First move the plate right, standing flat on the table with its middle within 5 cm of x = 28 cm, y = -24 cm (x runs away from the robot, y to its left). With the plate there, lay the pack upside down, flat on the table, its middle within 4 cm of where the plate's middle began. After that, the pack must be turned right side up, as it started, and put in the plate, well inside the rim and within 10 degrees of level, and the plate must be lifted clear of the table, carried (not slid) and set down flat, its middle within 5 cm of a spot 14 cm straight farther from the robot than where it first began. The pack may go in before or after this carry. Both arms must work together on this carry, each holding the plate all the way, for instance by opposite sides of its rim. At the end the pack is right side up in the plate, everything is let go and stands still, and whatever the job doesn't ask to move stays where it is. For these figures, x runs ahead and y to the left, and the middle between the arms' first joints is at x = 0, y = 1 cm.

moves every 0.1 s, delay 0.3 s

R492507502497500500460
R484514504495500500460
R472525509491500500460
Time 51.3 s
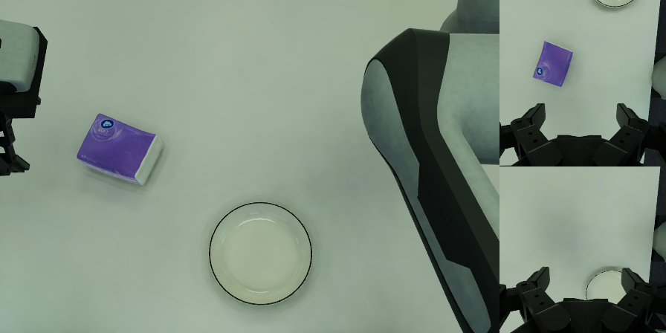C570 R554648310501600498498498400085e551569193 L428645311503600500500500400085e425570192

R467530512489500501460
R461535512487500501464
R460537513487500501474
R459538512487500501483
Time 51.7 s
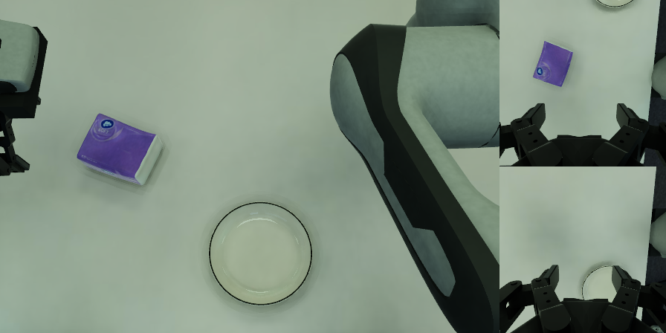C570 R546655311501599488498488401059e551565202 L428645311503600500500500400085e425570192

R460538511487500501492
R461539510487500500500
R460539509487500500500
R461541507486500501500
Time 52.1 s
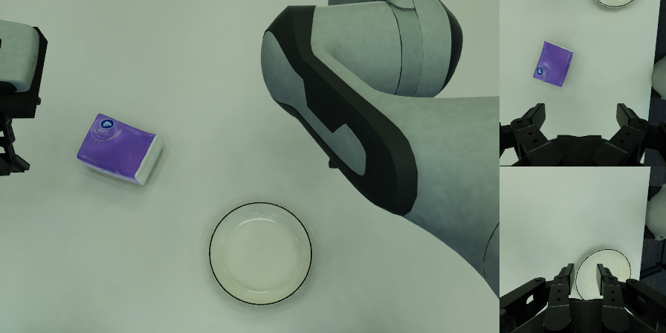C570 R528673315500594467499467406028e548561230 L428645311503600500500500400085e425570192

R463542505486500501500
R471539502490500500500
R476534499494500500500
R487523495
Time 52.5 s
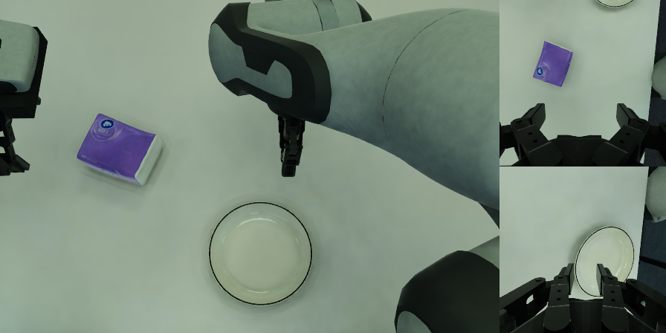C570 R512691316499586449500449414028e544565254 L428645311503600500500500400085e425570192

R494517494
R499508497
R499502499
hold
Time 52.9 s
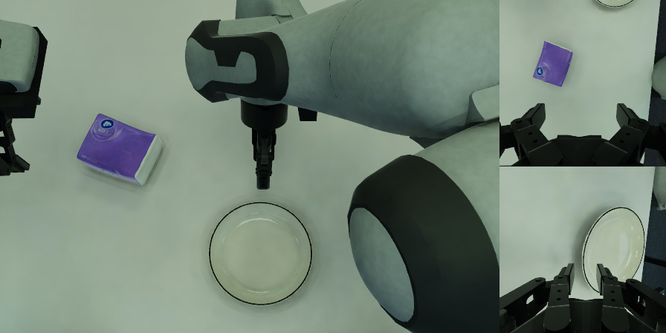C570 R505702315500583444500444417028e541570266 L428645311503600500500500400085e425570192

hold
hold
hold
R500509494
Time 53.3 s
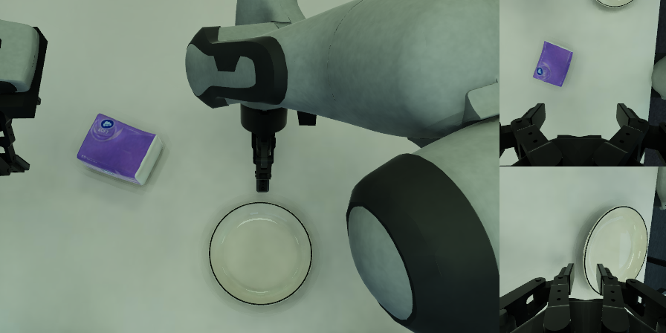C570 R505703314500583444500444417028e541571267 L428645311503600500500500400085e425570192

R499518489
R499525485
R499524486
R499518490
R499514492
R499509495
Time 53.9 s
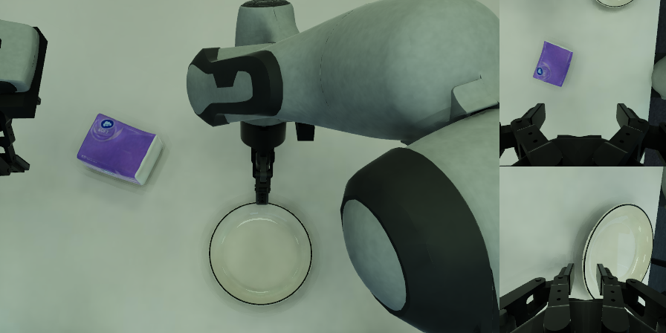C570 R505710310500583444500444417028e540572268 L428645311503600500500500400085e425570192

R500506497
R500503499500501500472
R500501500500501500472
R500501500500500500475
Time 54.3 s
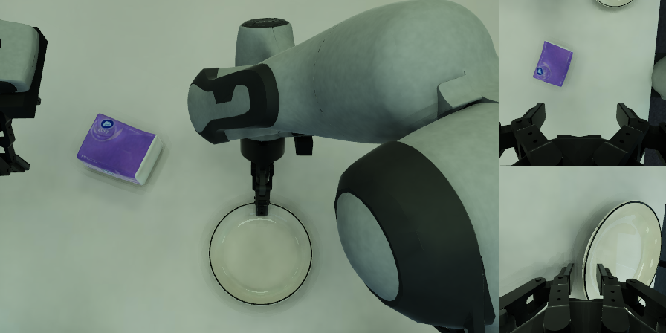C570 R505715307500583444499444417028e539573270 L428645311503600500500500400085e425570192

R500501501500500501484
R500501500500500500493
R500500500500500500493
R500497500500500500493
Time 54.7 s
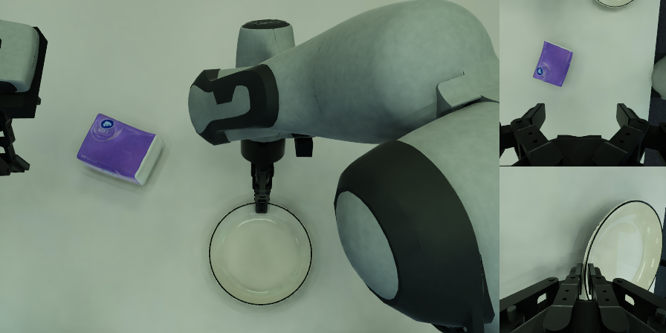C570 R505715306499583444499444417007e539573270 L428645311503600500500500400085e425570192

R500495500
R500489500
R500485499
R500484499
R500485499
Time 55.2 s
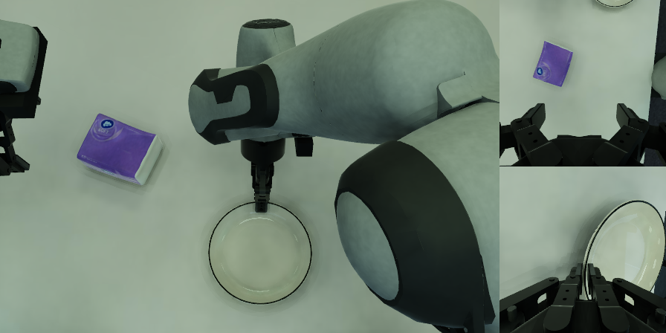C570 R505714307499583444499444417006e540572269 L428645311503600500500500400085e425570192

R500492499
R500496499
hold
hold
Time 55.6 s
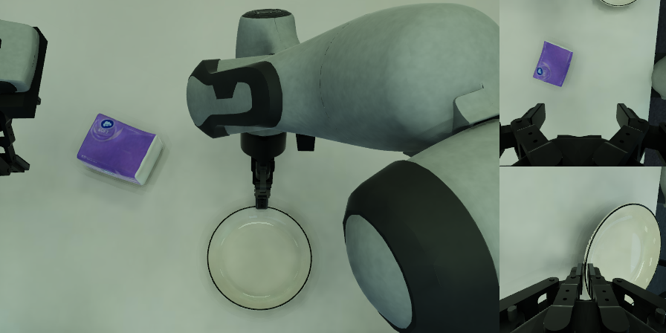C570 R505709306499583444499444417004e540570266 L428645311503600500500500400085e425570192

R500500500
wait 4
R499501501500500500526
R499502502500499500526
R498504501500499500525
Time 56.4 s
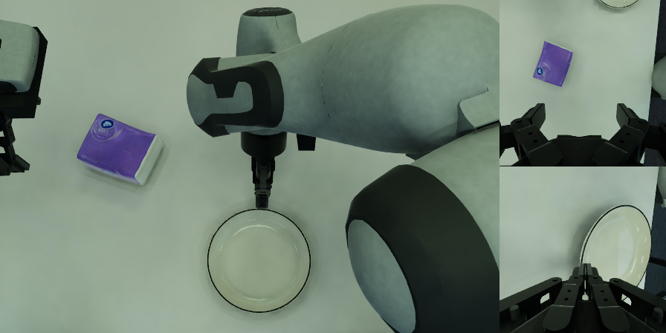C570 R505708306499583444499444417001e540570265 L428645311503600500500500400085e425570192

R499506501500499500516
R500509497500500499507
R500512495
R500513493
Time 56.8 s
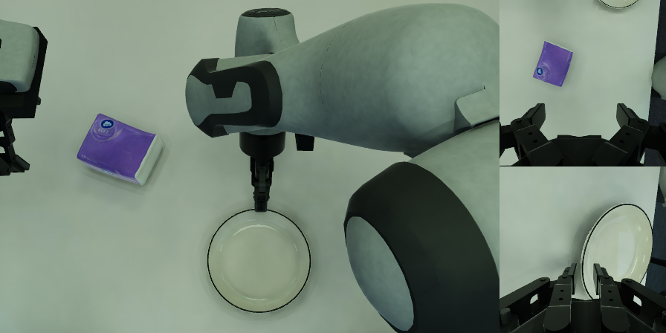C570 R504709306499583444500444417024e540570266 L428645311503600500500500400085e425570192

R500512493
R500508495
R500506496
R499503499500499500472
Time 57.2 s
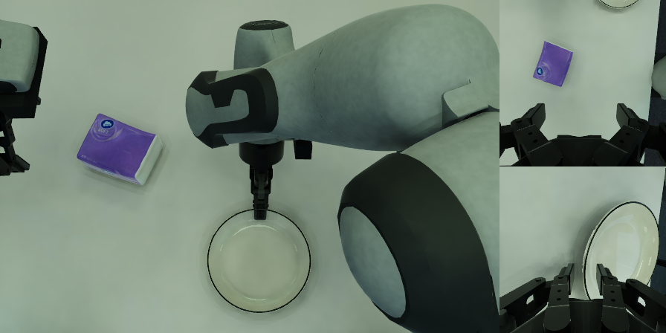C570 R504713304499583444499444417028e540571268 L428645311503600500500500400085e425570192

R499501500500500500472
R499500501500500500475
R500500501500500500484
R500500500500500500493
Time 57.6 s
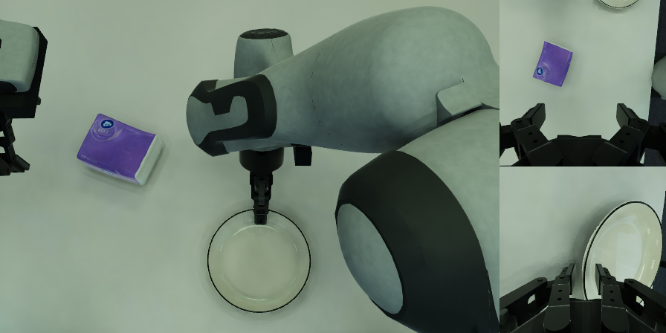C570 R504715303500583444499444417020e539572268 L428645311503600500500500400085e425570192

R500500500500500500493
R500498500500500500493
R500495500
R500490500
R500486500
R500484499
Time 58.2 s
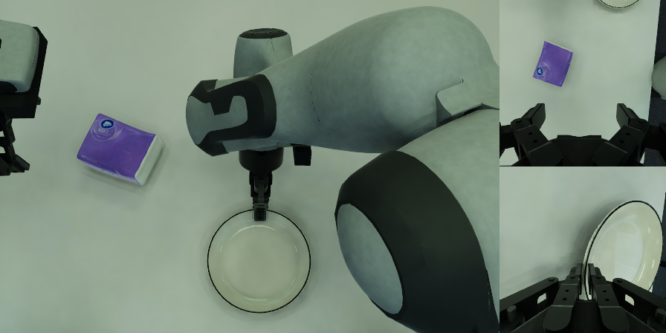C570 R504715303500583444499444417007e539572268 L428645311503600500500500400085e425570192

R500484499
R500490499
R501496498
R500499498
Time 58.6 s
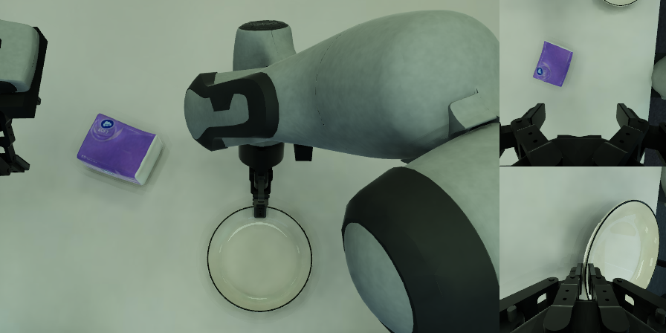C570 R504710303500583444499444417007e540570265 L428645311503600500500500400085e425570192

R500499499
hold
hold
hold
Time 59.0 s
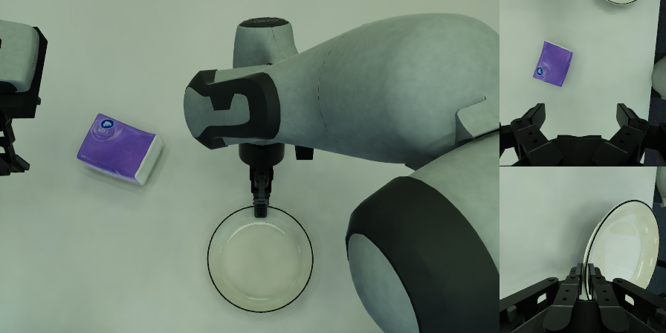C570 R504709303500583444499444417007e540569264 L428645311503600500500500400085e425570192

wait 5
R509498503
R518495506
R533495510
R541497512
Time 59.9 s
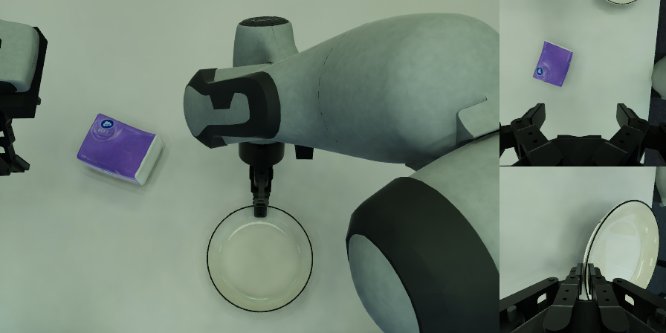C570 R505708303499583444499444417007e541569263 L428645311503600500500500400085e425570192

R547500513
R550500515
R550501516
R549502516
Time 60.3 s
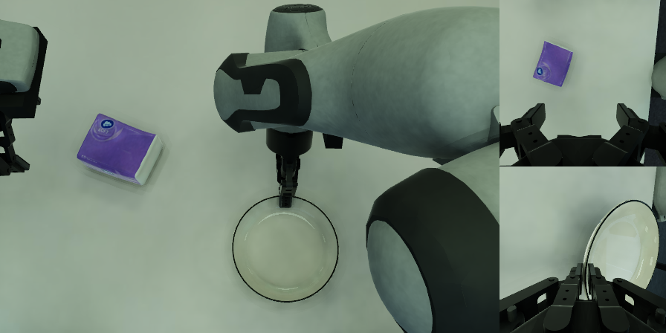C570 R520707308499583444499444417007e545568263 L428645311503600500500500400085e425570192

R549505515
R549506515
R544507514
R539508513
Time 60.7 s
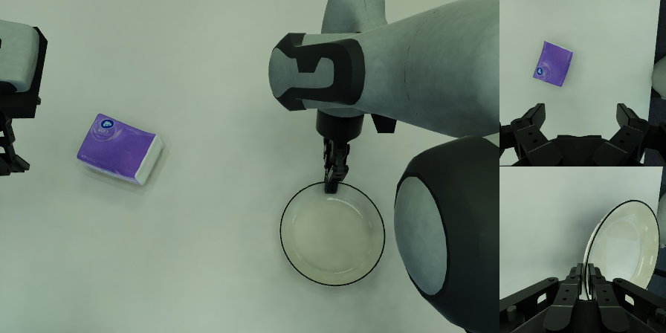C570 R538707314499583444499444417007e549569265 L428645311503600500500500400085e425570192

R525510509
R517511506
R507511503
R503511501
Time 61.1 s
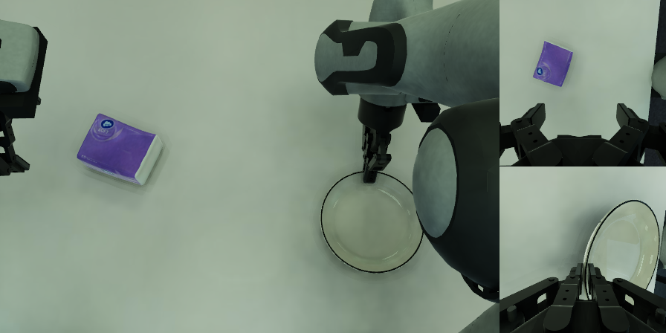C570 R555710319499583444499444417007e553572270 L428645311503600500500500400085e425570192

R501508501
R501507501
R501505501
R501506501
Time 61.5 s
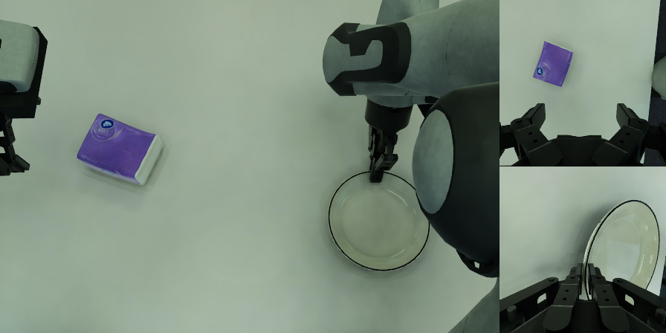C570 R558714320499583444499444417007e554574273 L428645311503600500500500400085e425570192

R501505501500499500521
R501504501500499500521
R501503501500499500520
R501503501500499500511
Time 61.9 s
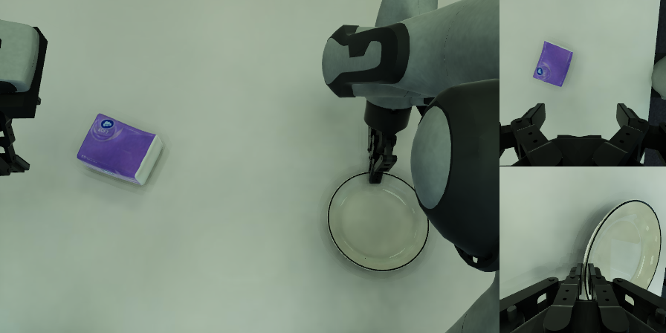C570 R558715320499583444499444417007e554574274 L428645311503600500500500400085e425570192

R501503501
R501502501
hold
hold
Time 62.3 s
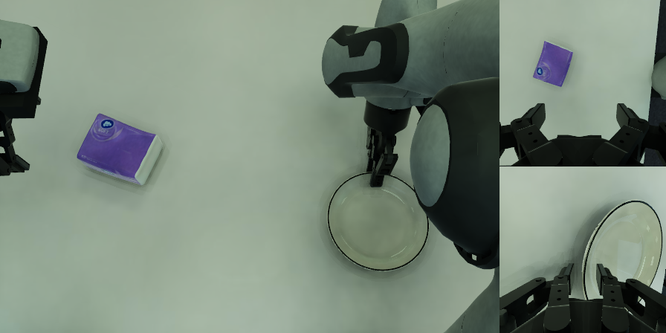C570 R558715320499583444500444417027e554575275 L428645311503600500500500400085e425570192

hold
R498490504 L498505504498500498460
R495480507 L497510508496501496460
R481467510502502501500 L494519516493502493460
R468463510503504503500 L493522521493502492460
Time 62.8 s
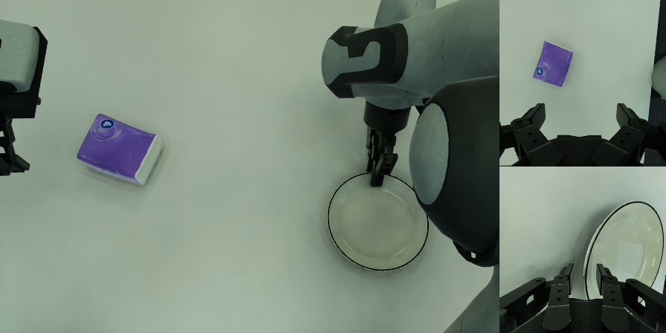C570 R558715321499583444500444417027e554574273 L428645311503600499500499400082e425568195

R453468506507507507500 L493525523491502490460
R446474504510510511500 L493526524491503490460
R442482500512511512472 L492527524490503490460
R441485499512511512472 L492527524490503490463
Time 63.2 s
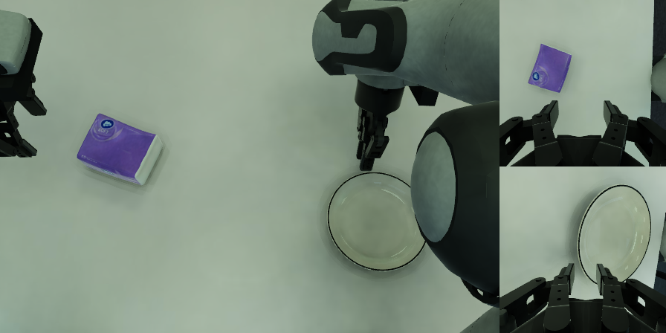C570 R549703325495585447499447415027e552570267 L426653317513599490497490401050e424564207

R439489499511511512475 L493526523490503489472
R439491498511511512484 L492526523491502489481
R440494497512511512494 L492528522491502490491
R438495496513512512500 L492529521490503490500
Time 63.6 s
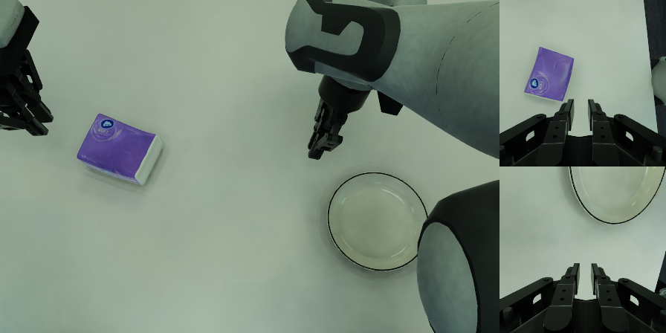C570 R524695326473589464493461408011e549565255 L422665326526593475490477403014e422561232

R439498495512512512500 L493529521490503489500
R439499496512511512500 L493529522490502489500
R439502497512511512499 L493529520490502490499
R440504497512512512499 L494529518490503490499
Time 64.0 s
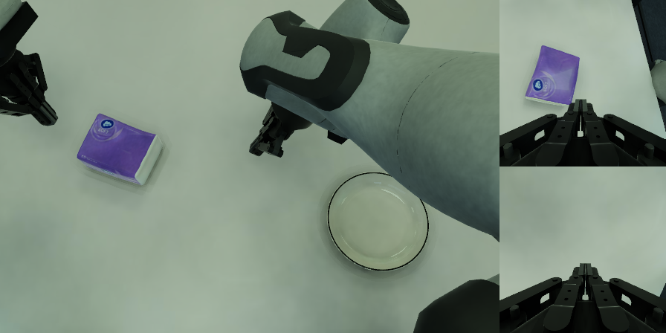C570 R499692325453587485483475405001e546562246 L419678334539584462483466408001e422566257

R448509497511510511499 L496527515492503491499
R456512499509508509499 L496525511493502492499
R473512502507506507499 L498516506495501494499
R483512503505505505499 L499511504497501496499
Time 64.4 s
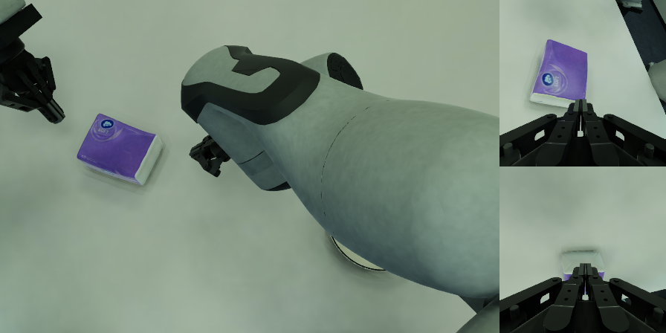C570 R471693322437577509470488405001e540563245 L416692341549570448472456415001e419579281

R495507501502503502499 L500504502
R498502501
R499498501
hold
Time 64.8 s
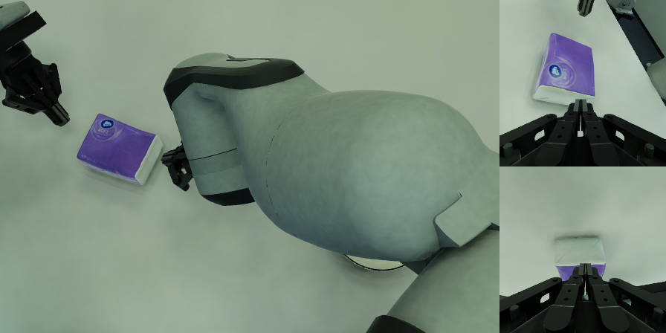C570 R464697323433572518465491407001e536565250 L415698342552564444469453417001e417586289

hold
hold
R498508501 L501508501
R496516503 L502517502
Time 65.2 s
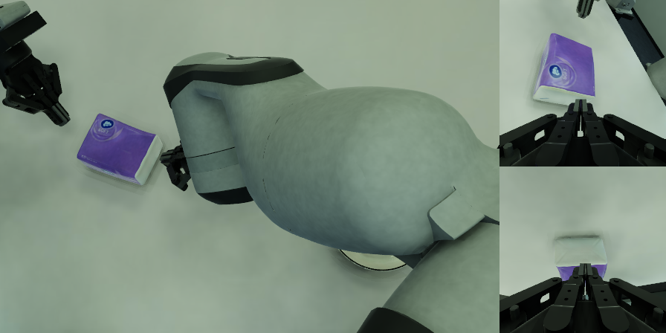C570 R463698323433572519465491407001e536566253 L415698343552564444469453417001e417587290

R493524506 L504525502499499500499
R492526508 L505526501
R491521508 L507521500
R490517506 L508517498
R489510506 L510511496
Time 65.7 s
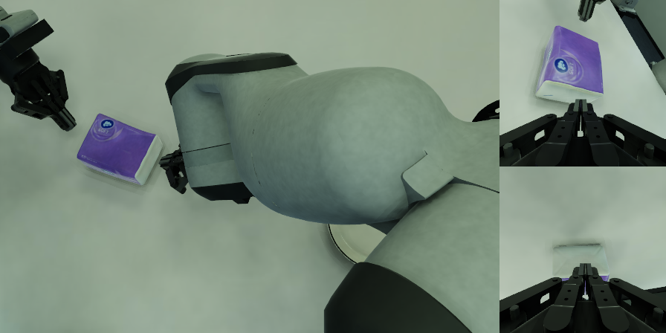C570 R462704324433572518465491407001e534568258 L417705343553563444469452418001e417590292

R489508505 L510508496
R490504505 L509504497
R491502505 L508502497
R493500505 L507500497
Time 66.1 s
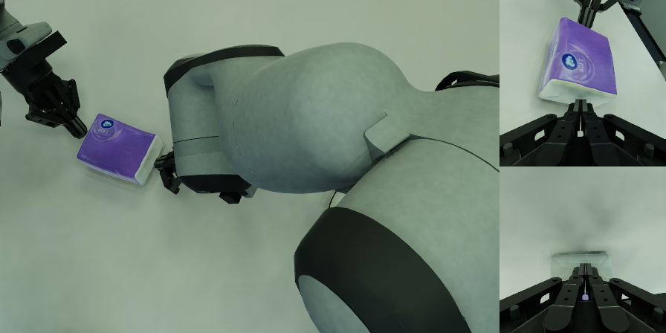C570 R458710326433572518465491407001e531572265 L420711342553563443469452418001e417592294

R492500504 L508500497
R493499503 L507499497
R493497503 L507498497
R493492503 L507494497
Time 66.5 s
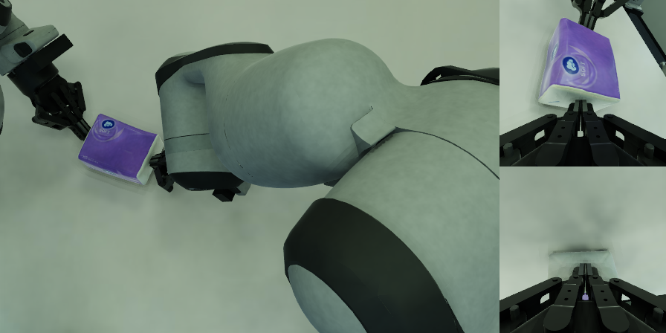C570 R455711327434573519465492407001e529573267 L422711341553564444469453417001e418591293

R493487503 L507490497
R493481502 L506484497
R493478501 L506481496
R493485502 L507488496
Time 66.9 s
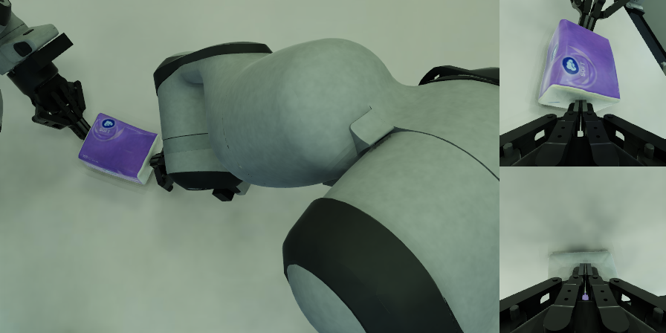C570 R455711327434573519464492407001e529573267 L422710341553564444470453417001e418590292

R493493502 L507496496
R493498502 L507502496
R493497502 L507501497
R493496503 L507500498
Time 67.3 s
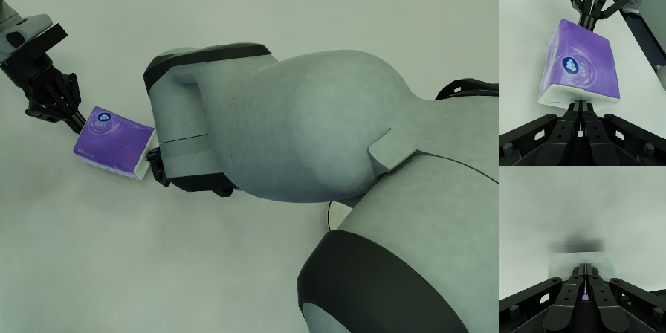C570 R455705327434573519464492407001e531571262 L422704341553564444470453417001e418587290

R493496503 L507500498
R493496503 L507500498
R493496503 L506500498
R492494504498499506499 L507498497495498498499
R491492505494499509499 L508496497490497497499
R492488505489500513499 L509492497483494496499
R493485506487500515499 L510491498479492496499
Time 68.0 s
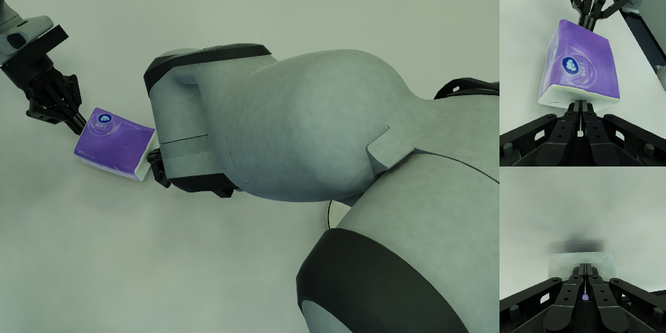C570 R455706327434573518464491407001e531571263 L422705341553564444470452417001e418588291

R493483505485500518499 L511489497476490496499
R494482506484500519499 L511489496475488496499
R495484505483500517499 L512489496476487496499
R494486505483501516499 L512488495477486497499
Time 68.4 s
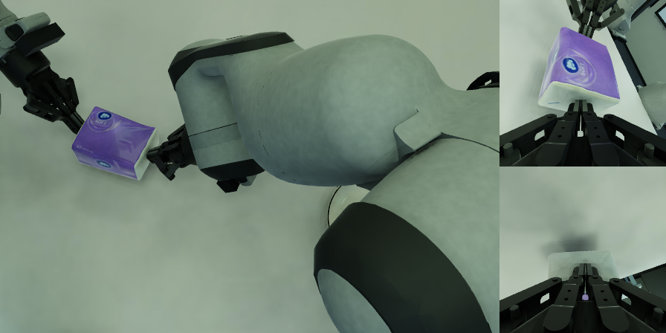C570 R456703327423563507467470411001e535571265 L422702340561548437477435428001e415595296

R495487504483502515499 L513488494477485498499
R497487504483502516499 L515489494477485499499
R499488503482503515499 L517491492477485499499
R500488503482503514499 L518492491478485500499
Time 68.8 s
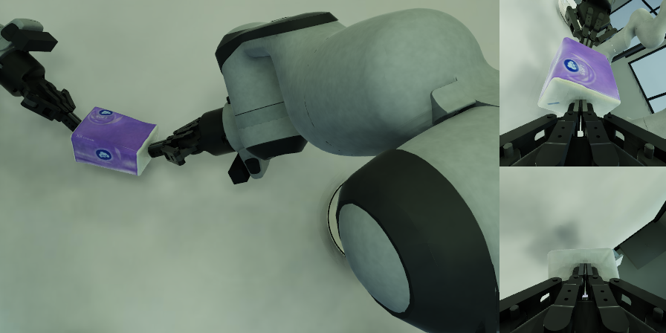C570 R457698328411545495475442423001e540573270 L423698339575525438487414450001e409604300

R501490500482503512499 L519492490479484501499
R502490500482503511499 L521491489479484502499
R504491499481504510499 L523492488479484503499
R506493497480504509499 L525494487479484503499
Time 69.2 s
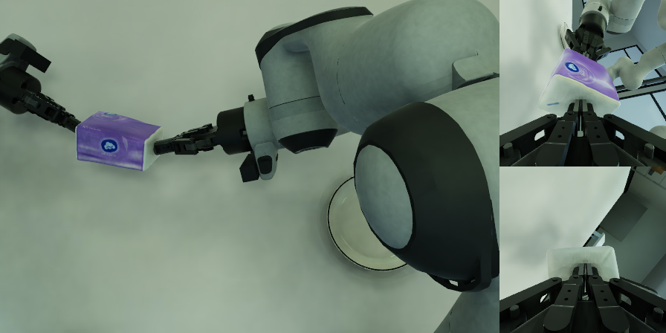C570 R461694327403523490486417446001e545577277 L427694336589505454497402482001e406603299

R507494495480505508499 L528495486479484504499
R508495494481505508499 L529495486479485505499
R510496493480505506499 L530496485479485506499
R511497492479505505499 L531497485479486506499
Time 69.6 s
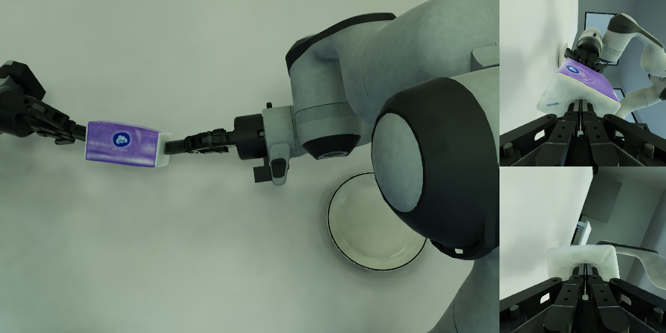C570 R466692326401510491493405471001e549579281 L432692332596499474502400510001e407597295

R513497491479506504499 L532498483479486507499
R515498489479506503499 L533499483479487507499
R517499486478506502499 L535500482478488508499
R518499485478506501499 L536501481478489508499
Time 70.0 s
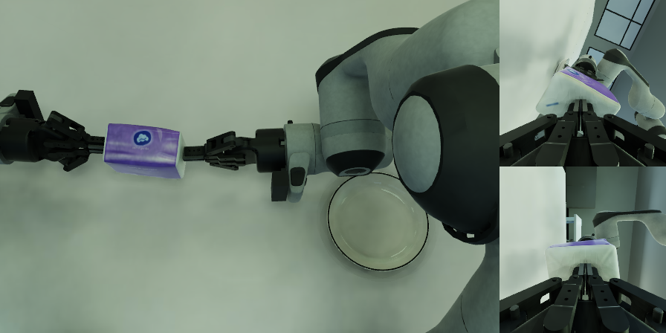C570 R474692323400501498499400502001e553580281 L440691327600503495505409541001e411585286

R520500483478506499499 L537503480478490509499
R521502483477506498499 L538504478477491508499
R522503481477506497499 L539505476477492508499
R523505479477505496499 L540506476476494508499
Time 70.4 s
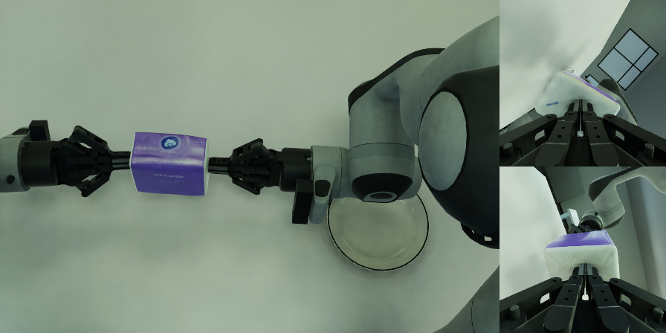C570 R484693318400501508502406535001e557578278 L451692320598516511504428569001e417573273

R524506477476505494499 L541506475476495508499
R523506477476504494499 L541507475476496508499
R521507475476504493499 L538509475476497508499
R520508475476503493499 L537509475475498508499
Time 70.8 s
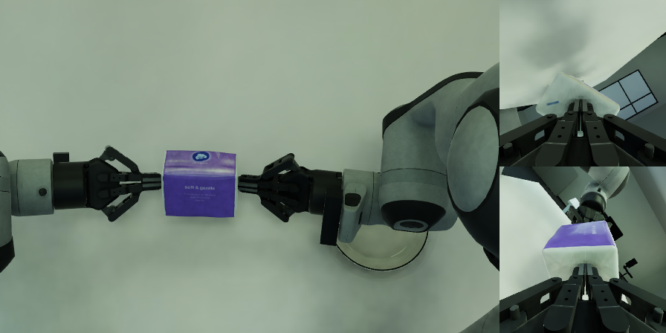C570 R497696310402512516502425566001e559572270 L463695311593533514501457590001e422565257

R517508475476502492499 L535509475475499507499
R515508476476501492499 L533510476476500506499
R511510477476500492499 L529511477476500505499
R509510479476499492499 L527512479475501506499
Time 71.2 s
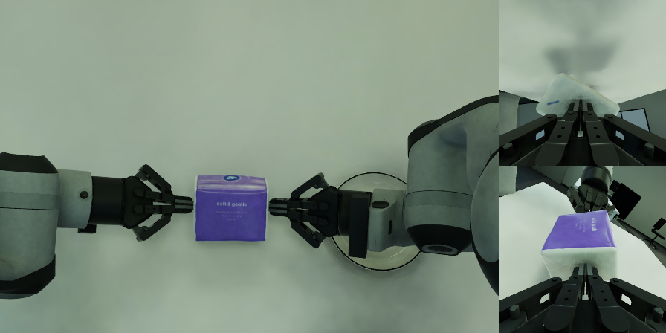C570 R510701302406531517500453588001e559567259 L475700302588548505498492600001e426562248

R503509483478498492499 L521511483477502505499
R499507486480498493499 L517510487479502504499
R493505490485498495499 L512507491484501502499
R492504493488498497499 L511505494487502501499
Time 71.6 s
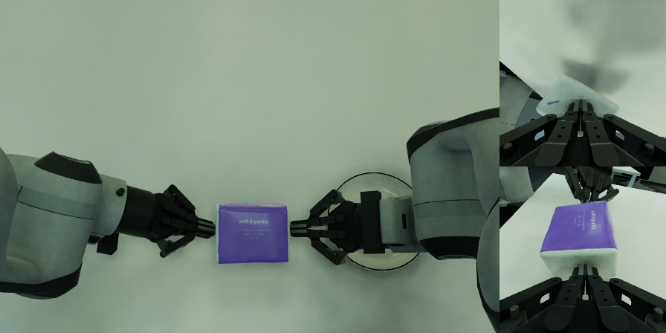C570 R519707293413549505498487599001e558564252 L483706293582555488496527596001e431563251

R492505497493498499499 L510504498493501500499
R490507498497498502499 L509507499
R490507499 L509506500
R490505498 L509504500
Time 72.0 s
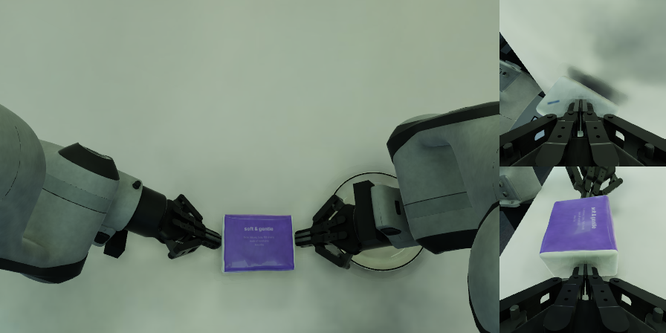C570 R521710290418557494497507600001e556564252 L485710289580555475495547588001e434566258

R496500500 L504500500
R501498500 L498499500
R505496500 L495497500
R509495500 L491495500
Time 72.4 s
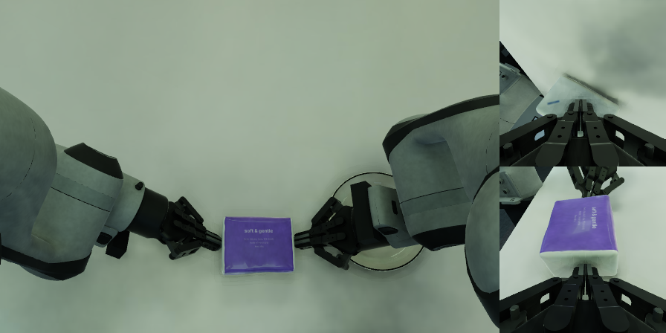C570 R520713290418557492496509600001e557566257 L485713289579555474495548588001e435567261

R510495501 L490495499
R508494501 L491494498
R505495501 L494496498
R504496500 L496497500
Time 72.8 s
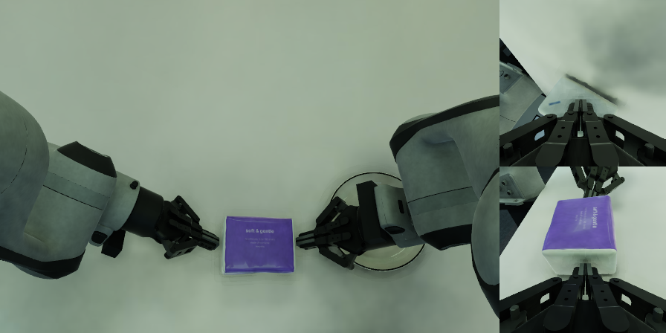C570 R523712290417556491496509600001e558565256 L482711289580554474496548588001e434567261

R502497500 L498498500
R501498500
hold
hold
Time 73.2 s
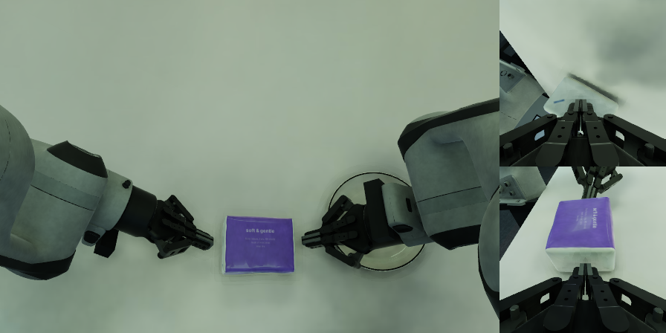C570 R525711290417556491495509599001e559565255 L481710289580554474496548588001e433566259

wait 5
R497502501 L502503499
R494504501 L505505499
R490506501 L508507500
R490507501 L510507501
R491504501 L509504502
R491502501 L509502501
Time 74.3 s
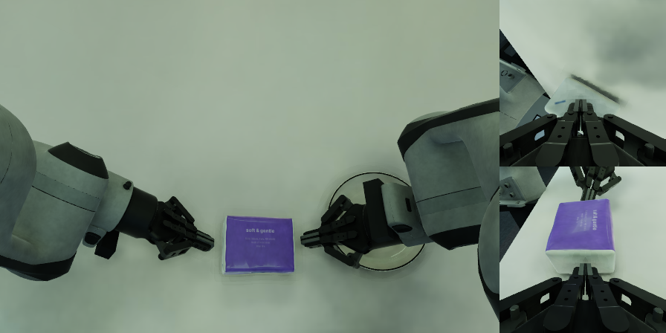C570 R523711290417555491495509599001e558565255 L482711288580554474496548588001e433566260

R491501500 L508501501
R491501500 L509501501
R492499500 L507499501
R493498499 L507498501
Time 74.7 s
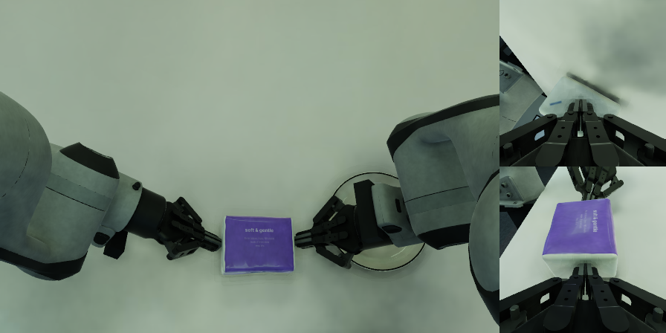C570 R521712290417555491496509600001e558565256 L484712289580554474496548588001e435567261

R493493499 L507493501
R493489499 L507489501
R492483498 L507482500
R492481497 L506480499
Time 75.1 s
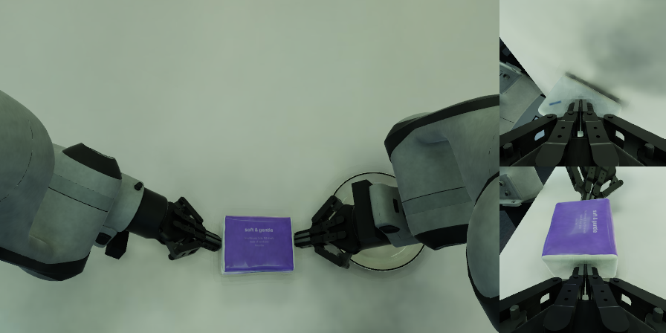C570 R520712290418556492496508600001e557565255 L485712289580555474496548588001e435567260

R492487497 L506486499
R493494498 L507494500
R493500498 L507499500
R493499499 L507498501
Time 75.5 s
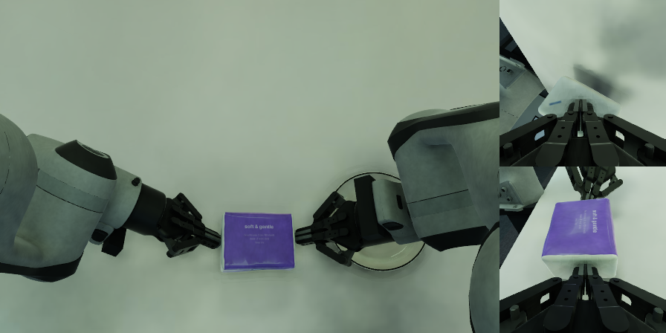C570 R520706290418557493497508600001e555563248 L485707289579555475495547588001e433564254

R493499499 L507497501
R493499499 L507497500
R493499499 L507497500
R493499499 L507497500
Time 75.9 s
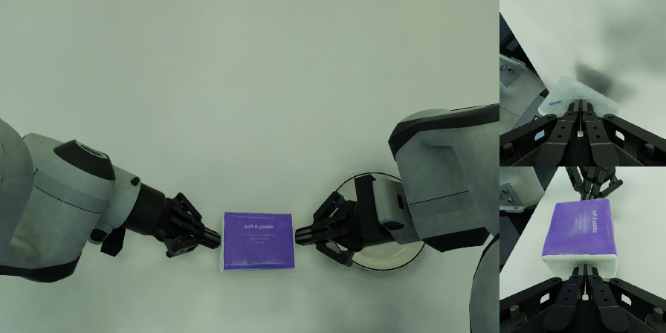C570 R520706290418557492497508600001e555562246 L485706289579555474495548588001e432564253

R492496501505499503499 L509494503505500496499
R491493504509499505499 L511492506510499495499
R493488507515500509499 L513487509515497492499
R495486509519499512499 L515484510519497491499
R499484511521498513499 L520482512522498488499
R502486511522497513499 L522483513524499488499
R505486512523495513499 L526484513524500487499
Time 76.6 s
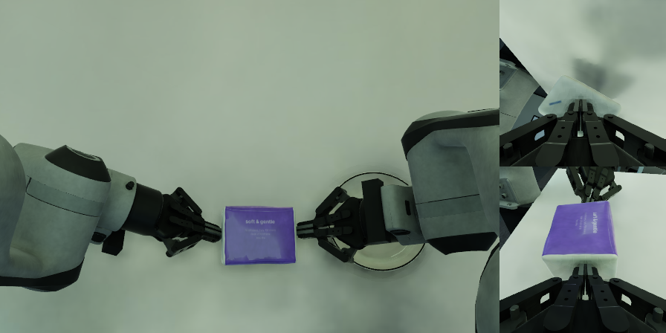C570 R521703293414552501496491599001e556562246 L486704292583554486496532595001e431563250

R508486511524495513499 L528484512524501487499
R510487510523493512499 L531485511523502487499
R511488509523493511499 L532487510524503488499
R513489508523491510499 L533488509524505489499
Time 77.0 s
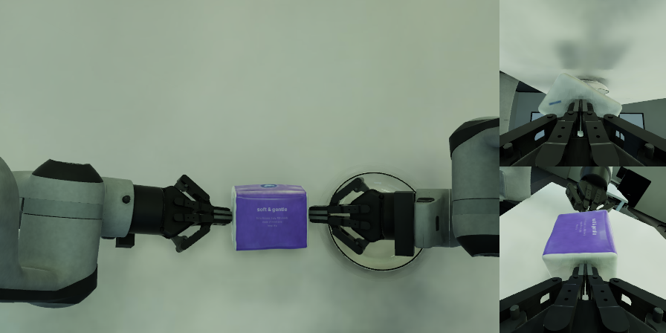C570 R526697299407534514497457590001e562565252 L491698298591542504497497600001e430562248

R513490506523491510499 L534489508524506488499
R514491505523490509499 L535490507523507489499
R514493505524490508499 L535492506523507489499
R515494504524490507499 L536492504524509490499
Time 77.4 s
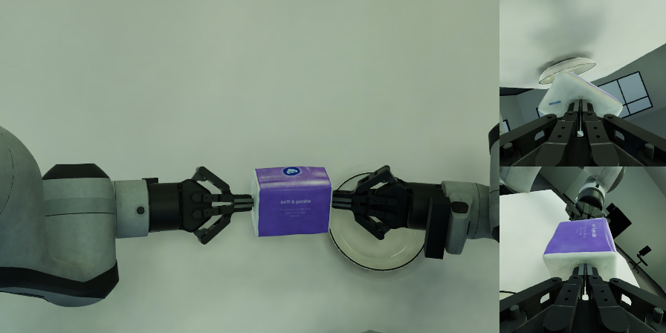C570 R536691304402514513498425567001e572571262 L502692303597522512498458591001e434565256

R514495503523489506499 L535493503524509490499
R514497502523489504499 L535496502523510492499
R515498502524488504499 L534496500523511492499
R515499501524488503499 L533496499524512493499
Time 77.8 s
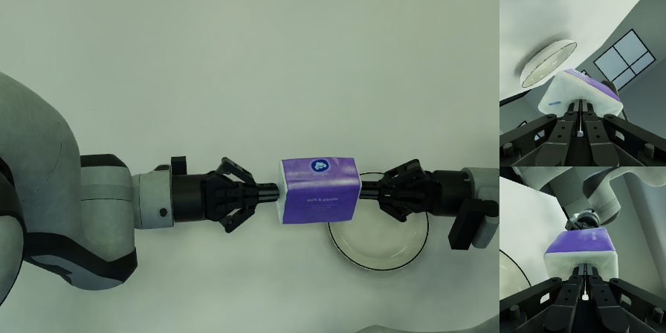C570 R545688306400503504499408540001e579577269 L511689306599507508499432574001e439570266

R514501501523488503499 L532498499524512493499
R512502500523489501499 L530500499523512495499
R511502499523489500499 L529500498523513495499
R510503499523489499499 L528502497524513496499
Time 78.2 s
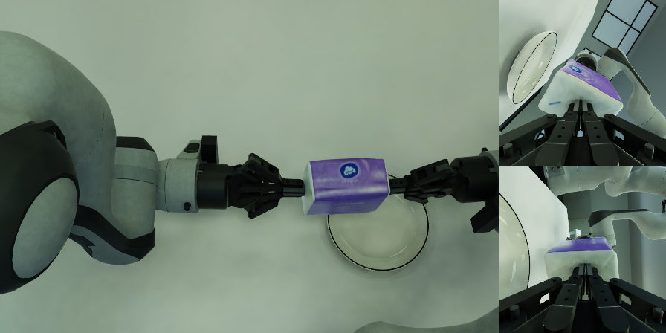C570 R555687307401501489499400505001e584582273 L522688307600498494500411545001e444576274

R509504499523488498499 L527503498524512497499
R507506499523489497499 L525505498523512499499
R506506498524490496499 L524505497523512500499
R503507498524491496499 L522506496524512501499
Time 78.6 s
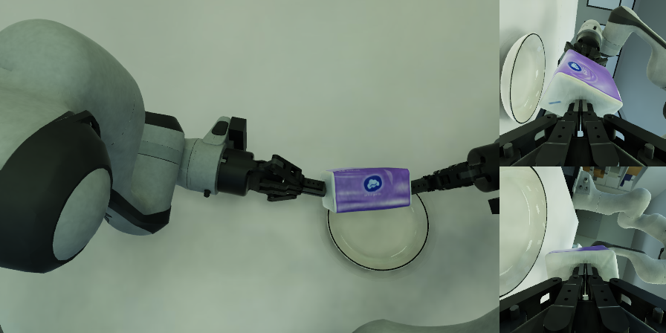C570 R564688306404509475499404471001e586583273 L530689307597498476501401511001e448580278

R502508497523491495499 L521507496524512501499
R499509497523492494499 L518508496523511503499
R498509496523493493499 L517507497523510503499
R496510495523494492499 L515508496524510504499
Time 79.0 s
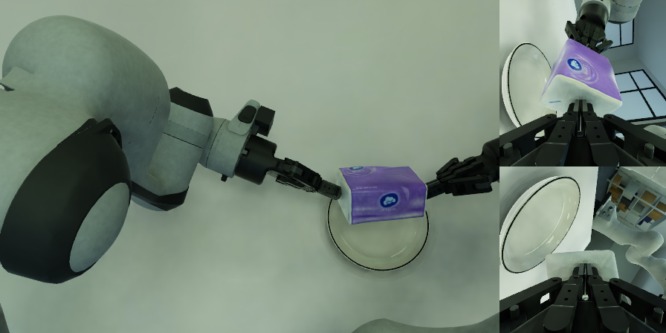C570 R571690305409526468499421439001e584579270 L536692306591511461501403475001e452580277

R495511494524494492499 L514508495524509505499
R493512494524495492499 L512509495524508506499
R492512494523496491499 L511508493523508507499
R490511495521497492499 L509509493521507507499
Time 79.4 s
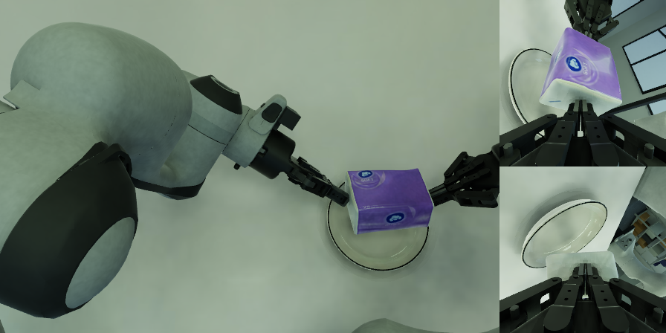C570 R575695303418551473499451413001e577572261 L539697305582535454500421439001e454577271

R489511495520498492499 L509508494520505506499
R489509496515499495499 L508506495515503504499
R489507496512499496499 L508503495512502503499
R489503500506499500499 L508499498506501501499
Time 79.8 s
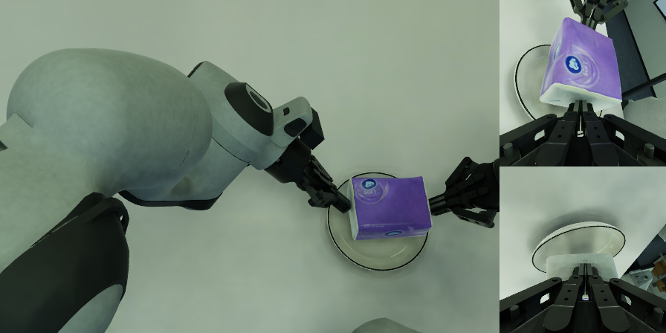C570 R576699301427567486499478402001e570566252 L540700303573556460500441419001e455574264

R489501501 L509498499
R489500501 L509497499
R490500501 L509497499
R490500501 L509497499
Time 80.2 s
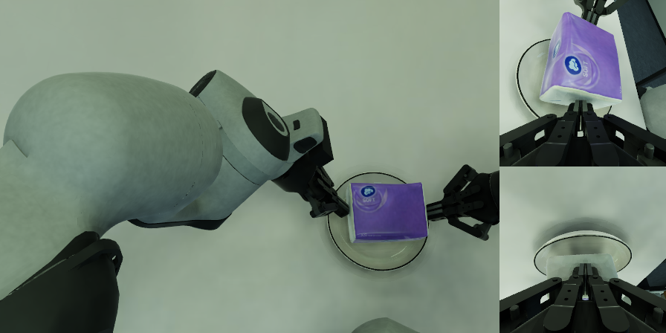C570 R576702299432573495499492400001e566564246 L540703302568565466500454411001e455572260

R490500501 L509497499
R490500501 L509497499
R490500501 L509497499
R490504500 L509501498
R489508499 L509505496
R489512499 L509509496
R490513499 L509510497
R490510501 L510507499
R490509502 L510506500
R490506502 L510503500
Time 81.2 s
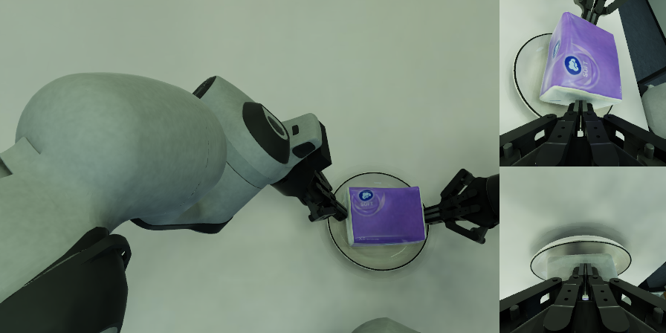C570 R576705298431573495499492400001e568564248 L540706300568565466500453412001e456573261

R490504502 L510501500
R496502501 L504499500
R502501501 L498498500
R504498501 L495496500
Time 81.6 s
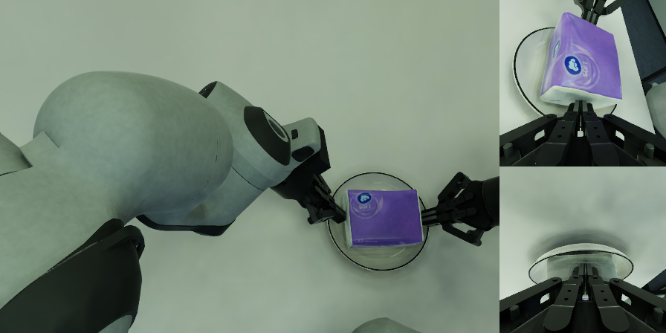C570 R576708298431573495499492400001e569565250 L540709300568565466500453412001e458574263

R507496501 L493494499
R506493501496505499517 L495493499497495501517
R504492501492511498517 L496492499495490503517
R503492501486519497515 L497493500492483507514
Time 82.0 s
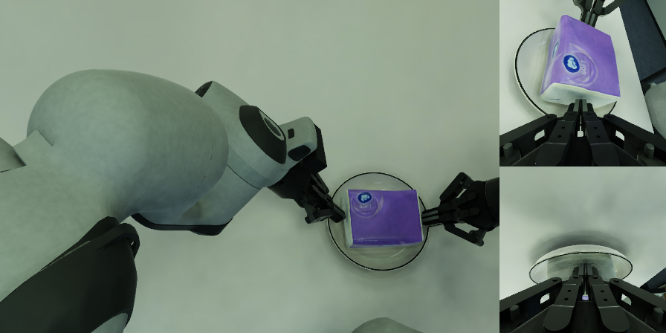C570 R577707298430571495499492400001e570566251 L538708301569564466500453412001e457574262

R503493501481525496506 L496494499489477510506
R504496501480527496500 L496495498489475510500
R504496502481526496500 L495496498489475510500
R505500502481526496500 L494498498488475510500
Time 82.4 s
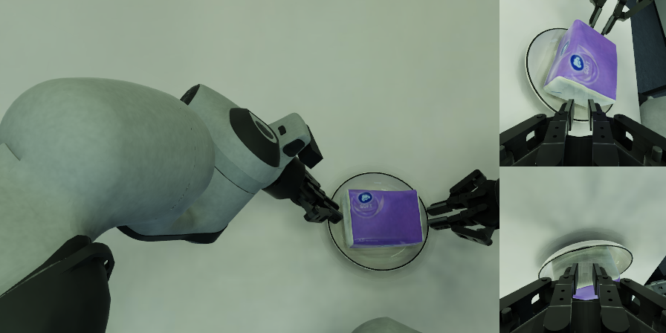C570 R579704298432573498477476406018e568564247 L536705301570566473520445419018e454571259

R506502503480527496500 L494499499488475510500
R505505502480527496500 L494503499488475510500
R504506502480526496500 L495505498489476510500
R503507501480526495500 L497507498489476510500
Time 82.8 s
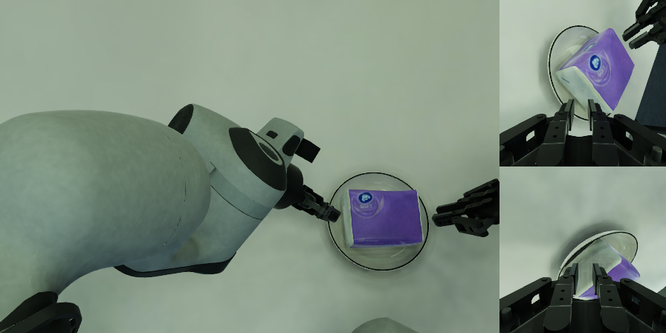C570 R582703299437578502438452439018e566563244 L533703301567573488559438449018e451567252

R502508501480526495500 L498508498488475511500
R500507501484520496500 L499507499490481509500
R499505501489514498500 L501506500493487506500
R500503502495507499500 L500504501497493503500
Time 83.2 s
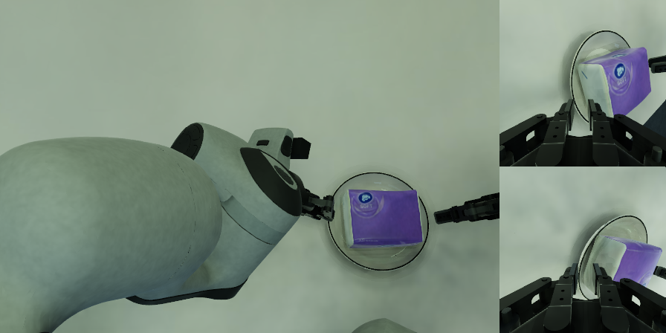C570 R584705299443582502420444478018e565563243 L531705300560580496578441481018e452567250

R500502501 L500503500
L501502499
hold
hold
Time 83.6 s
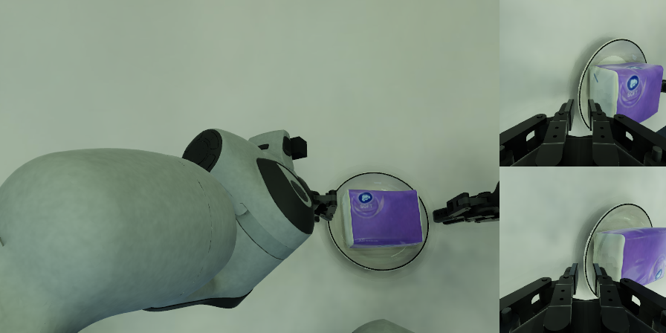C570 R584707299445584501416445500018e564563244 L531706300554584499584446499018e453567249

hold
hold
hold
hold
hold
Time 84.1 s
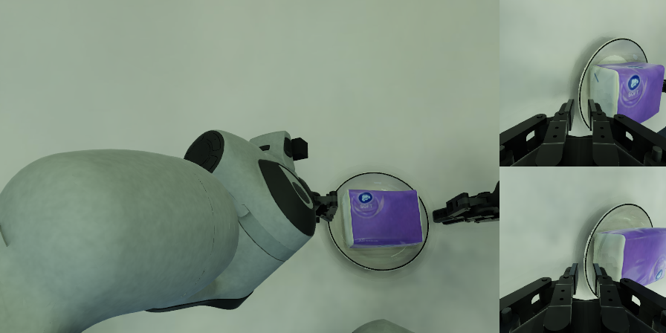C570 R584707299446584501416446500018e564563244 L531707300554584499584446499018e454568250

R496506500 L504507501
R492513500 L508513502
R489516499499500500500 L510517502
R490514500 L509514501
R494509501 L506509500
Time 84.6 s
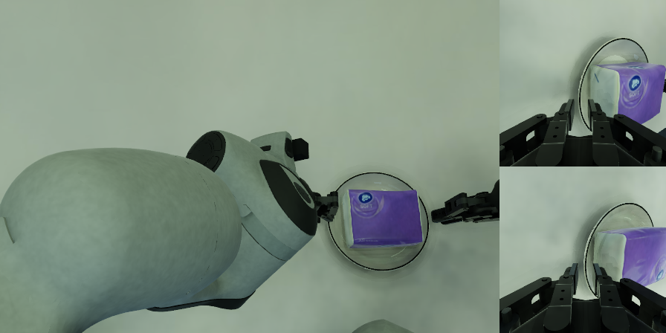C570 R583708299445584501416445500018e565563245 L532708300554584499584446499018e455568250

R496507500 L505506500
R498504499500501500481 L503503500500500499482
R499500500500501500481 L501500500500500499482
R500499500500500500484 L500499500500500500485
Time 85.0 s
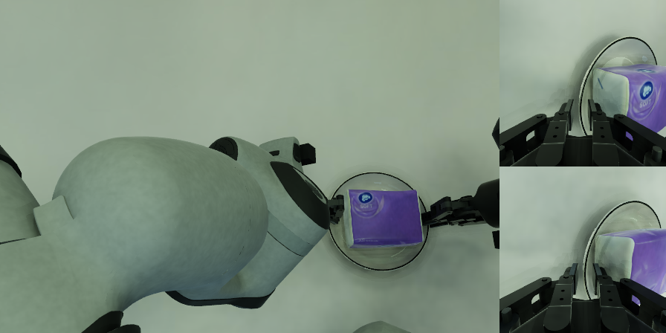C570 R579714299445584500416445500018e566564248 L535714301554584499584446499018e460572254

R500500500500500499493 L500499500500500500493
R501500499500500500494 L500499500500499500493
R501499499500500500494 L500499500500499500493
R500497499 L500497500
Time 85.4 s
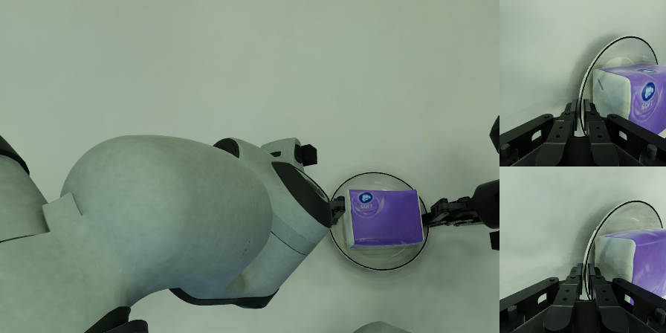C570 R579714299445584501416445501006e567564249 L536714301554584499584446499007e461572255

R500495499 L500495500
R500489499 L500489501
R500486499 L500485500
R500484499 L500484500
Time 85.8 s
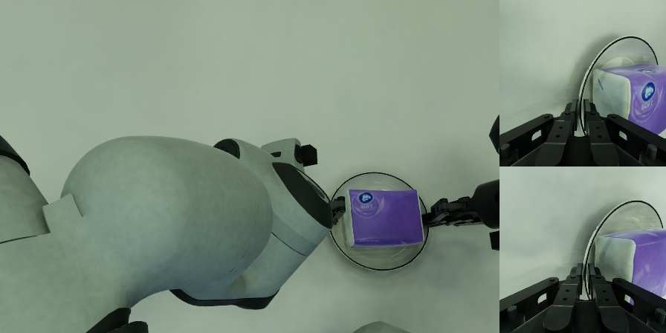C570 R579714299446584501416446501006e566564249 L536714301554584499584446499007e460572254

R500485499 L499485500
R500491499 L500491500
R500496499 L500496500
hold
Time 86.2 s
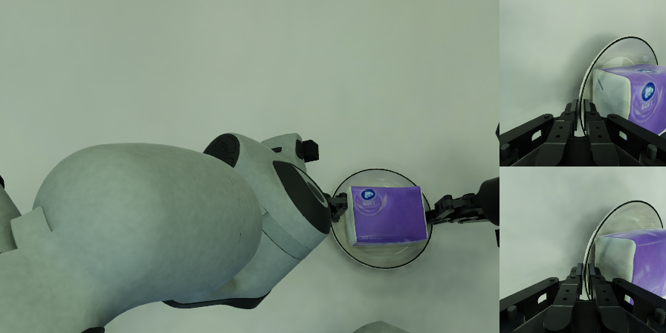C570 R579708299446584501416446500006e564563244 L536708301554584499584446499007e457570252

hold
hold
hold
R494496503 L493496504
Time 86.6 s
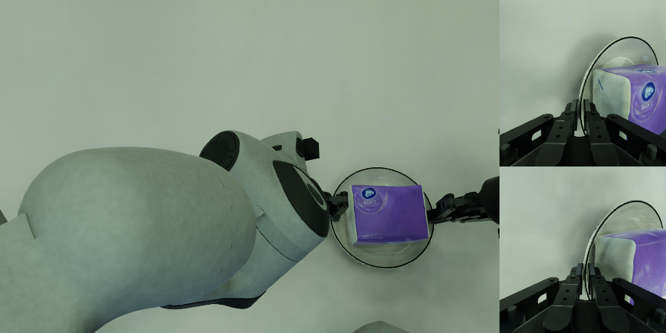C570 R579707299446584501416445501006e562562243 L536708301554584499584446499007e456569251

R486493506 L485493507
R471492512 L470492512
R462494515 L461493515
R454498518 L453497518
R452499521 L451498520
R450501521 L450500521
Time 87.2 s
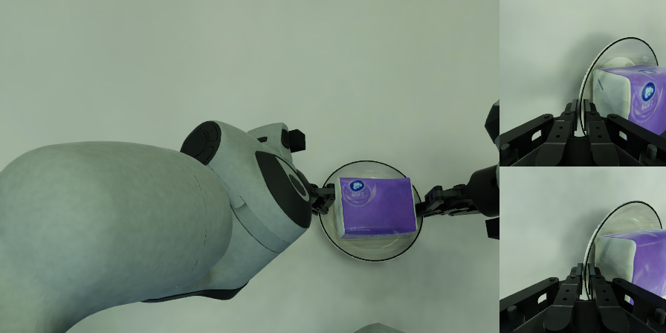C570 R571705302445584500416445501006e560562241 L528705304554584500584446500007e452567250

R451502521 L450501521
R452505520 L451503520
R452507521 L451505520
R457510519 L456507518
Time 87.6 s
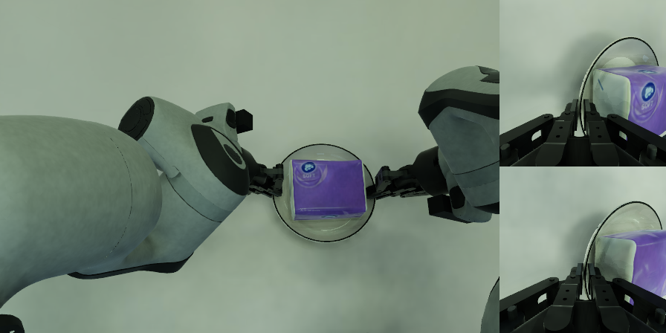C570 R551705311445584500416445500006e555561242 L508705312554584500584446500007e444565250

R463511517 L462509516
R477512511 L476511510
R486513508 L485512507
R496511503 L495511503
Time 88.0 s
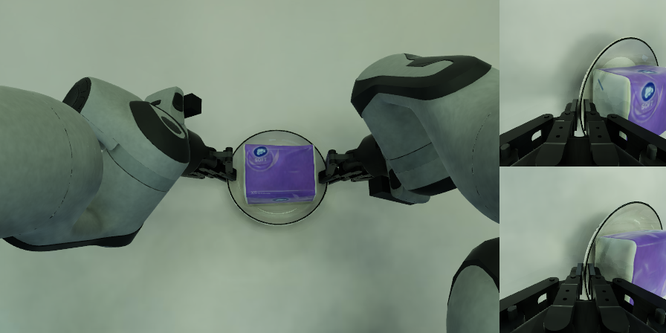C570 R531707318445584500416445500006e552563247 L488708320554584500584446500007e439564252

R499510502 L499509501
R501507501 L500506500
R501505501 L500504500
R500504500 L500504500
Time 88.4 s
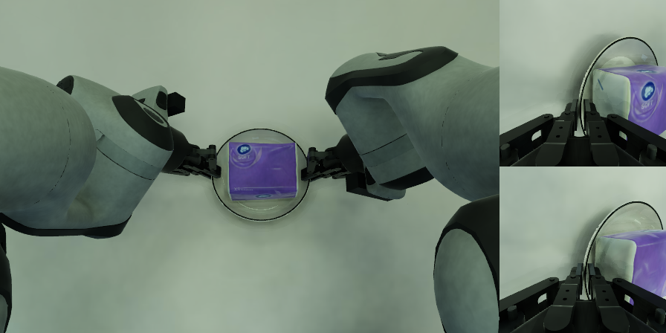C570 R526713320445584500416445501006e552565254 L483713322554584499584446500007e440566257

R500503500 L500504500
R500502500 L499502500
L499501501
hold
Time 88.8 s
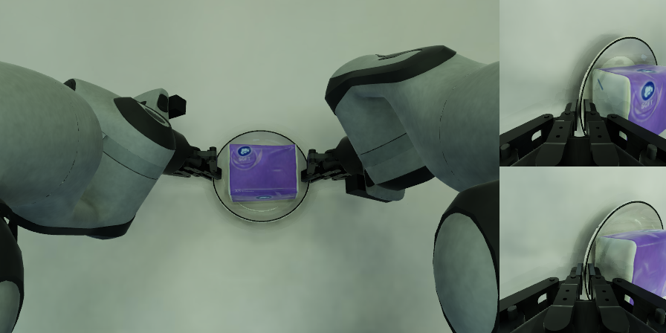C570 R526714321445584500416445501006e552565256 L483714322554584499584446499007e441567258

hold
hold
hold
R500501500500500499514 L500500500500500500514
R500500500500500499512 L500500499500500500511
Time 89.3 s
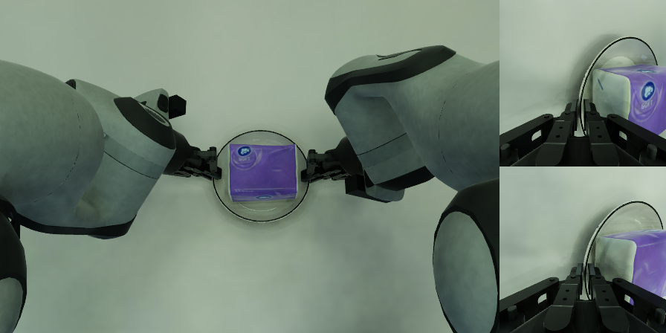C570 R526714321445584501416445501006e552565256 L483714322554584499584446499007e441567259

R501499500500500500512 L499499499500500500511
R500497499 L500498499
R505491500 L496492499
R508486500 L492486499
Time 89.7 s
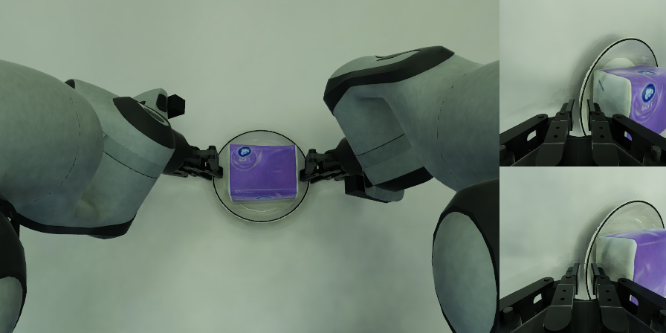C570 R526714321446584501416446501018e552565256 L483714323554584500584446500018e440567258

R514475499 L486475498
R517469498 L483469498
R521459498499500500540 L480460498499501500540
R522455497499500500540 L479456497499501500540
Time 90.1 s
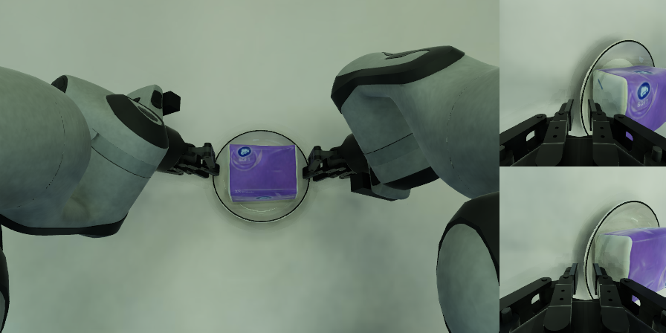C570 R529711321445584501416445501018e552564252 L480711323554584500584446500018e438565255

R519457497499499499540 L481458497499501500540
R516462497499499499540 L484463497500501500540
R509475498499499500540 L490476497499501501540
R507483498500500500537 L495484498500500501538
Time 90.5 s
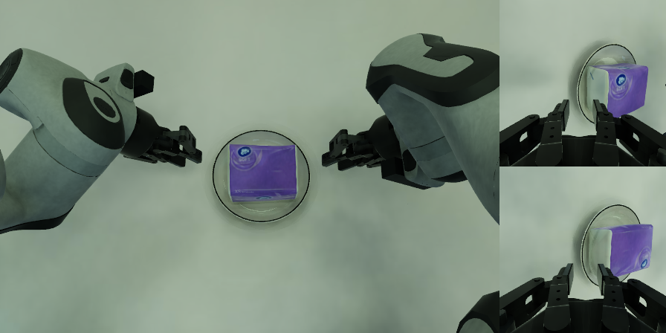C570 R538692321445584502416445501038e550561237 L471692323555584500584445500038e427561239

R503494497500500500529 L499495498500500500530
R501497498499500499520 L500499498500500500521
R500499498499500500511 L500501498500501500513
hold
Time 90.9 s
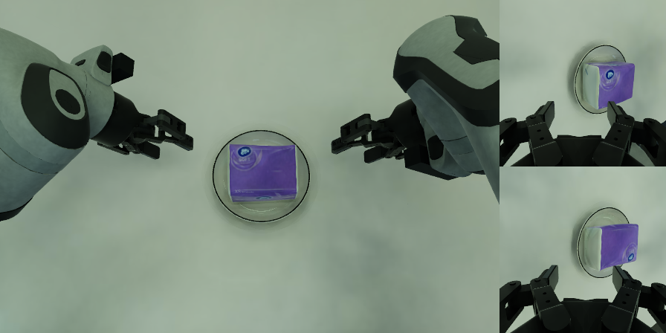C570 R541685321445584502416445501069e549560229 L468685323554584500584446500068e422560231

hold
hold
hold
hold
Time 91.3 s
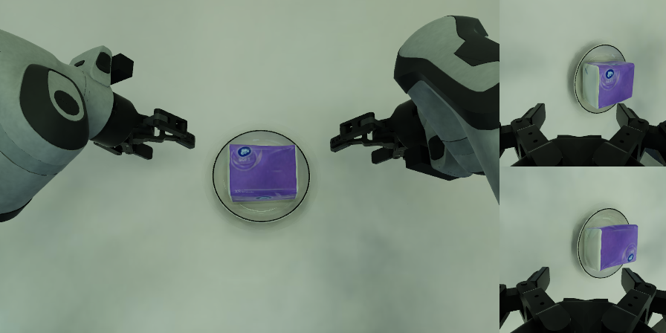C570 R541685321445584501416445501085e548560229 L468685323555584500584445499085e422560230

hold
hold
hold
hold
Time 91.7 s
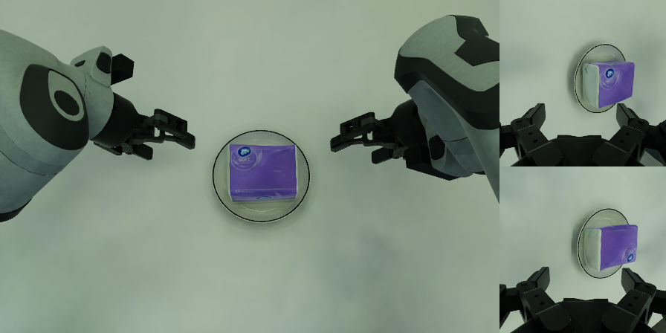C570 R541685321445584501416445501085e548560229 L468685323554584499584446499085e422560230

hold
hold
hold
hold
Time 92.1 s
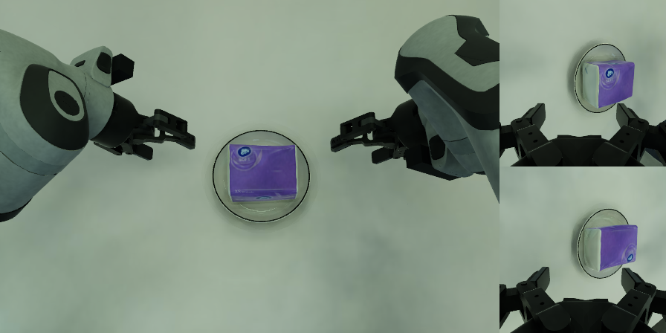C570 R541685321445584501416445501085e548560228 L468685323554584499584446499085e422560230

done
